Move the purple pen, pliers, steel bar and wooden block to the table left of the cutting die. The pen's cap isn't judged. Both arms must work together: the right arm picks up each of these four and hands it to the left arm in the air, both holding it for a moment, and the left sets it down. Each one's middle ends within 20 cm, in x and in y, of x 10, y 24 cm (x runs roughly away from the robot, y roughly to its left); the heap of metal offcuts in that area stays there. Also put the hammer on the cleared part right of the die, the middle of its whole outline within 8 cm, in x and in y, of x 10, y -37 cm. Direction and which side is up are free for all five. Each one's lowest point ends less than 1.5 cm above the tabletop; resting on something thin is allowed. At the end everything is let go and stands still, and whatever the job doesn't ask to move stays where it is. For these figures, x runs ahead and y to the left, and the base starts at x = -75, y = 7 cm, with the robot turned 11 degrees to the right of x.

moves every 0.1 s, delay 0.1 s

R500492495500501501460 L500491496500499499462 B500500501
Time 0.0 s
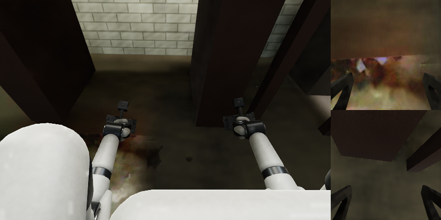C545 R587654385515564575598478499089e574604266 L446659384490568573598520495089e453603266

R502483491500501501460 L499481492500498498462
R502467483500503503473 L497465484501497497475
R506460474498505504493 L494457476500495496495
R504453470498505504500 L496451472500495496500
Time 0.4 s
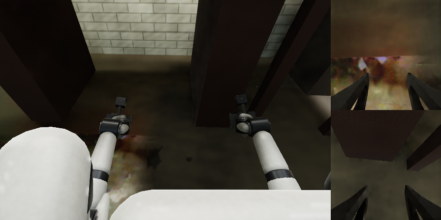C545 R586642379514565574598483496048e574605261 L446646378490568572599516499050e453605262

R503452469499504505500e493508482 L498450471500495495500e509508482
R503452469499505505500e490507487 L498448471500495495500e512508487
R501453469498505506500 L499449472500494494500
R498451471499504506500 L501448474500495494500
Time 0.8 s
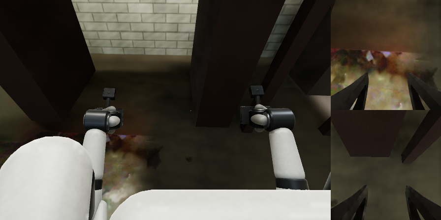C545 R586623366514568572599490490048e572607256 L444625366487570571599511507050e455607256

R502448471500505505500 L500447474500495494500
R500456477499504505500 L499450478501495495500
R500468486500503503500 L501464489502498497500
R505465493502499503500 L496463495503501497500
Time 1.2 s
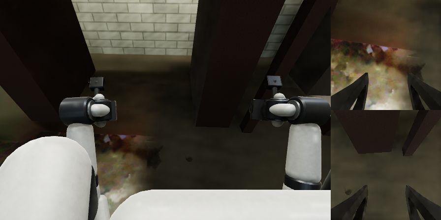C545 R586607357512570571599498485048e571607257 L444607357489570570599503513050e457606257

R504475494500499502500 L497475495500500498500
R504482494497503498500 L497481495498497501500
R498490495498503498500 L505489496499498501500
R502473495499500502500 L499472496500500498500
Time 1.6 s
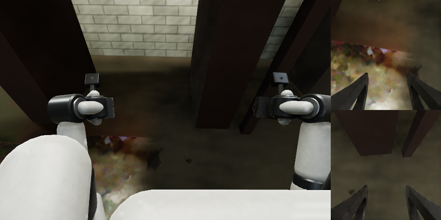C545 R586608356511570570599499485048e573608257 L443609356488571570599502514050e456608257

R504473494498501501500 L498473495499500498500
R503477496501503498500 L500477497501498501500
R501468498500500501500 L501467499500500498500
R502474494498500501500 L499473495499500498500
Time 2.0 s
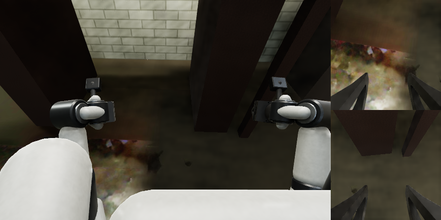C545 R587607355509572569599502485048e573604256 L445608355490573568599500514050e458604256

R503478496500502499500 L497477497502498501500
R498488496502502497500 L505488497502499502500
R503473496498501499500 L499472496498500499500
R503473496499501499500 L500471498500500499500
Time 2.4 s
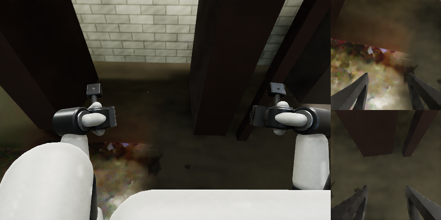C546 R584614349510573568599501484048e570607248 L442614349489573567599500516050e455607248

R502474501503502499500 L499475501503498501500
R502466500500500500500 L501469500499500499500
R502475495498500499500 L499473496499500500500
R502476500502501498500 L499474502503499501500
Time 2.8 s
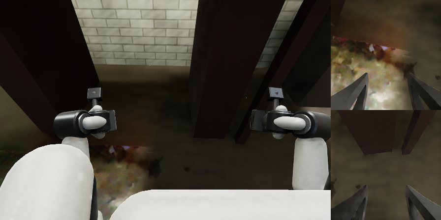C546 R587614352509572569599502485048e575608249 L443613349486572568598501519050e460608247

R502466501500500499500 L504468501500501499500
R501474496499501499500 L500473496500500500500
R504455505501500500500 L497453505501501499500
R502466501501501499500 L501467501501500500500
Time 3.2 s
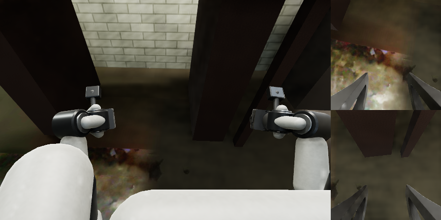C546 R584614350511572569599501483048e570607248 L441614351490573568599499516050e455607249

R501479498 L501477500502498501500
R503466501500501499500 L501466502501500500500
R501473497499501499500 L501472497500500500500
R503455505501500500500 L497453505501501499500
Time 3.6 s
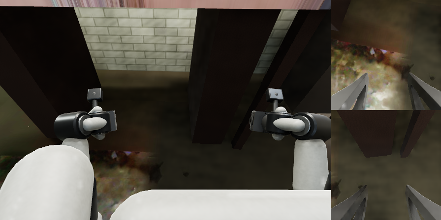C546 R588614346511572569599501483048e574607243 L445613347489572569599500517050e459606244

R503466501501501499500 L502466501500500500500
R501478499 L501476500502499502500
R502466501 L502465503501500500500
R501473497 L500472496500499500500
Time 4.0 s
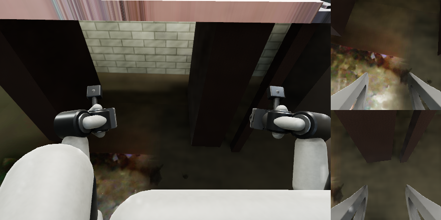C546 R585617354511572569599502483048e572608252 L443617354489573567599500516050e457608253

R503457503500499500500 L497453505501500499500
R502466500501501498500 L502467502501501500500
R501478500 L501477500502499501500
R500466502501500499500 L501466502501500500500
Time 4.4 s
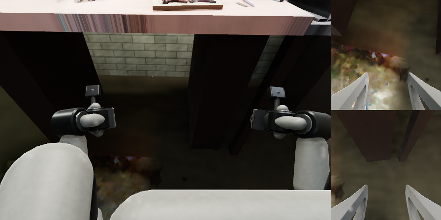C546 R588620352512570570598501482048e573613249 L445620353489571570599499517050e458613251

R502473497 L501472496500500500500
R504456503500500500500 L498453505501501499500
R502466500501501499500 L500466501501500500500
R501477500 L500476500502499502500
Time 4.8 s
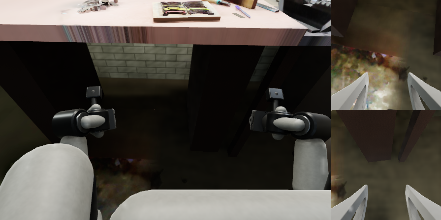C546 R587613351511572569599501483048e573607248 L444612351489572568599500516050e458606249

R502465501501500499500 L501466502501500500500
R501473497499500499500 L501472496500499500500
R503456503500500500500 L497453505501500499500
R502466500501501499500 L502466501501500500500
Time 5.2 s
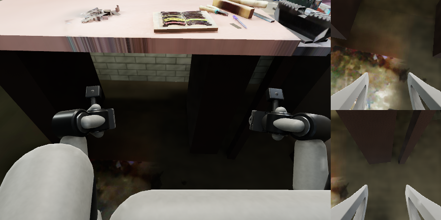C546 R588615352511572568599501483048e574606249 L445613353489573568599500516050e459606251

R501478500 L502477499502499501500
R501466501 L501466501501500500500
R501474497 L500472496500500501500
R503456503500500499500 L497452506501501499500
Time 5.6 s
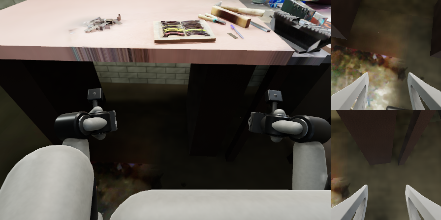C545 R587614351511572569598501482048e573606246 L444612353489572569599500516050e458605250

R502466500 L502466501501500500500
R502477501 L500477500
R498473501499496498500 L503472500500505501500
R494466498495491498500e519471510 L500460500496512501500
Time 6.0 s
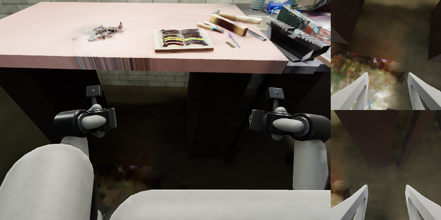C545 R590616350511571569599500483048e578607247 L447615350490572568599500515050e457606250

R491467500494485498500 L498451506496517502500
R492471504495483497500 L499454510497519502500
R490483501493481497500 L500463507495521502500
R489486500492481497500 L493466506494519503500
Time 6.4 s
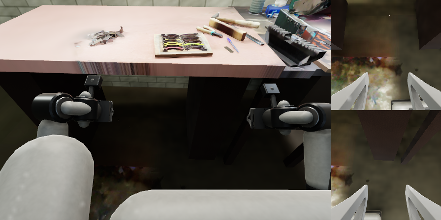C546 R580615350495577563600500508048e586604252 L445606353508576564599500488050e437598256

R495485501492482495500 L494464507494519503500
R495484502493482495500 L497464507495520503500
R491485501493482496500 L497462507496520503500
R490486500492481497500 L497463505495520503500
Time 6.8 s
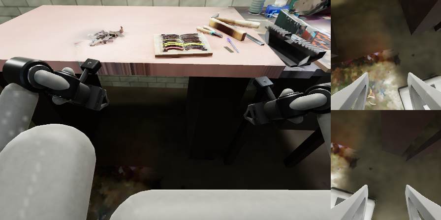C546 R576610350485584552595497532048e602590257 L445594355522582553592500461050e417574260

R491486500493482497500 L500461506496518504500e468407504
R494485502494484496500 L505460506497517505500e481409504
R496489501496489497500 L506470503497512503500
R500475507497493498500e518449516 L508464505499513504500
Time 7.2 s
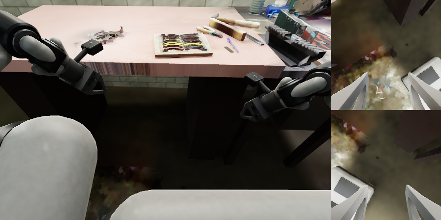C546 R571607349476589539585500553048e613572264 L447582356530586542581501441050e408545262

R501461512497495498500e513444522 L514457507499517504500
R506443520501502498500 L516445508500520505500
R510434525505510499500 L517434514503520504500
R506437524505512501500 L523439511502521503500
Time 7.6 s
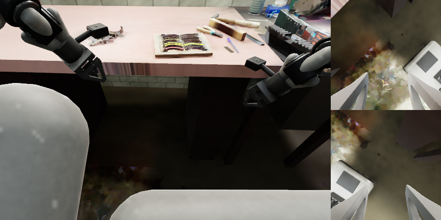C546 R573589356478589539586499550048e616554270 L452567358533589530564502423050e410529266

R504441522503511501500 L524446508500521503500
R520430523505515497500e496379490 L523446508500521503500
R521416530509516498500e481402492 L523444508500521503500
R512420526507515500500e471417494 L523446506499521503500
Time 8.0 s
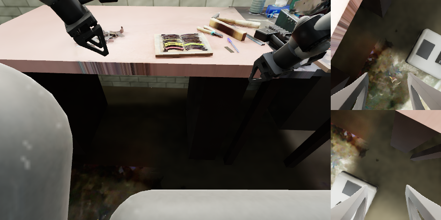C546 R574573362482589542593501538048e614527272 L459549361536592517539502408050e416520273

R510417527507515501500e465428496 L523448506499521503500
R504421532510510502500e470451503 L523449506499521503500e531455508
R501431535511506502500 L524450505499521503500
R497475530510496503500 L521461501502514495500
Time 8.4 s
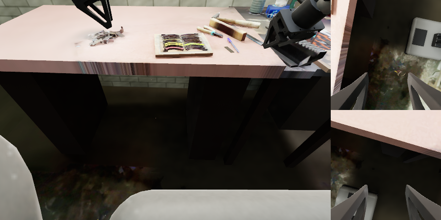C546 R579547373488584554598500522048e607509273 L466536363535594501513496401050e424510277

R497517523507488503500 L519470499506507488500
R501533514503488503500e505512502 L511493497503503488500e498496491
R506531513503490502500e505511500 L501513497499500488500e494501489
R506520516506490502500 L502510497500498487500
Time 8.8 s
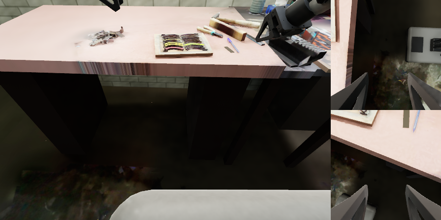C546 R577557380476580556593502538048e607512275 L473531362550587501505498400050e427503275

R504516517507490502500 L501503497502498487500
R503514507503494501500 L501502497502499493500
R503511506502495501500 L500505498501499494500
R503508507503495501500 L502503498501499493500
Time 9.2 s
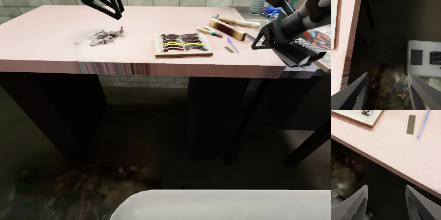C546 R577563385468575558588502548048e608516276 L474532361560580505507500400050e424505272

R503508508503495501500 L502504498500500493500
R504510506502496501500 L501503499500500494500
R504507505502497500500 L502502499501500495500
R502504505502497500500 L501501499501499496500
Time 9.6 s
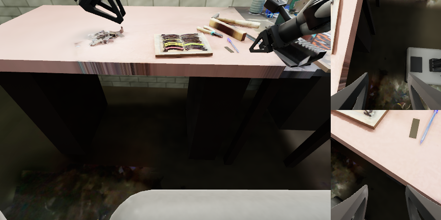C546 R578566388463573558585501553048e609518277 L474534361566575505508500400050e422506270

R502503505502497500500 L501501499501499496500
R502504505501497501500 L501501499501500496500
R500504505501497501500 L501502498500500496500
R501501504
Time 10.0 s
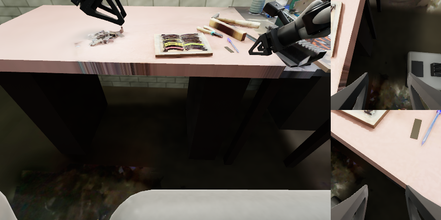C546 R578569389460571558583501556048e609519277 L475535360569572506508500400050e421507269

R500498502
R500496502 L501498500
R500496502 L501498500
R500495502
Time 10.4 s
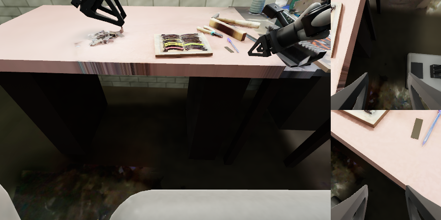C546 R578569389460571558583501556048e609520277 L475535360570571506509500400050e421507269

R501496502
R501496501
R500497501
R500497501
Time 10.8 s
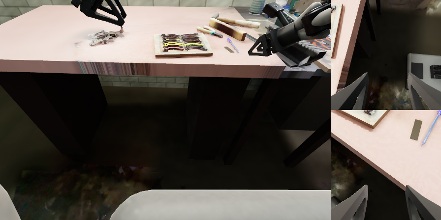C546 R578569390460571558583500556048e609520278 L475535360570571506509500400050e421507270

R500498500
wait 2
B505501499
B509502498
B514503498
B518504498
B519504497
B519504497
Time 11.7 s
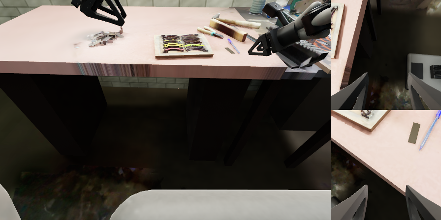C546 R576568393460571558582500557048e607519281 L473534363570571506509500400050e419507271

B519504497
B519505497
B519505497
B519505497
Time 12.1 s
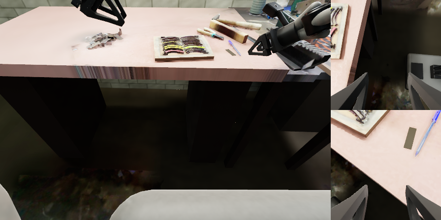C546 R578568391460571558583500556048e608519279 L475534362570571505508500400050e421507271

B519505496
B519504497
B519504497
B519504497
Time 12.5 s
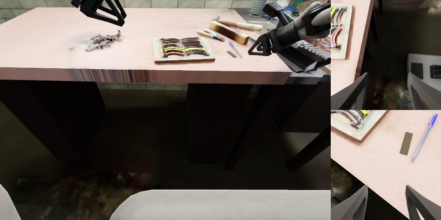C545 R579572389460571558582500557048e610523277 L475538359570571506509500400050e422510268

B519505497
B519505496
B519505496
B519505497
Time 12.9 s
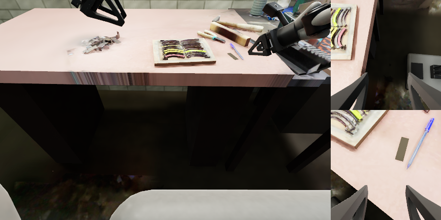C545 R578568391460571558582500557048e609519279 L475534361570571506509500400050e422506269

B519504497
B519504497
B519504497
B519505497
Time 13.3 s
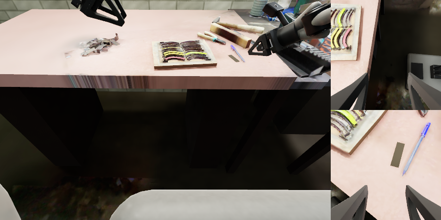C545 R579566392460571558582500557048e610517280 L475532362570571506509500400050e422505270

B519505497
B519505497
B519505497
B519504496
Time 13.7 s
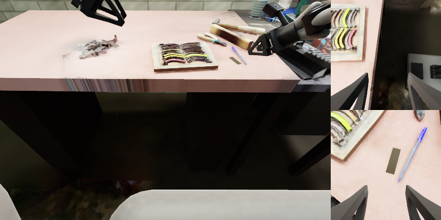C546 R579569390460571558583500556048e608520278 L475535361570571505508500400050e421508270

B518504496
B518504497
B518505497
B519505497
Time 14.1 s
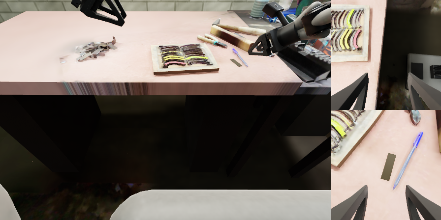C545 R576567393460571558583500556048e606518281 L472533363570571506509500400050e419506272

B519505497
B519505497
B519504497
B519504497
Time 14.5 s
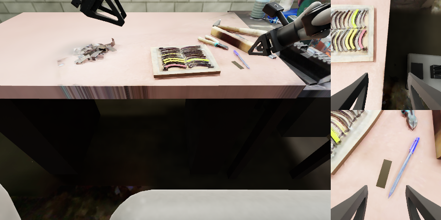C545 R576567390460571558582500557048e607518278 L473533361570571506509500400050e419505269

B519504497
B519505497
B519505497
B519505497
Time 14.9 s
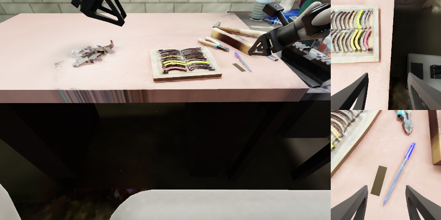C545 R578569391460571558583500556048e608521279 L474535362570571506508500400050e420508271

B519505497
B519504496
B519504496
B519504497
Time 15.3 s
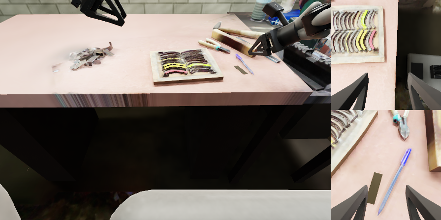C546 R581569387461571559584500555048e608520274 L476535360570571504506500400050e421508270

B519505497
B519505497
B519505497
B519505497
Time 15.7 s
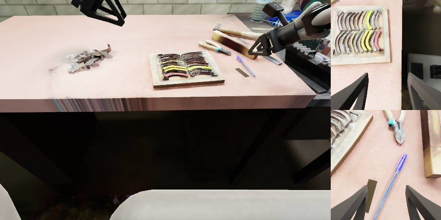C545 R576566392460571558582500557048e607517280 L473532362570571506509500400050e420505271

B519505497
B519504497
B519504497
B518504497
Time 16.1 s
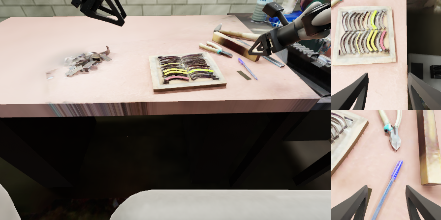C546 R578566393460571558582500557048e609517281 L475532364570571506509500400050e421504272

B518505497
B518505496
B519505496
B519505497
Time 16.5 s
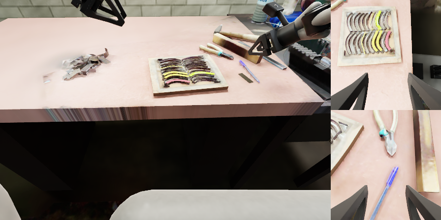C545 R578567391460571558582500557048e609518280 L474533362570571506509500400050e421506270

B519504497
B519504497
B519504497
B519505497
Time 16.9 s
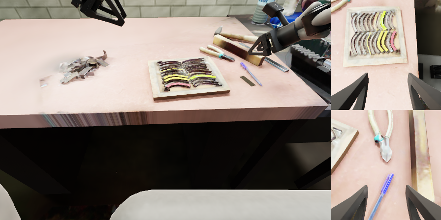C545 R575565391460571558583500556048e605516278 L471531362570571506508500400050e417503271

B519505497
B519505497
B519505497
B519505497
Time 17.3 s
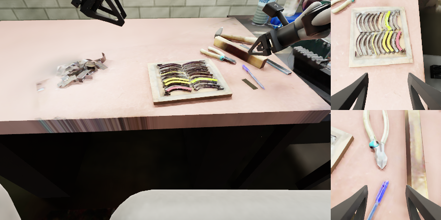C545 R581567393460571558583500556048e611518280 L477533363570571506508500400050e424505272

B519505497
B519504496
B519504496
B519504497
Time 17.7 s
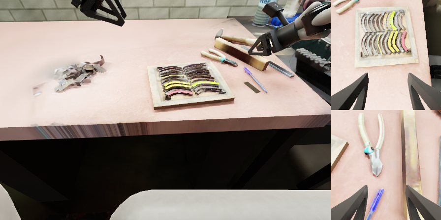C545 R575568392459571557582500558048e607519280 L472534361570571507510500400050e419506269

B519505497
B519505497
B519505497
B519505497
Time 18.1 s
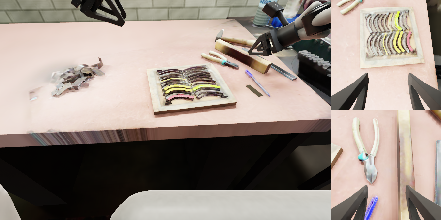C545 R578566386460571558582500557048e609517274 L475532356570571506509500400050e422505264

B518504497
B518504497
B518504497
B519505496
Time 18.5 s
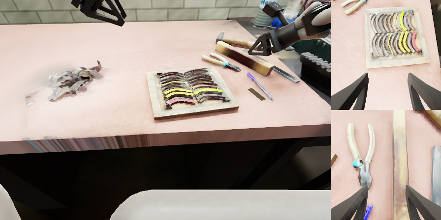C546 R581570391460571558583500556048e611521279 L477536362570571506508500400050e423508271

B519505496
B519505497
B519505497
B519505497
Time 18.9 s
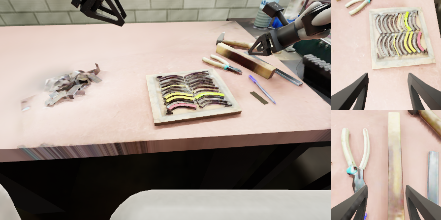C545 R577566390460571558583500556048e606517278 L473532361570571505508500400050e419505270

B519505497
B519504497
B514503498
B509502498
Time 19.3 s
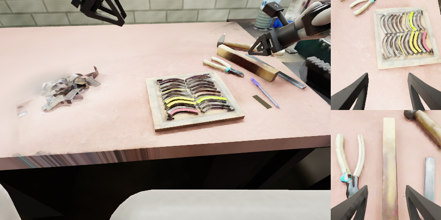C545 R581571395461571558583500556048e611522282 L477537367570571505508500400050e423509275

hold
hold
hold
hold
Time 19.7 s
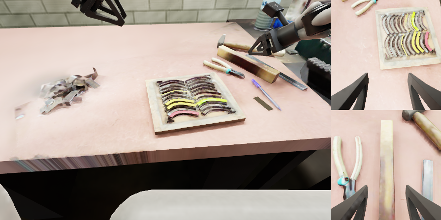C545 R579567391460571558582500557048e610519280 L476533361570571506509500400050e422506270

R499506502
R498513504
R496524507
R495531508
R494528506
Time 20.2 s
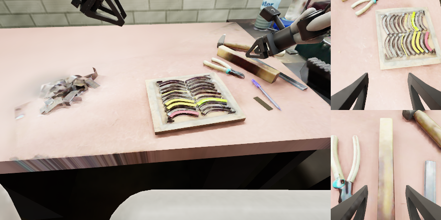C545 R578573394459570558582500557048e609521281 L476533361570571506509500400050e422506270

R496522505
R498511504500500499460
R500505502501500499460
R500501501501500499464
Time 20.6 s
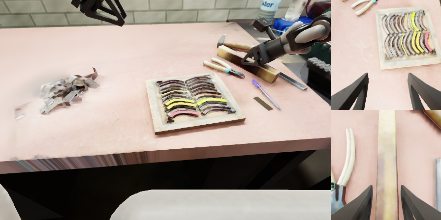C545 R577579395459570558582501557025e609525283 L476533361570571506509500400050e422506270

R501501500500501499475
R500501500500500499475
R500501500500500500475
R501492500 L502500500
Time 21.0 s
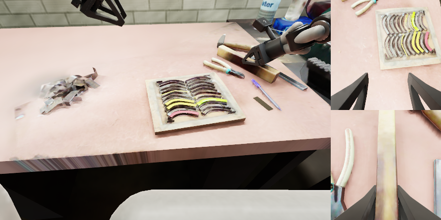C545 R577579395459570558582500557025e609524283 L476533361570571506509500400050e422506270

R500484500 L504500499
R497470499 L505500499500501500500
R494460497500498500490 L507500498
R492456498501496501490 L506500499
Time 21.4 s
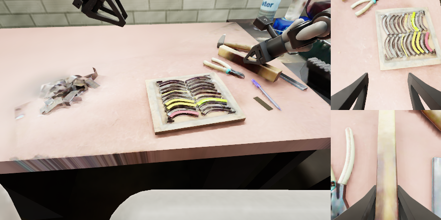C545 R577575394460572557582500557025e609522283 L476534361570571506509500400050e422506270

R484461493502492501490 L508501498500501500500
R477470486501488501490 L509501498500502500500
R477478484500488500490 L509501498
R476483483501487500490e504495493 L511501498500502500500
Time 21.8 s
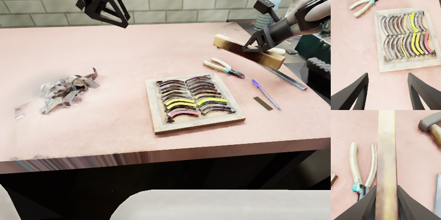C545 R569563390452571552574501568025e609518281 L478534361570571505507500400050e422506270

R473488481501485500490e505498493 L513502498500502500500
R477490484500488501490 L513501498
R478492484500488501490 L514502497500502500500
R474491482501486500490 L515502497500502501500
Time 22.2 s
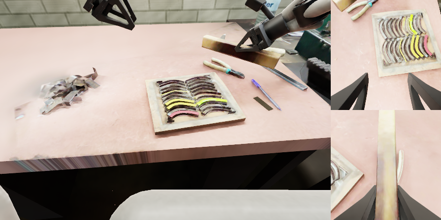C545 R560561383444571542561501579025e609517279 L482535360570571504505501400050e423506272

R476492484501487500490 L514502497500503500500
R475490484501487500490 L515502498
R473489482501485500490 L515503498500502500500
R475489483501487501490 L515503497
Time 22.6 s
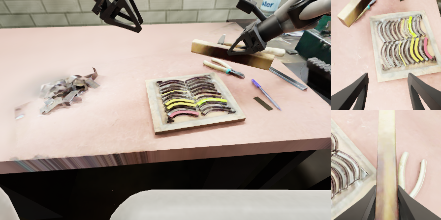C545 R549561376437571531545501589025e610516278 L487537360570571502502501400050e423507273

R474489483501487501490 L514505498
R471491481500485500490 L514507499500501500500
R474490483500487500490 L513506498
R472489484501487500490 L512508498
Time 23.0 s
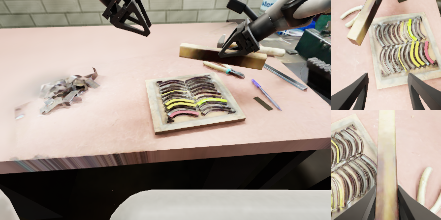C545 R540559369432571520530501596025e609516279 L492539359570571501501501400050e424508275

R473490483501486500490 L511508499
R473490482501486501490 L511509499
R483492489500491501490 L508505498
R487493492500493500490 L506504499
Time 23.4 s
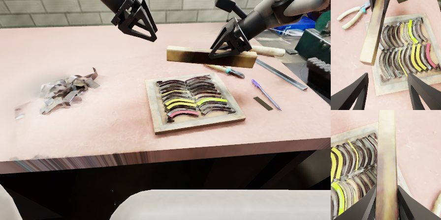C545 R532557364430570510515501599025e608516280 L495542359570571501501501400050e424509276

R486493492501493500490 L506504499
R485492491501493500490e499502504 L506505499
R488493492500494500490 L506504498
R489493493500495501490 L505503499
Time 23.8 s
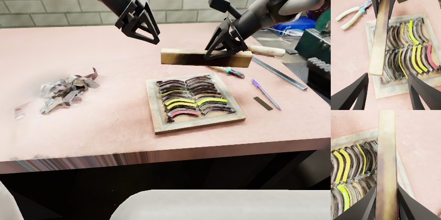C545 R528556361430571505507500600025e607516281 L497544359570571501501501400050e425509276

R492495494500496500490 L505503499
R492495494500496500490 L504503499
R490495494500495500490 L504502499
R491495494500495500490 L504502499
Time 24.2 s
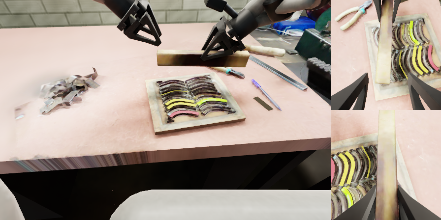C545 R526556360430571502504501600025e607516282 L498545359571571501501501400050e425509277

R493495496500496501490 L504502499
R496496497 L503501498
R497496498 L502500499
R498495499
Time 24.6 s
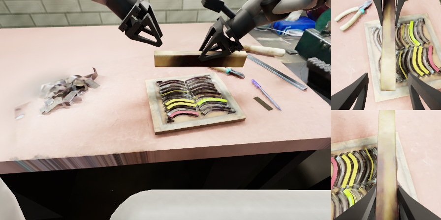C545 R525556359429571500501501600025e607517283 L498545359571571501501501400050e425510277

R498495499
R498495499
R498495500
R499496500
R499497500
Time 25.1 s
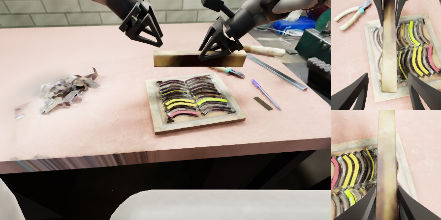C545 R524556359429571500500501600025e607517283 L498545359570571501501501400050e425510277

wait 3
L506505499
L511511499
L516516497
L516516498500501500500
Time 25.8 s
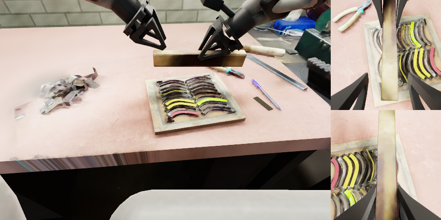C545 R524556358429571500500501600025e607517283 L502549359570571501501501400050e425511279

L514512499
L511510500
L507507500
L506506500
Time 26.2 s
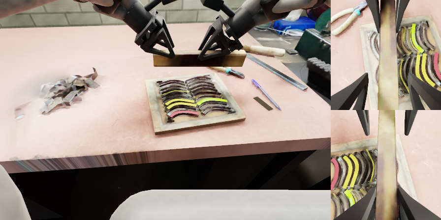C545 R524556358429571500500501600025e607517283 L507553358571571501500501400050e426513281

L505505500
L505505500
L505505500
L505505500
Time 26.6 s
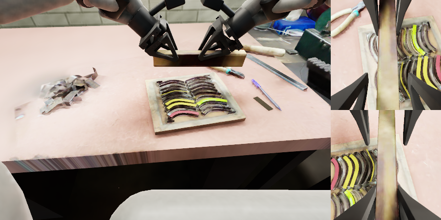C545 R524556358429571500500501600025e607517283 L509555358571570501500501400050e427514282

L503504500
L501502500
L500502501
L500501501500501501460
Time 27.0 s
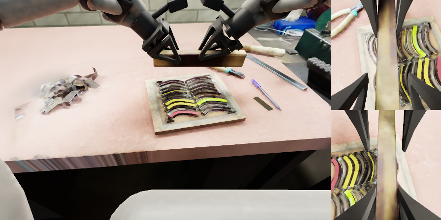C545 R524556358429571500500501600025e607517283 L510556358571570501500501400050e427514283

L500501500500501501460
L499500500500500500462
L498499500500500500475
L498500501500500500475
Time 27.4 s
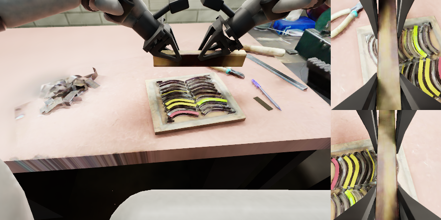C545 R524556358429571499500501600025e607517283 L511557358571571500499501400025e427514283

L498500500499500500475
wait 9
R501499500500501500524
R501499500500501500524
R500499500500500500522
R500499500500500500505 L500497503
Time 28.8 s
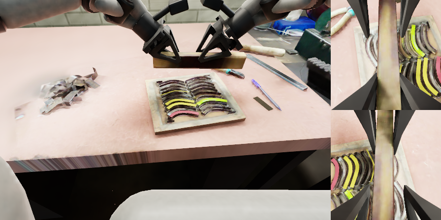C545 R524556358429570499500501600047e607517283 L511558357571571498498499400025e427515283

L500496503
L500496502
L500497502
R502497500 L491497502
R504495500 L481497501
R507493500 L469498499501496500490
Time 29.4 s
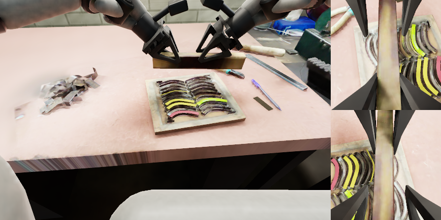C545 R524555359429571500500500600047e607516283 L509557358571571499499500400025e426514281

R508491499 L462500496500492501490
R508491499 L463501494500491501490
R511488500 L466500492500488500490
R514486499 L465501489500484499490
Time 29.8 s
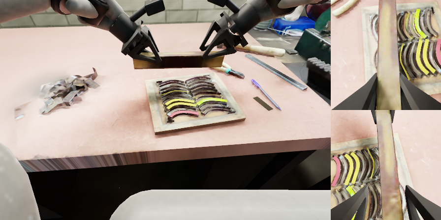C545 R527553358429571500500500600047e607515281 L494558357569571508512500401025e422511272

R512488500 L473501491500487500490
R514489501500502500500 L472499492500487500490
R519489501499504500500 L469497491501484500490
R517490501499504500500 L476497491501488500490
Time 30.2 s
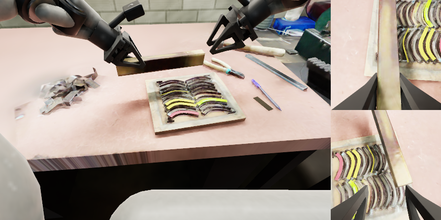C545 R532549359429571502503500600047e608513279 L483559353567571522531500405025e419508261

R516495503500505500500 L471498493500486500490
R516501503499507500500 L469498491500484500490
R515502504499506500500 L477499490500488500490
R513504504499506500500 L471499492501486500490
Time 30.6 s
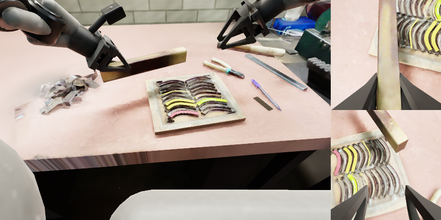C545 R539547361430571508510499599047e610512275 L472560350561571534549500413025e418505250

R513506504499508500500 L469498490501484500490
R512505504500507500500 L476497491500487500490
R512507502499506500500 L472497493500486500490
R513509503498507501500 L470497491501484500490
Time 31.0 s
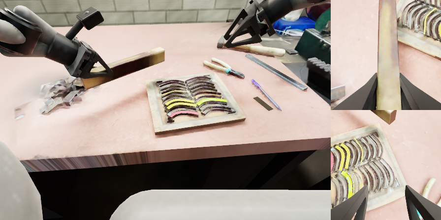C545 R542547363431571515518498598047e611511273 L461560347554571545564500423025e419503241

R511508502498506500500 L476499490501488500490
R512509503498507500500 L472498491501487500490
R513509504499508500500 L470498490500484499490
R512508502499506500500 L476497492500487500490
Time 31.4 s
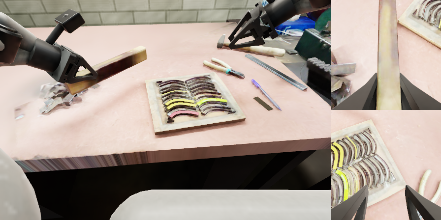C545 R547549365432570521528498596047e612511272 L450561344544571555578500438025e420501234

R512509501498506500500 L473498492500487500490
R513509503498508500500 L471499490501485500490
R511508502498506500500 L475498491501487500490
R512509502499506500500 L473498491501487500490
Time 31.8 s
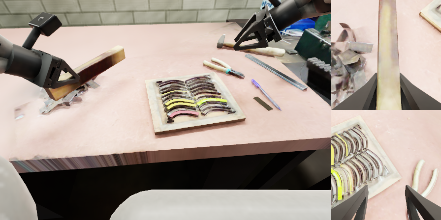C545 R551551366434571526536498593047e612511270 L439562340532572562589500454025e422501228

R514509504499508501500 L471497491501484500490
R512509502499507500500 L475498492501487500490
R512509502498506500500 L474499491500487500490
R513508503498507500500 L469499490500484499490
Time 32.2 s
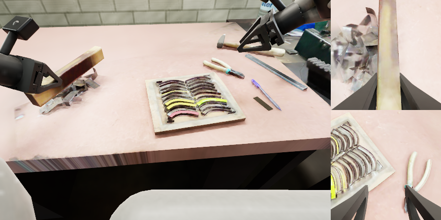C545 R555553368436570532543498590047e613511268 L430562337521571567595500469025e424500223

R511508502498506500500 L473498491501487500490
R513509503498507500500 L471498491501486500490
R515510504499509501500 L467499489500484500490
R514509503499507500500 L472498492501487500490
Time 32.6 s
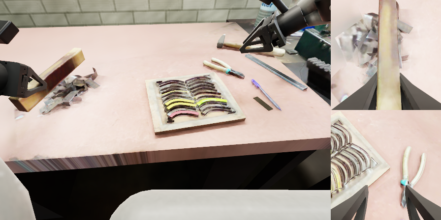C545 R559554370439570538552498586047e613511268 L419563333508571570599500489025e425500220

R514510502498506500500 L471498491501486500490e505493495
R514508504499508500500 L468499490501483500490e505493497
R513508503498507500500 L472501490500486500490
R513510503498507500500 L474504489499487499490
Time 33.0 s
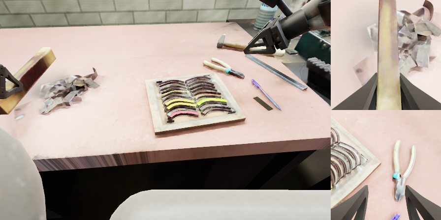C545 R564556372443570543559498581047e614512267 L408562330494571570600501508025e426499219

R514511504498508501500 L467501490500484500490
R512511503498506501500 L470500491501486501490
R511516503498506500500 L480514493501491500490
R509519506499506500500 L485526495500493499490
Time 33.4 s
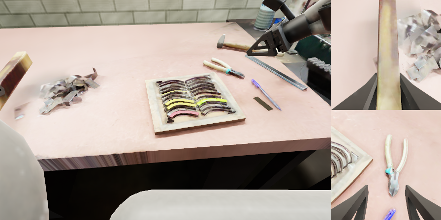C545 R568559374446570548565498576047e614513267 L399563328482570570597501524025e426499219

R507519505499505500500e503510505 L486528493499493499490
R502520505498503500500 L493523498500496500490
R497518505 L499519502
R496517504499501500500 L499518502
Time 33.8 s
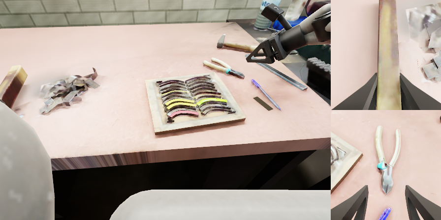C545 R569566376449570549569500572047e615516269 L395574326479570568595500530025e425499221

R498513504 L498514500
R499513503 L498508500
R497512503 L498504501
R498512503 L498503500e500495505
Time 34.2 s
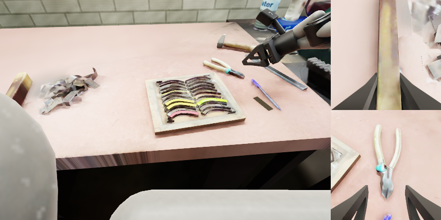C545 R568569377449570550570499572047e615518271 L396579326479571567595499531025e424500224

R497512503 L498503500e500495505
R498511502 L500504499
R498511502 L499504498
R498510502 L500502499
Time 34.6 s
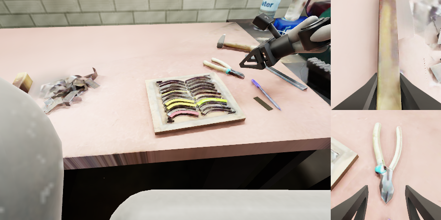C545 R567572378449570550570500572047e615519272 L395580326478571567595500531025e424499225

R499508501
R499506500
R500504500
R500504500
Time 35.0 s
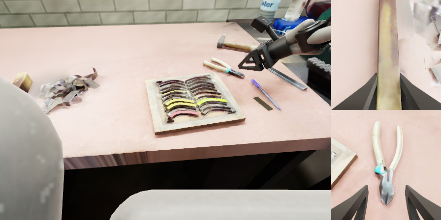C545 R567573379449570550570500572047e614520273 L395580326478570568595500531025e424499225

R501504500
R501504500
R500503499
hold
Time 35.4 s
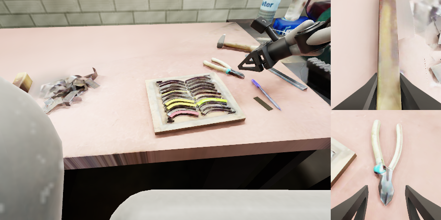C545 R567574379450571549570500572047e614521273 L395580326478570568595500531025e424499225

hold
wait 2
R496507503 L500499500
R493515507 L500498501
R490523508 L500498501
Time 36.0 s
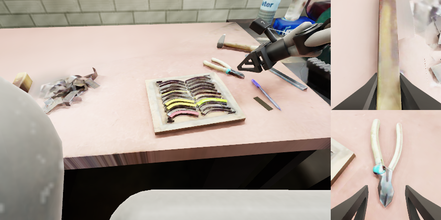C545 R566577380450571550570499572047e614522274 L395580326478570568595500531025e424499225

R490525507499499501500 L500498501
R494517504 L500498501
R497509501
R500501501500500500460 L501498500500500500524
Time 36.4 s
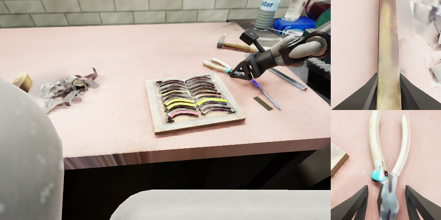C545 R563584382449571549569500572047e613526278 L395580326478570568595500531025e424499225

R501500501500500500460 L500498500500500500524
R501500500500500500465 L500499500500500500522
R501499500500500500474 L500499501500500500505
R501499500500500500474
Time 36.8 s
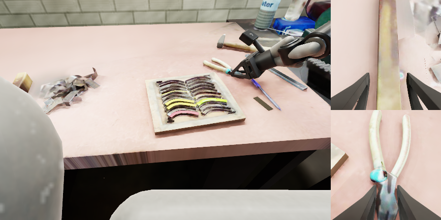C545 R563584382449570549569500572026e613527278 L395580326478570568595500531047e424499225

R501499500500500500474 L500498500
hold
R501497500 L501490497
R501494500 L502481493
R501492500 L504469490
R500489500 L505461489501501500500
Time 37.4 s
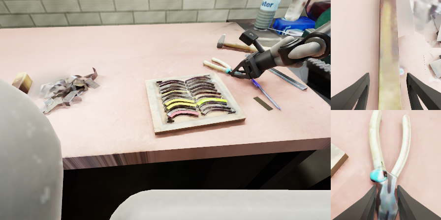C545 R563584382449570549569500572026e613527278 L395575324477571566595501531047e426498222

R500488499 L506462489
R500484499 L514466495502507500540e516489482
R500480500 L524469500501512499540e514490486
R498478501 L520479500500511500528
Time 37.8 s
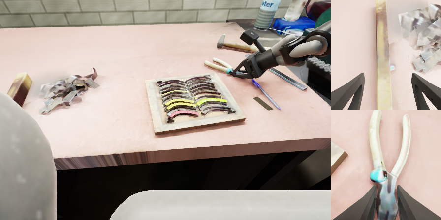C545 R564583381450572548569500572026e613525278 L401560323484570570598500521079e431496214

R497473501 L521489504499513500508
R496468499501499501490 L528489512500517500500
R492464497501496501490 L534488517501520500500
R489462496501494501490 L536490517501521500500
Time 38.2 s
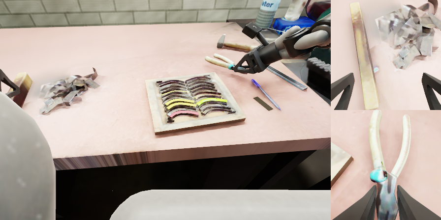C545 R563576381449572547568501573026e613523277 L410558325498571570600501502086e432495214

R486468494501493501490 L537490517500521500500
R484474493502492501490 L536489517500521500500
R484481491502491500490 L536489516500521499500
R485484491501491500490 L535490515500521499500
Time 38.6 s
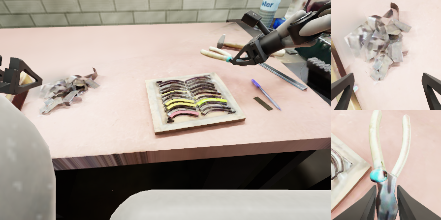C545 R558570378444572541561501580026e612520276 L423554331519571568596500473086e429495217

R484485491501491500490 L534490516501521500500
R483486491501491501490 L534491516501521500500
R481487490501490501490 L533491516500521500500
R482488490501490500490 L532491516500520500500
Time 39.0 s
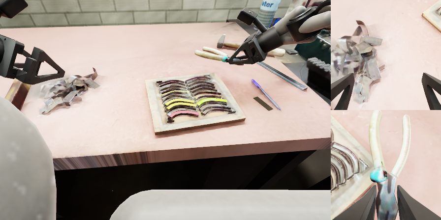C545 R553567374439571535551502586026e612519276 L437550337537571560585501447086e425496223

R482488490502490500490 L533492516500520500500
R480487490502490501490e501501501 L533493515500521499500
R480488489501490501490e500501502 L534492516500521499500
R482488490500491501490 L533493516500520500500
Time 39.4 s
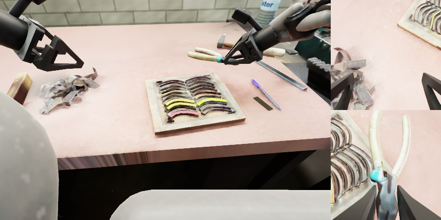C545 R547565370435571528540500592026e612519276 L449547343552571547567501425086e421498233

R483492490500491500490 L534492515500521500500
R480490489501490500490 L533493515499521499500
R479488489501489500490 L533492515499521499500
R480488489501489501490 L534493515500521499500
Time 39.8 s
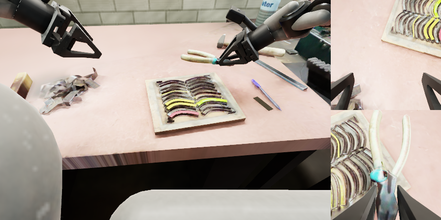C545 R542564367433571520530501595026e612520277 L462544349563571531543501410086e417503246

R481488489501490501490 L535493514500521500500
R481489488501490500490 L534493515500520500500
R480488488501490500490 L535492515500521499500
R480488489501490501490 L535492514499521499500
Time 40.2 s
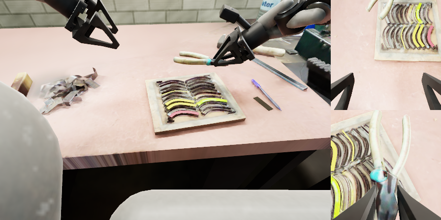C545 R536563363431571512518501598026e611520279 L474540355569572512516501401086e417510262

R482489489500490501490 L536500512499518499500
R484490490500491500490 L539505509500515499500
R486490493501493500490 L532506506500512499500
R489491494501495500490 L524509502500507500500
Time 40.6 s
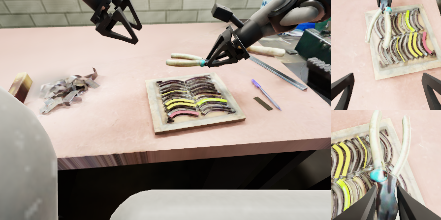C545 R531561360430571505508501600026e610520280 L487541359570571498496501400086e419516275

R491492494501496500490 L517513500
R492492495501496500490 L514513499
R492491495501496501490 L513511499
R493492496500496501490 L511509499
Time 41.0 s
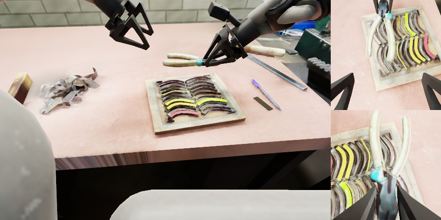C545 R529561359429571503505501600026e609520281 L492545359570571496494501400086e421519279

R494493496500497500490 L508508499
R494493496 L507507499
R495493497501498500490 L507507499
R496493498 L507507499
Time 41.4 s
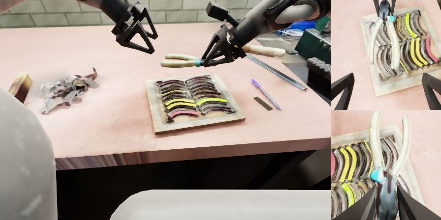C545 R528560358429571501503501600026e609520281 L494548359570571496494501400086e421520280

R495493497501497500490 L508506499
R495493497 L506504499
R496493497 L504503499
R497493498 L502502500
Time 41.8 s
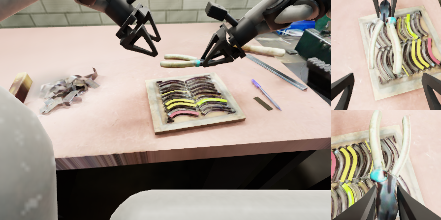C545 R527560358430571500502501600026e609520282 L496549359570571496494501400086e421520280

R497493498
R497494498
R498496499
R498497499
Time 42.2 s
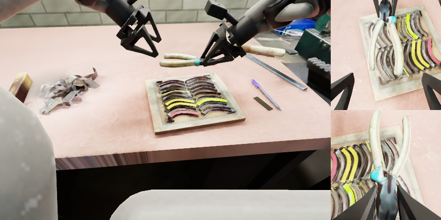C545 R527560358430571500500500600026e609520282 L496550359570571496494500400086e421520281

R499498500
R500498500
R500498500
R500498500
R500498500
hold
R500498501
R501498501
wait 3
L505504499
L510509499500501500500
L515513499500503499500
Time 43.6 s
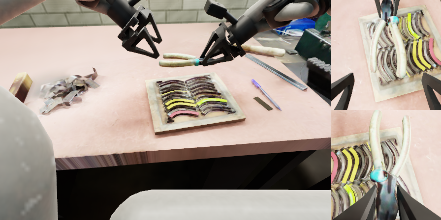C545 R527559357430571500500500600026e609520282 L498552359570571496494501400086e422521281

L515513500
L513511500
L511508500500502500500
L507504500
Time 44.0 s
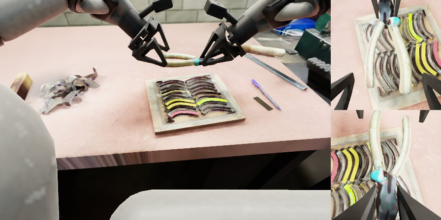C545 R527559357430571500500500600026e609520282 L503557359570571494491500400086e423524284

L506503500
L504503500
L505504500
L505504500
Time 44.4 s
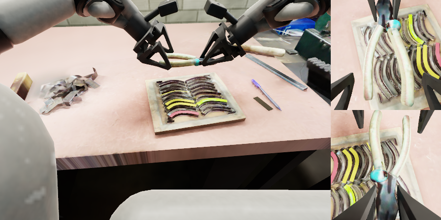C545 R527559357430571500500500600026e609520282 L506559359570571494491501400086e424525285

L505504500
L503502500
L502501500
L501499500500500500460
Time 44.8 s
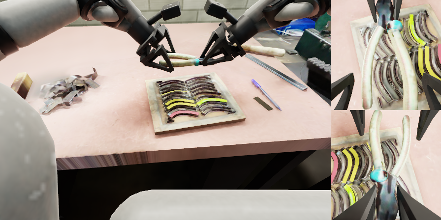C545 R527559357430571500500500600026e609520282 L507561359570571494490501400086e424526286

L501499500500500500460
L500498500500500500460
L500498500500500500460
L500498500500500500460
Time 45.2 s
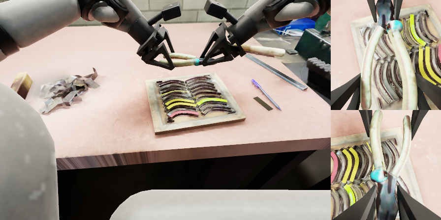C545 R527559357430571500500500600026e609520282 L507561359570571494490500400062e424526286

L500498500500500500460
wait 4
R500499500500500500524
R500499500500500500524
R500499500500500500523
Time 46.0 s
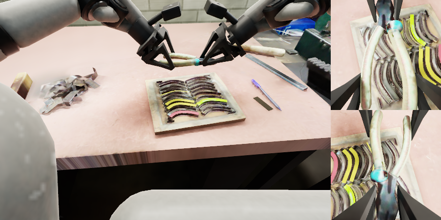C545 R526559358429571500500500600044e609520282 L507561359570571493491500400062e424526286

R500501499499500500506 L500498500
L500497501
L500497501
L500498501
R507494499 L493498501
R514486500 L487498501
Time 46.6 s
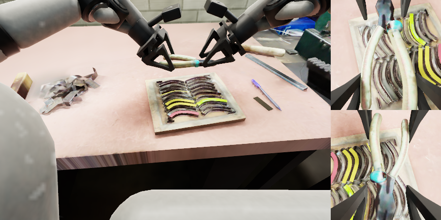C545 R527559357430571499499501600049e609519280 L507561358570571493490500400062e423526285

R524480500500504500474 L478498499
R532475500501508500474 L471500496
R531479497501508500485 L472501495
R526489494501511500500 L473501486500498500490
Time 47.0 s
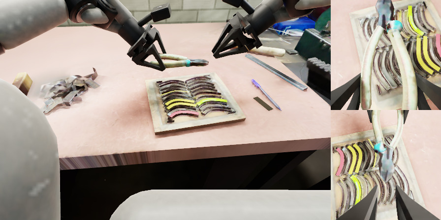C545 R537551357429571504506501600022e612515274 L498562358570572494491501400062e421524280

R523499491500515500500 L473501477
R520502493501514499500 L475502480500498500490
R521506493500514499500 L474504481499496501490
R521505492500516500500 L475504475499497500490
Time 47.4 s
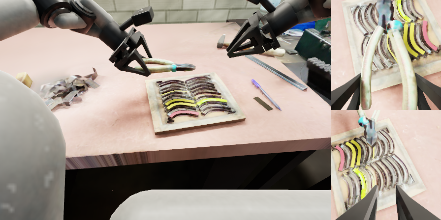C545 R543551353431570516522500597023e614510264 L489562351570572496493501400062e416519270

R520504492500515499500 L478503476500498500490
R521504492500515499500 L475504478500496501490
R521504491500516499500 L475503475500496501490
R520505492500515499500 L478502477
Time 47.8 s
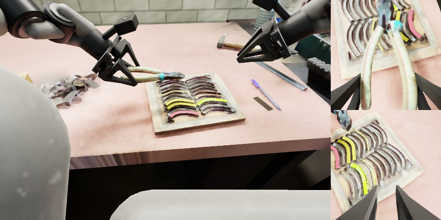C545 R550554349435570529541501591023e615507255 L481563340569572497495501400062e415512258

R521504493500515499500 L476502478500497500490
R522504491500516500500 L476502475500497500490
R520504491500514500500 L477503476499497500490
R521503492501515499500 L476501478500496500490
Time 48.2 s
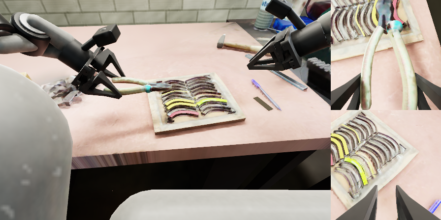C545 R558556346442571540558501581023e615504246 L472566331569572499498500400062e416506246

R521503491501516499500 L477500474
R519503491500514499500 L479501476499497500490
R520503492500514499500 L477500477500497501490
R521504491501516500500 L477499474500498501490
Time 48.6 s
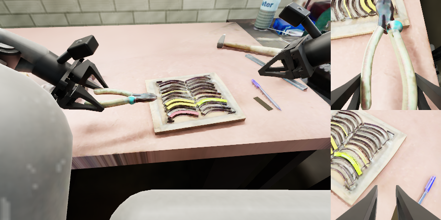C545 R564558343451571551572500569023e613502238 L464566323569572502502501400062e420500237

R519504491500515500500 L478501475
R521503491501516500500 L479509478500498501490
R523503489501518499500 L480516478501498500490
R518504491500513499500 L484514484
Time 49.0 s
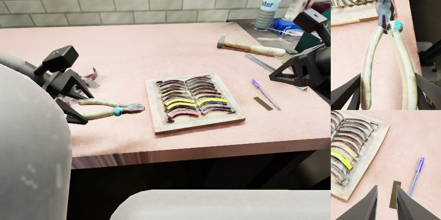C545 R572561338463571560586501552023e611500232 L457570313569572502502501400062e423497231

R520502492500514499500 L490520495
R524504489501519500500 L497528500
R528512488500522500500 L498531498
R527515491500521500500e498507490 L501524498
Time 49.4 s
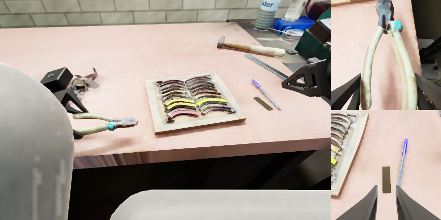C545 R580563335478571567595500531023e610500226 L454580311568573503504500400062e423498232

R517510495500513500500e501507495 L500511501
R505507504501504499500 L499505500
R499504513503500498500 L499502500
R501516509 L499503500
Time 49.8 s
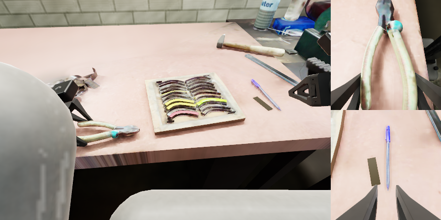C545 R583568335485570570598501521023e610502226 L454583312569573503504500400062e421499234

R503517505 L499502500
R502513504500502499500 L500502499
R502510504
R502510503 L499502500
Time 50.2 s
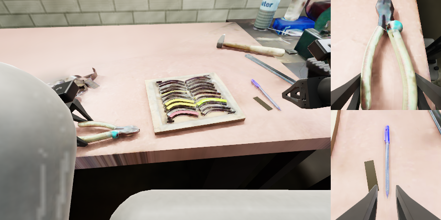C545 R583573337485570570598501520023e611503230 L454583312569573503504501400062e421500235

R503509502
R503508502 L499501500
R503508503 L500501499
R502506502
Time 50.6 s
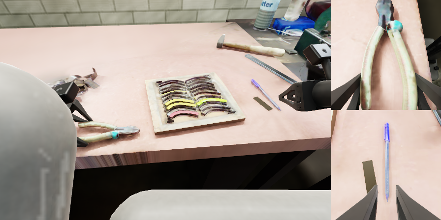C545 R583576338485570570598501520023e612504232 L454584312569573504504501400062e421500235

R502504500
R503502500
R503501500
R503501500
R503501500
R502501500
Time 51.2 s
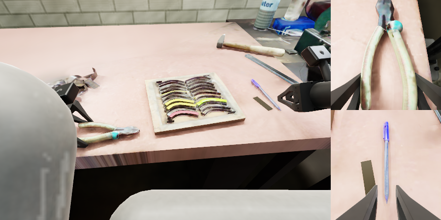C545 R584577338486570570598500519023e612504233 L454584312569572504504501400062e421500235

hold
hold
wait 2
R499505503 L499498500
R498511506 L498497501
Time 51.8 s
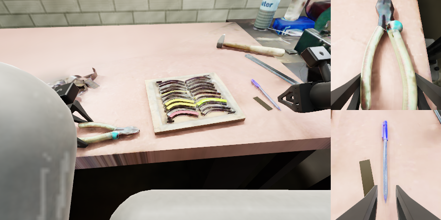C545 R584577339487570570598500519023e613504235 L454584312569572504504501400062e421500235

R497516507 L499497501
R497516507 L498498501
R497512504 L498498500
R498508501 L499498500
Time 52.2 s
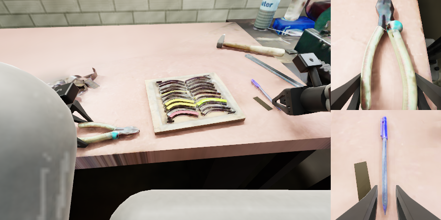C545 R583584341487570570598500519023e614506239 L454584312569572504505501400062e421500235

R499502500500499500477 L498498500499500501524
R500499500500499500477 L499498501499500501524
R500500499499499500488 L499498500500500500522
R500500499499500500494 L500499499500500500505
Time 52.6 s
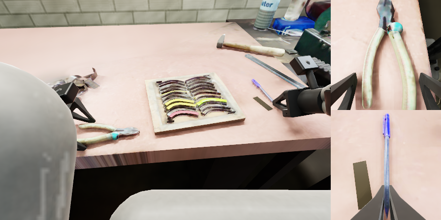C545 R583584342487570570598499519006e614506240 L454584312569573504505501400083e421500235

R499499500500500501494
R499499500500499501494
hold
R499490499 L498493500
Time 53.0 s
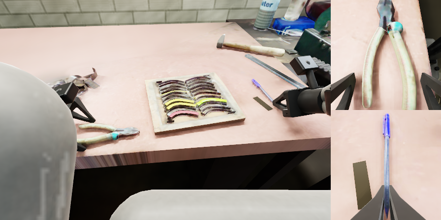C545 R583584342486570570598500519006e614506240 L454584312569573504505501400083e421500235

R500481499 L496487500
R498466499499499500494 L491476500
R495450503501498500494 L486467501
R484453508503491500494 L486462504501499501460
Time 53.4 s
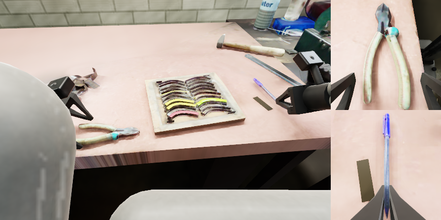C545 R582575341485572568598500521006e613505238 L452577311569572502504499400083e422498233

R477468508502486500494 L491462507501500501460
R480483505500488500494 L495470507500500501465
R479488507501488500494 L504476513500500500485
R478490509501486500494 L513478519
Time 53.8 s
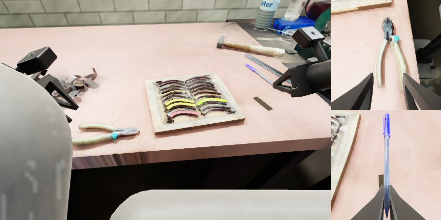C545 R575568343474572565593501537006e613503238 L450566314569573502505499400035e423496230

R480492508501487500494 L515481519
R479493507501487500494 L520485519
R478493508501486499494 L525487521
R480492508501487500494 L524487519
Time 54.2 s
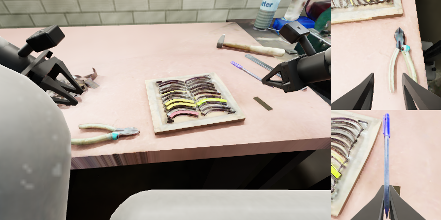C545 R566566346462571559584501554006e613503242 L455560323568573503505499400035e421498234

R479493507501487500494e497497513 L524487520501502499500
R477494507501486500494e496497515 L525487523
R477491507502487499494 L524487522
R475487509503486500494 L523488521
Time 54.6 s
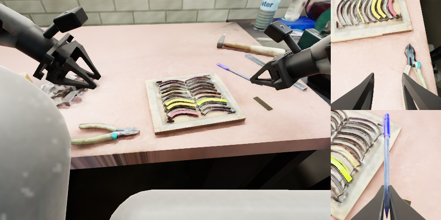C545 R558566347452572551574502567006e613504248 L464555330569573501503499400035e418501241

R477490509502485500494 L524486524501501499500
R479492508501488500494 L523486522
R477492507501487500494 L521488522
R476493507501485500494 L522487524
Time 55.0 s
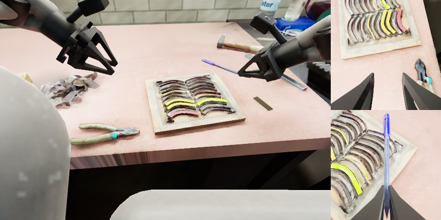C545 R550563350444571542561500579006e612504254 L472552338569572500502498400035e416506250

R479494507501487500494 L522486522
R478494507501487501494 L522487521501501499500
R475494507501485501494 L522487525
R478494507501487500494 L521487521501501500500
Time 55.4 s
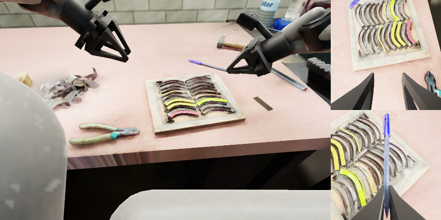C545 R542562353437571531545500589006e611505261 L480547348570571501503499400035e416511261

R477494506501487500494 L524488519501503500500
R476493507501486500494 L526487522
R478493506501487501494 L524488520
R477493505500487501494 L527498513
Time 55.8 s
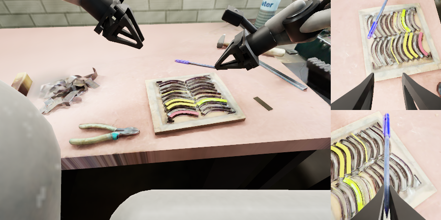C545 R534561355433571520529500596006e609507269 L489544355570571500500499400035e418516273

R478494506500487500494 L526507510
R478493507501487500494 L525510509e507514520
R485494503501492501494 L515506505e504511512
R489495502501494501494 L510506504
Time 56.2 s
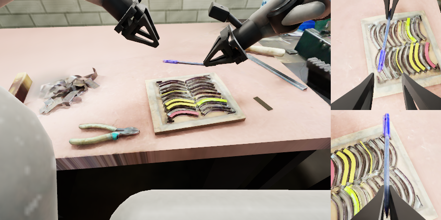C545 R527560356430571509514501599006e606509276 L497546358570571500500500400035e421520280

R490495503501494501494 L511510501
R489494503501493500494 L512511500
R490495502501494500494 L510510499
R492495502501495501494e499505508 L508508500
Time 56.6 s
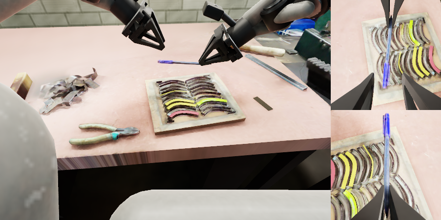C545 R525560357430571504507501600006e605510279 L500549359570571500500500400035e421522282

R493495503501496501494e499505507 L507507500
R493497502500496500494 L507507500
R493497501500496500494 L506507500
R494496501501496500494 L507507500
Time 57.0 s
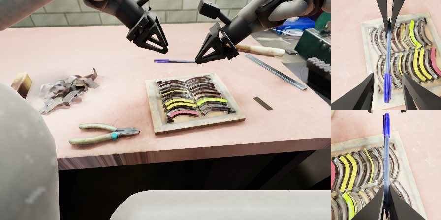C545 R522560358430571501502501600006e604511282 L502551359570571500500500400035e422523283

R496495501 L505505500
R497495501 L503503500
R498495501
R498495501
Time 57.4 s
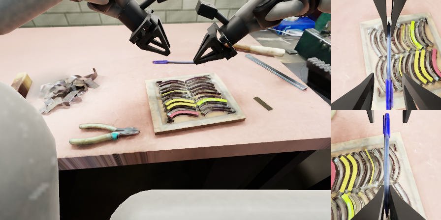C545 R522559358430571500501501600006e604512283 L503552359570571500500500400035e422524283

R499496501
R499498500
R500498501
R500498500
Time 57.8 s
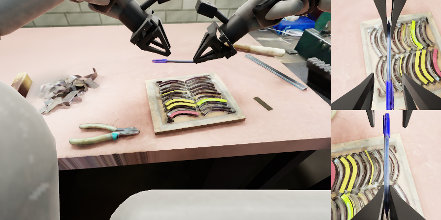C545 R521559358430571500500500600006e603512283 L504552359570571500500500400035e422524284

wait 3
L504503500
L508506499
L512510498500501499500
L511509499
L510508499
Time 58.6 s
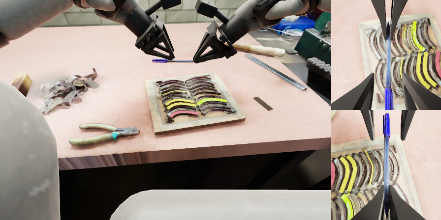C545 R521559358430571500500500600006e603512283 L507556359570571500500500400035e423526285

L508505499
L505502500
L504502500
L505503500
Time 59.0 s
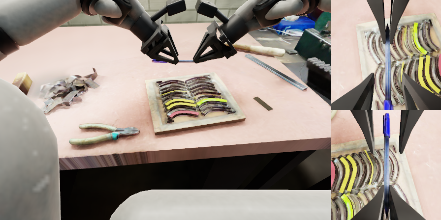C545 R521559358430571500500500600006e603512283 L510558358570571500500501400035e424527286

L505504500
L505504500
L503502500
L502501500
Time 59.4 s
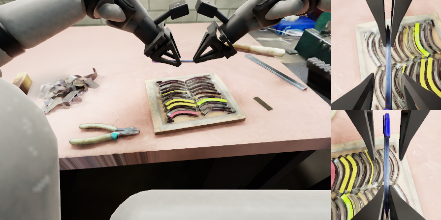C545 R521559358430571500500500600006e603512283 L511560358570571500500501400035e424528287

L501499500500501500464
L500499500500501500464
L500498500500500500478
L499498500500500500494
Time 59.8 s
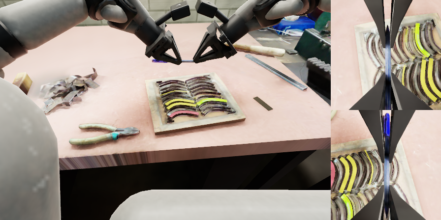C545 R521559358430571500500500600006e603512283 L512560358570571500499501400006e424529287

L500498500500500500494
L500498500500500500494
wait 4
R500499500500500500525
R500499500500500500525
R500499500500500500520
hold
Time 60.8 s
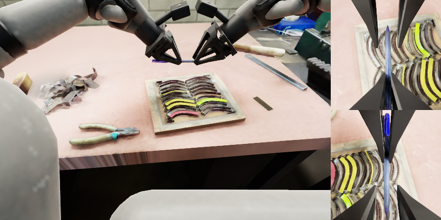C545 R521559358430571500500500600029e603512283 L512560358570571500499501400006e424529287

hold
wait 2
R506492500 L491499500
R513486500 L483499500
R524481502500502500512 L472500498500496500494
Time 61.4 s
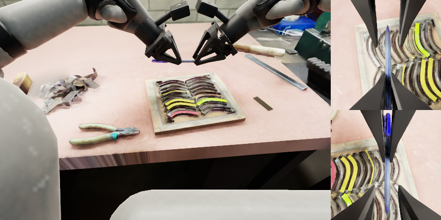C545 R523558358429571499499501600029e604511281 L510560358570571500499501400006e423528285

R532478506500505499512 L467501497500493500494
R531479506500505499508 L469501496500492500494
R532488509499509499500 L474501496500489500494
R534498512498513498500 L478501493501487500494
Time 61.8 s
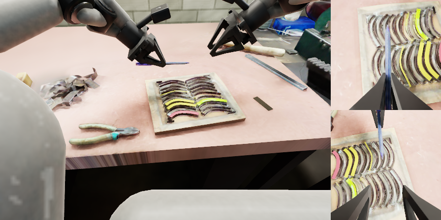C545 R534551360430572504505500600040e606508277 L499561356570571507510500400006e418524277

R533502513497514497500 L481501493501488501494
R532503514498514497500 L478503493500487501494
R533504515498515497500 L478503492499485501494
R530505513498514498500 L481503493499487501494
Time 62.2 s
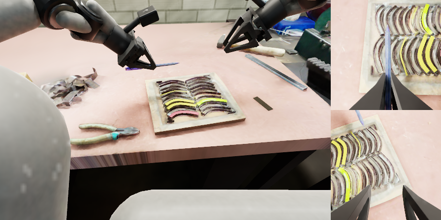C545 R546552366435574514523502597040e607507275 L491562354568571520528501404006e415519268

R531506513498514497500 L480504493500487501494
R533507513498515497500 L479503492500486500494
R531506512498514497500e504503499 L481503492500488500494
R531506512498514497500e504504500 L481503493500488501494
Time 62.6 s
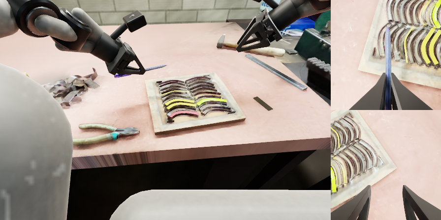C545 R558554370441577524541504591040e608508274 L484564351562572531544500410006e414513259

R533507515498515497500 L481502492500486501494
R531509512498513497500 L483501493500488500494
R532509512498514497500 L482499494501488500494
R532507514498515497500 L480499493501486501494
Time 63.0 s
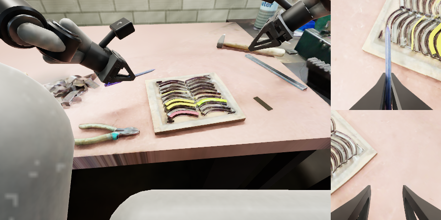C545 R569557375449580532556503583040e608509274 L477566348556572540559500419006e415509252

R530506514498513497500 L482500492501487501494
R526507512498512498500 L482499494502488501494
R528507514498514497500 L481501493501486500494
R527506513498513497500 L483501493500488500494
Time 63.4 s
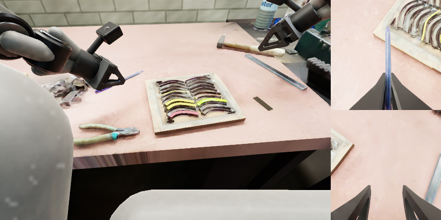C545 R581559381459582539571502570040e607510276 L470568344547572550573500432006e416505246

R527507512498513498500 L489512496501493501494
R529508514498514497500 L493525498501495501494
R528507512498513497500 L496529497500497500494
R525513512497512497500 L499525498
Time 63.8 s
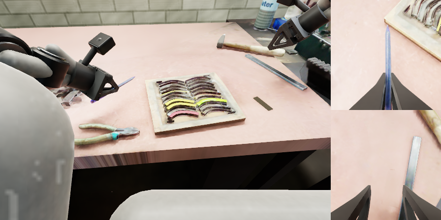C545 R593561386469584544583502556040e606512280 L466576343543573554578500438006e417505244

R524517515498512497500 L500519501
R523519515498511497500e495515517 L500517501
R512522510498506498500 L501512500
R502522507499503499500 L500505502
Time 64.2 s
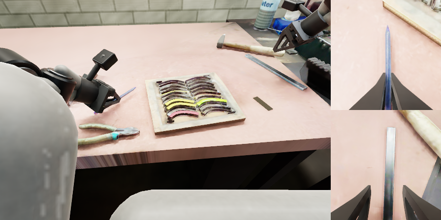C545 R601566391477586546589500545040e604515285 L466583342543572554578500437006e416507246

R499522504 L498503502
R499518504 L499503502
R499513504 L499502501
R499509504 L499501502
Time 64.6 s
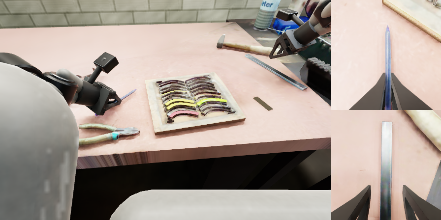C545 R600574392478586545590500544040e604519287 L466584342543572554578500438006e415508246

R499508503 L499501502
R500507503 L499501502e504500499
R501508503 L499501501e505500499
R500500500 L500500500
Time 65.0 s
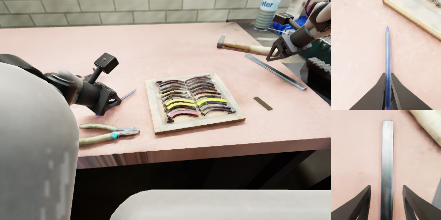C545 R600576393477586545590501544040e603520288 L466584342543572554578500438006e415508247

R500500500500500500500 L500500500
L499503496
L499498499
L499491501
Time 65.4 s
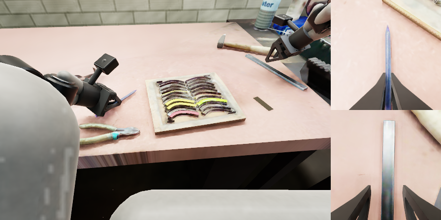C545 R600577393477586545590501544040e603521289 L466584342543572554578501438006e415507246

L499492500
L499493501
L501496500
L502497500
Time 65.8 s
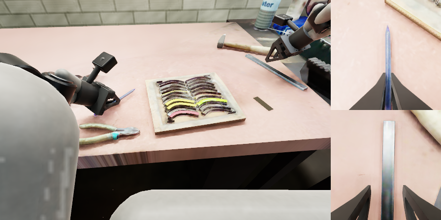C545 R600577393477586545590501544040e603521289 L466583342542572555579501438006e416507246

L502497500
R500506502 L502496500
R499513505500501499500 L501495500
R500519506 L501496500
R498521506499501499500 L500497500
R499515504
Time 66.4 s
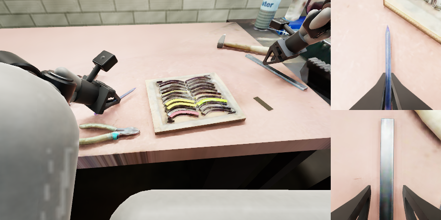C545 R599582395478586545590501543040e603523290 L466582342543572555578501438006e416507246

R500508502
R500503501500500499460 L499498500499500500524
R501500501500500499460 L499499500499500500524
R501500501500501499473 L499499501500500500520
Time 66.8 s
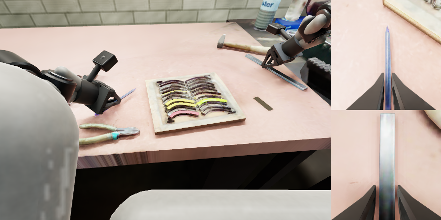C545 R599584396478587545590501543020e602525291 L466582342543572554578500438026e416507246

R501500501500501499481 L499499501
R500500501500500499481 L500500500
R500500500500500500481
hold
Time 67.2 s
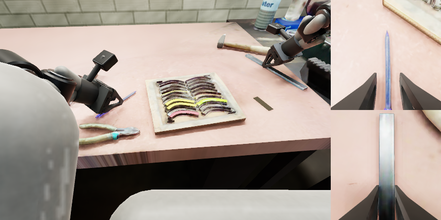C545 R599584396479587545590500543020e602524291 L466582342543572554578500438029e416506245

R500491499 L497491497
R500482499 L496483495
R496465498500498500490 L491466491
R492448498501496500490 L491455487
R481449495502492500490 L494454494502505500517e510490472
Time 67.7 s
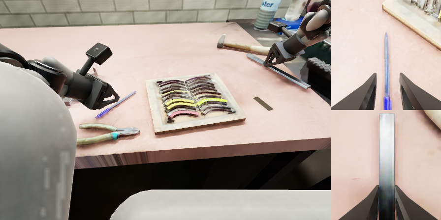C545 R598578394478588543590502544020e602522290 L464572339544572553578499438029e418502239

R471461490503488500490 L500462501502509499517e503500485
R470478485501487500490 L505467507503511499510
R472488482499487501490 L512472511503513498500
R470486484501486501490 L512484512502513498500
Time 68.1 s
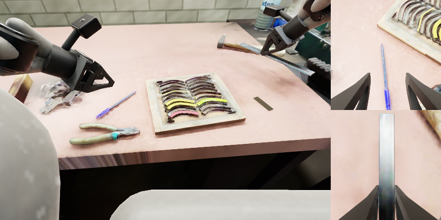C545 R587570389472588539582501558020e603516287 L465559339553570548569499427044e420500235

R469485486502487501490 L511490512501512498500
R468485486502487501490 L514491512501513497500
R468487484501486501490e506496492 L514490513501514497500
R470488484500486501490e505497493 L513490512501513497500
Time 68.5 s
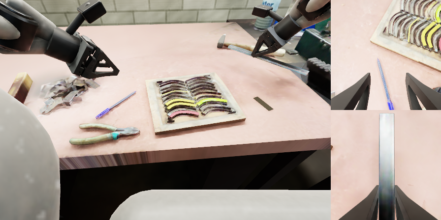C545 R574567383464587533569501572020e604514284 L470554344562568539555498416044e418502241

R471489485501487500490 L513491512501512497500
R471490484501487500490 L513490513501513497500
R471489485501487500490 L513491512501513497500
R470487485501486500490 L514491512501513497500
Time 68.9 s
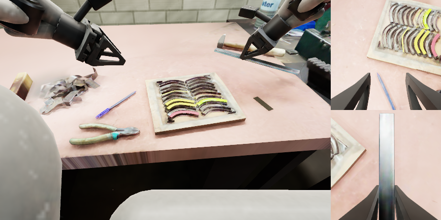C545 R562566377458587526555502583020e605514283 L475550349571565528539498408044e417505249

R469488485502485500490 L514491513501513497500
R468489484501486500490 L513490513501512497500
R469490484501486500490 L514491512501513497500
R468489484501485500490 L515490512501514497500
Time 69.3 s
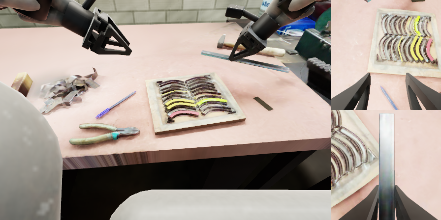C545 R551564372454587519540501591020e604512282 L479546353577562516523498403044e416510259

R466489484501485500490 L514491512501513497500
R465490484501486500490 L520497511501512497500
R466490483501486500490 L525502510501511497500
R467491483501485500490 L528503508501511497500e508512527
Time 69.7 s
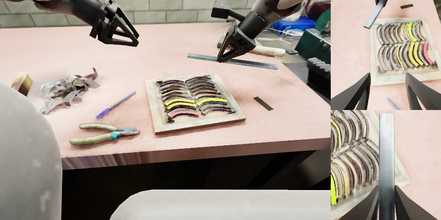C545 R539563366451587510523501597020e603512284 L486544358581559505506499400044e417514268

R480492490501491500490e498501504 L516501505500507498500
R485493492501493500490e499501504 L513506502
R486493492500494500490 L515507501
R484494491499493500490 L515509501
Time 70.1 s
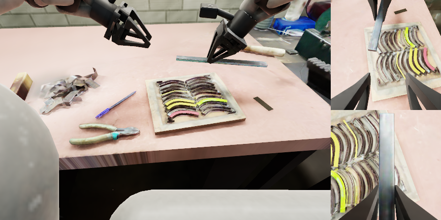C545 R532561363450587506513501599020e602512285 L492546359582557500501499400044e419518274

R484494492500493500490 L515509500
R488493494501494500490 L511507500
R491493494501495500490 L509506500
R491494494501496500490 L508506500
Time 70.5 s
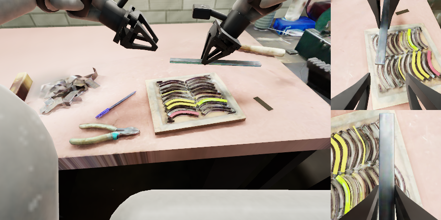C545 R528561361450586502506501600020e601512287 L496548359582557500500499400044e419519276

R491494494501496499490 L508506500
R491494494501496499490 L508507500
R492494495500496500490 L508507500
R494495496500497500490 L506506500
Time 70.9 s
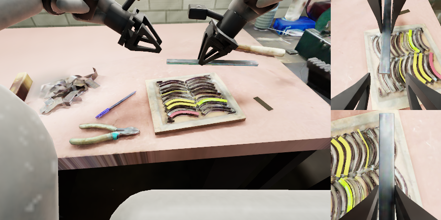C545 R525561359450587500503501600020e600512287 L498550359582557500500500400044e420519277

R496495497 L503504500
R498495498 L501502500
R499495499 L501502500
R499495499 L501502500
R499495499 L501502500
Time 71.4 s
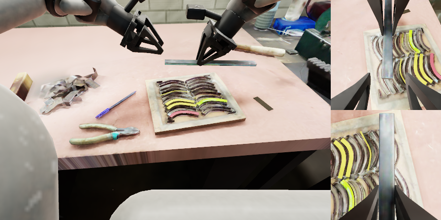C545 R524561359450587500502501600020e600512287 L499550359582557500500500400044e420520277

R499496499
R499497499
R500498499
R500498499
hold
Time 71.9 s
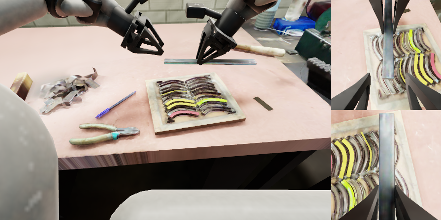C545 R524560359450587500501501600020e600512287 L499551359582557500500499400044e420520278

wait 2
L505503499
L510507499
L515511498499501501500
L515511499
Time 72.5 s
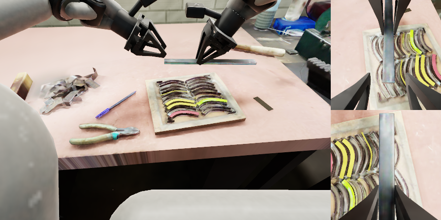C545 R524560359450587500501501600020e600512287 L502554359581558500500499400044e420521279

L514508499
L511507499
L506505499
L505503499
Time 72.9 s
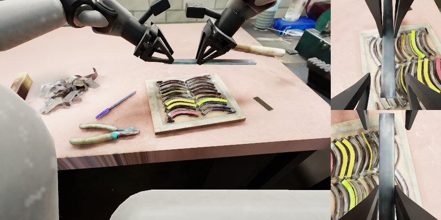C545 R524560359450587500501501600020e600512287 L507557359581558499500499400044e421523281

L505502500
L507503500
L507504500
L505503499
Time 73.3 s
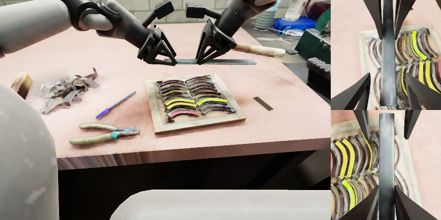C545 R524560359450587500501501600020e600512287 L509559359581558499500499400044e422524282

L503501500
L502500500
L501499501499501500460
L500499500499500500460
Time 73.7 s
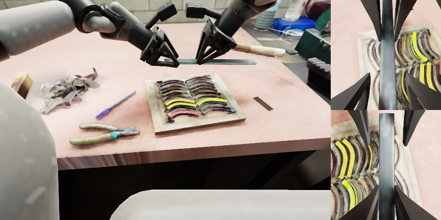C545 R524560359450587500501501600020e600512287 L510560359581558499500499400031e422525283

L500498500500500500468
L498498500500500500481
L498499500499500500481
L499498500500500500481
L499498500
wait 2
L501498499
hold
R500499500500500500524
R500499500500500500524
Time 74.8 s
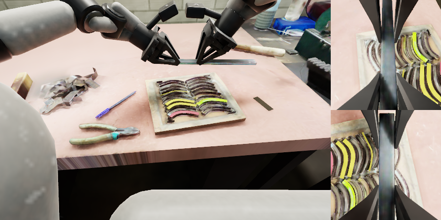C545 R524560358450587499501501600020e600512287 L511560359581558499499499400019e423525283

R500499500500500500522
R500501500500500500505 L500496502
L500495502
L500495502
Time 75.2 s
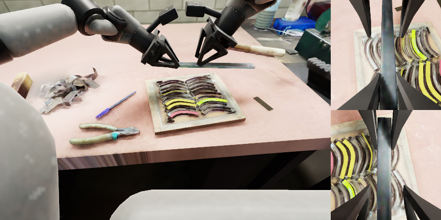C545 R524559359450587500501500600042e600511287 L510562358581559498499497400019e422525283

L501496501
R504494500 L492497500
R508487500 L483497500
R515479501 L470499496500497500490
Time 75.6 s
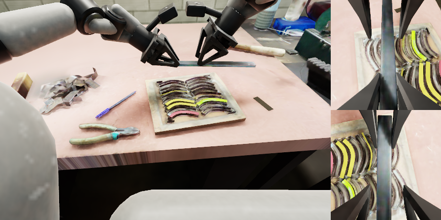C545 R525558358450587500501501600042e600511286 L508560358581559498498498400019e421524281

R518473503500501501500 L464501492499494500490
R519475505 L466502491499494500490
R524485508501503501512 L469503487499492500490
R527492511502504501512 L470504482499490500490
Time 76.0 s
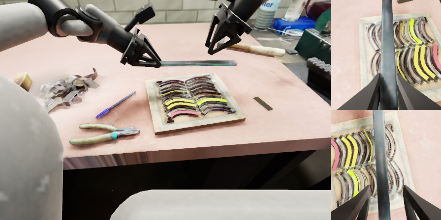C545 R531550360449586501502499600046e602508283 L495560355581559504507498400019e417519271

R533495514502506502507 L467504479499488500490
R521496509500504501500 L477503489500492500490
R521502509500504502500 L478503488500492500490
R523504512501504502500 L476503483500490500490
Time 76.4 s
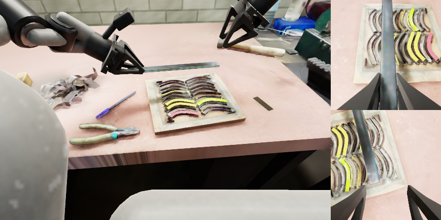C545 R541548364448585507508496600053e605508280 L485561350580559514518499402019e415512258

R531505515501506503500 L468504477499488500490
R523503512501505501500 L475502489500491501490
R521503511502505501500 L478498489501491500490
R523502514503505502500 L477498484501490499490
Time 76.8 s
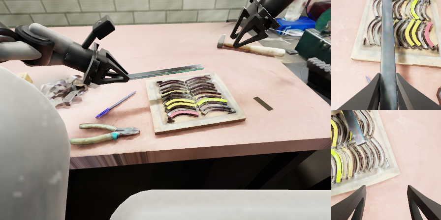C545 R549549369446583512513495599053e607510278 L476562343577559524530499405019e416506246

R531504517502507503500 L468501478499487500490
R523504512500506502500 L476500489500491501490
R520504511501505502500 L479497489501492500490
R523502514503505502500e506509501 L478499484501491499490
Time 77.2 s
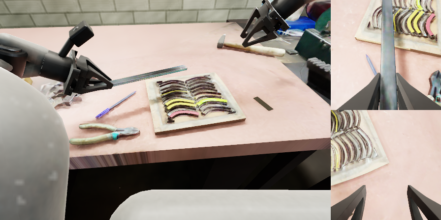C545 R558551374445581517520493598053e608512278 L466563337574559532541499409019e420501236

R532504518503507503500e506511501 L468502479500487500490
R524507511500505501500 L476499489500490501490
R521507510500505501500 L480497489501492500490
R522504512501505502500 L478498484501490499490
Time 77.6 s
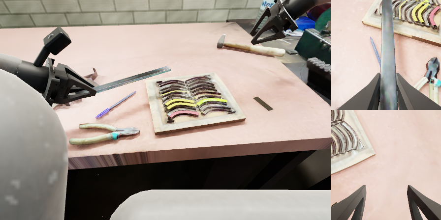C545 R568552379444579524527491596053e610514278 L457564331569559541552499414019e424497227

R530505516502506503500 L468501478500487500490
R520505511501504502500 L477499488501491501490
R519505511501504501500 L480497489502492500490
R522503514502505502500 L475500485501490500490
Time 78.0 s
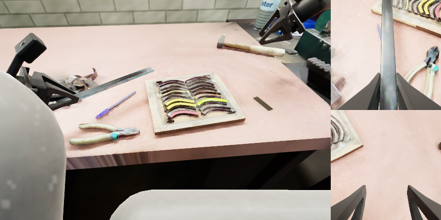C545 R577553383443577529534490594053e610516279 L448564325564559550562499421019e429495220

R530504517503507503500 L465502479500487500490
R518507510501504502500 L477499487500491500490
R517506511501503502500 L478502488501492501490e508502485
R522503515502504502500 L474507484500490500490e508502485
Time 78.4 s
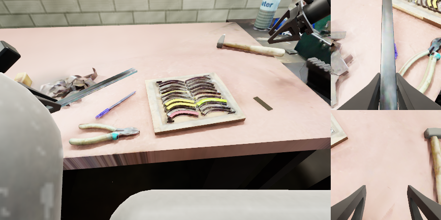C545 R586554389444574536541487591053e610519280 L439565319557558558571499430019e434494214

R528505517502506502500 L469509481500488500490
R526514516500506503500 L478515489501492501490
R521518518501505504500 L490525495501496501490
R517518516501504503500 L498528498
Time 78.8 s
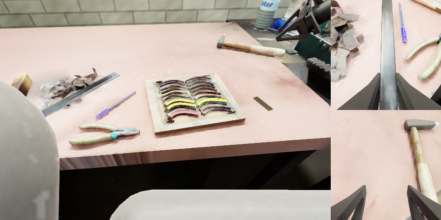C545 R599556396445571544550485585053e609522284 L430571314550558564579501438019e435495212

R506526513 L501525499
R496532514 L499519500
R492527510 L499513500
R492522507e497515507 L500514499
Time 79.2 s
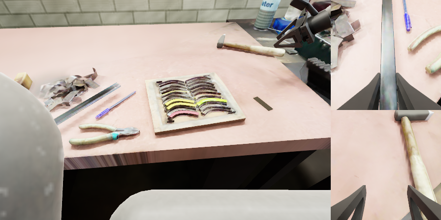C545 R600567400445571545551486585053e607528289 L430579313550559563578500438019e431496216

R494516506e498512505 L500514499
R496510504 L500511499499499499524
R495507502 L500505499499499499524
R498504500 L500502499500499500522
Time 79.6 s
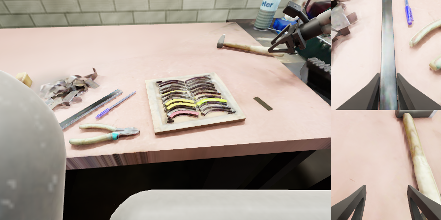C545 R599569402445570546551485585053e606531290 L430582313551558564578500438038e430497218

R499503500 L499503498499499500505
R499503500 L499503498
R499504500 L500503498
R499503500 L500502498
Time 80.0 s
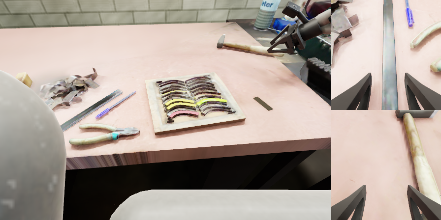C545 R599569402445570546551485585053e606531291 L430582314550558564579500438042e430497218

R499502500 L497495496
L495489494
L492478489
L489467487
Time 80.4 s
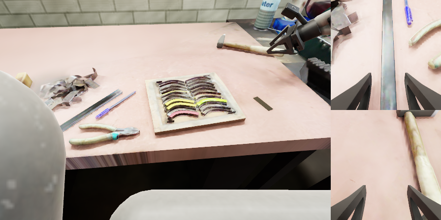C545 R599570402445570545551485585053e606531291 L428580311550559563579499438042e432496216

L492474491
L497474494
L499471495
L499465497
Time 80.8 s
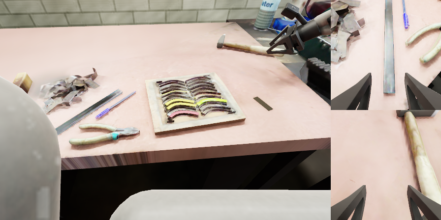C545 R599570402445570545551486585053e606531291 L426569309550559563579499438042e437494210

L497479496
L501484497
L502484499
L502481500
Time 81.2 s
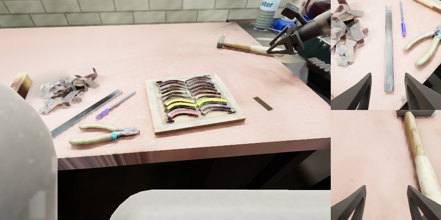C545 R599570402445570545551485585053e606531291 L425562308550559564579500439042e441493206

L502485498
L503488498
L502489499
L502489499
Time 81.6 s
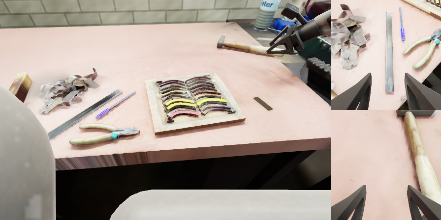C545 R599570402445570545551485585053e606531291 L424558308549559564579500439042e442493205

L502489499
L502490499
L503492499
L503495499
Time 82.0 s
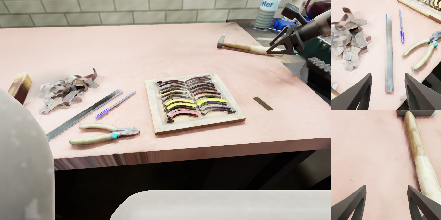C545 R599570402445570545551485585053e606531291 L424555308549559564579500439042e443492204

L503497499
L502497499
L503497499
L502497500
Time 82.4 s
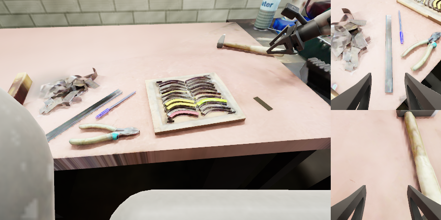C545 R599570402445570545551485585053e606531291 L425554308550559564579499439042e444492204

L501498500
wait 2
B504497506
B507494512
B511491517
B514489519
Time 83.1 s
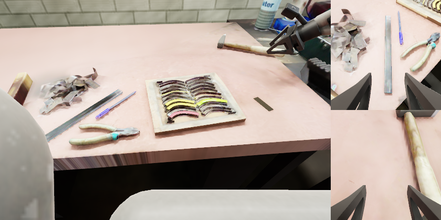C545 R598570404444570545550486585053e606531293 L425554308549559564580499439042e445492204

B515489519
B515488519
B515488519
B515488519
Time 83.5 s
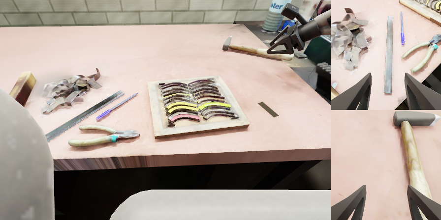C545 R596570402445570545551486585053e603531291 L422554307550559564579499439042e441492203

B515488519
B515489519
B515489518
B515489518
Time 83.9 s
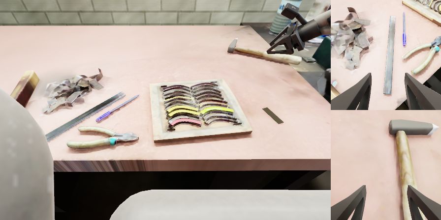C546 R597571403444570544550486585053e605532291 L424555306549559564580499440042e444493202

B515488518
B515488519
B515488519
B515488519
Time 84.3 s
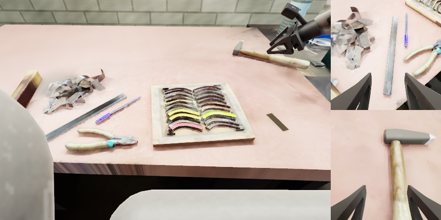C545 R596570404444570545550486585053e604531292 L423554307549559564580499440042e443492203

B515488519
B515488519
B511491513
B507494508
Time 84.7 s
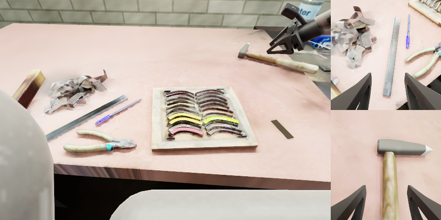C545 R598570403445570545551486585053e605532290 L424554307550559564579499439042e443493203

hold
hold
hold
hold
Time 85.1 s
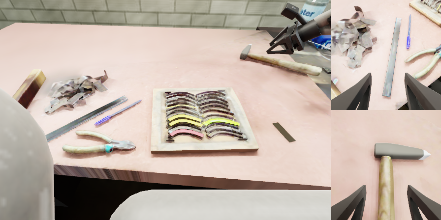C546 R599570402445570545551486585053e605532291 L424554308550559564579499439042e443492204

R497506503500501501500
R494513506
R489522510
R487528511
R488523510
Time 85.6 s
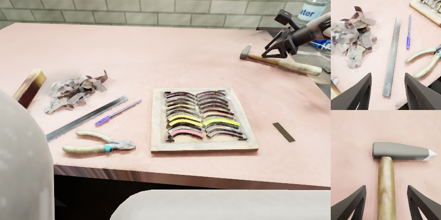C546 R596578405445570545552486584053e603534294 L424554308550559564579499439042e443492204

R490516508
R496506505500501501460
R499500503500501501460
R501497501501501501460
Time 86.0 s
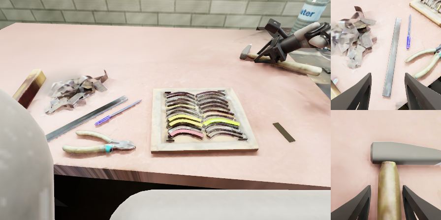C546 R593582407445570545552486584028e600537296 L424554308550559564579499439042e443492204

R501498500500500501472
R501499500500500500472
R501498500500500501472
R501491500
R501484500
R498471494500502500490
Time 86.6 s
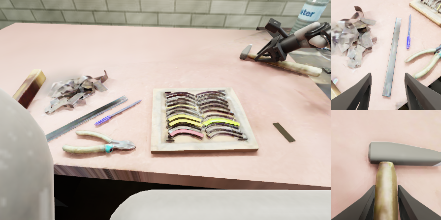C546 R593582408445570545552487584028e601536295 L424554308550559564579499439042e443492204

R497461488500504500490
R494460480503506499490
R494464475505510500490
R494473474504509499490
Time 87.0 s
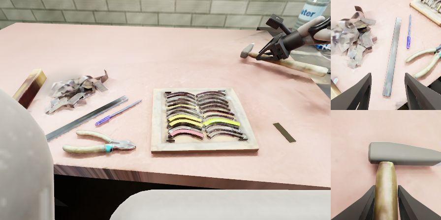C546 R589575399448571548560490580028e608531286 L424554308550559564579499439042e443492204

R496481473503510499490
R495486470502511499490
R493486472502509500490e513484470
R493485473503509500490e511484472
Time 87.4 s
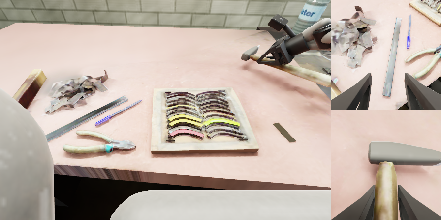C546 R585575386455572553569490571028e615524274 L424554308550559564579499439042e443492204

R493485472504510499490
R493486473503509499490
R492488473502509499490
R493486474503510499490
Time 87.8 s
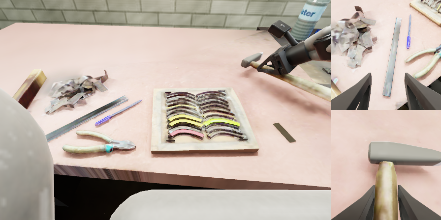C546 R581575374463572558578490562028e617519264 L424554308550559564579499439042e443492204

R492485477504509499490
R496494489504505499490
R499500498504503500490
R499503501504502500490
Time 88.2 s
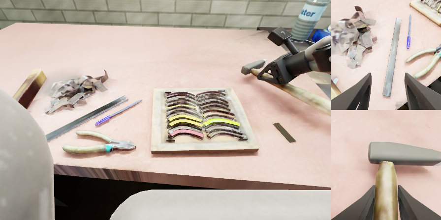C546 R579577367469572562583489555028e618515259 L424554308550559564579499439042e443492204

R500501501503501500490
R499498503503500500490
R499495505504500500490
R500497505504500499490
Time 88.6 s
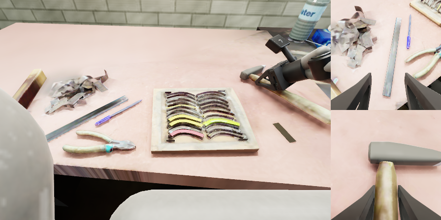C546 R579581365469572562584490554028e618516259 L424554308550559564579499439042e443492204

R500498505503499499490
R500498504
R499500503
R498502503
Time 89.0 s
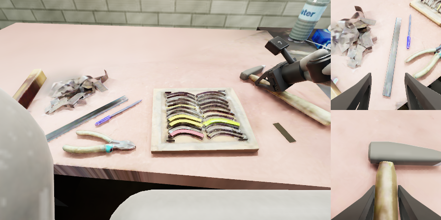C546 R579582366470571563583488554028e618517259 L424554308550559564579499439042e443492204

R498503502
R498500502
R499498502
R499498502
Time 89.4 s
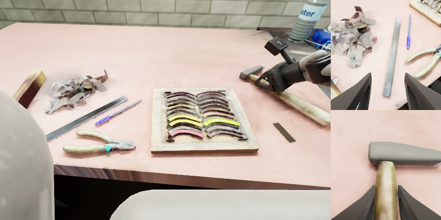C546 R579582367469571564583487554028e618517260 L424554308550559564579499439042e443492204

R499498502
R499498502
R499498502
R499498502
R499498502
R500498501
hold
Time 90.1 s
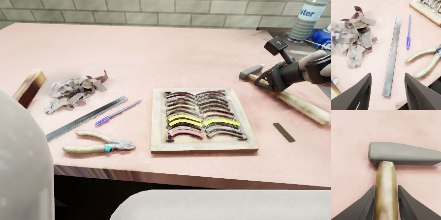C546 R579582367469570564583487554028e618517260 L424554308550559564579499439042e443492204

hold
R500498501
R499497501
R499498501500500500526
R499498500500500500526
R500499500500500500524
R501499499499501500507
hold
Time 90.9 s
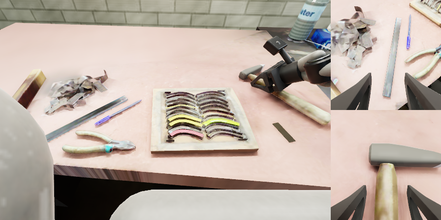C546 R578582367469570565583487554053e618518260 L424554308550559564579499439042e443492204

hold
hold
R501493496
R501485494
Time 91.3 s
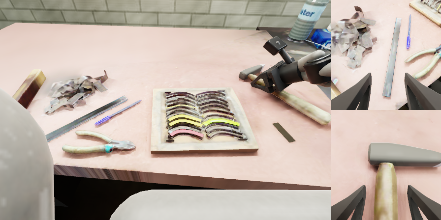C546 R578582367469570564583488554053e618516259 L424554308550559564579499439042e443492204

R504471489
R507460486
R511452484
R514449484
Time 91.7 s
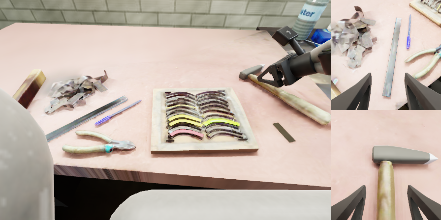C546 R581570363470570564584487553053e617510253 L424554308550559564579499439042e443492204

R514449483
R514449483
R508468489
R503487495
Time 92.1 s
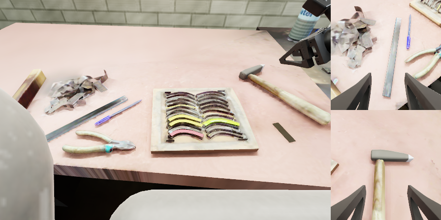C546 R586551358471570566584485553053e614503244 L424554308550559564579499439042e443492204

R498501497
R498503497
R498503497
R498503497
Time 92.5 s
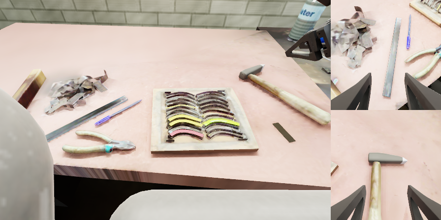C546 R586550358471569566583485553053e614502243 L424554308550559564579499439042e443492204

R498502498
R498501499
hold
hold
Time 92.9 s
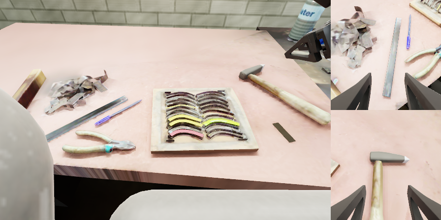C546 R586551357470570565583486553053e614502243 L424554308550559564579499439042e443492204

hold
hold
hold
hold
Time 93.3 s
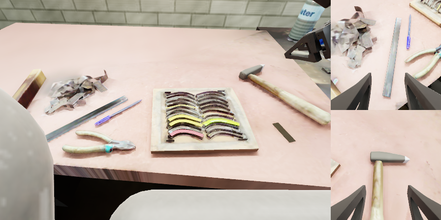C546 R586551357470570565583486553053e614502243 L424554308550559564579499439042e443492204

hold
hold
hold
hold
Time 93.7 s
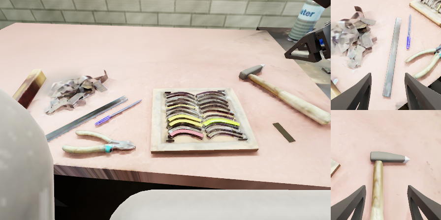C546 R586551357470570565583486553053e614502243 L424554308550559564579499439042e443492204

hold
hold
hold
hold
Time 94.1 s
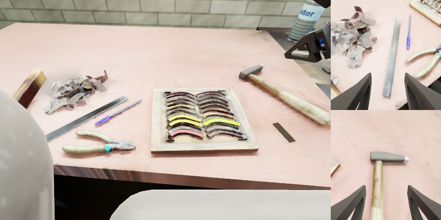C546 R586551357470570565583486553053e614502243 L424554308550559564579499439042e443492204

done
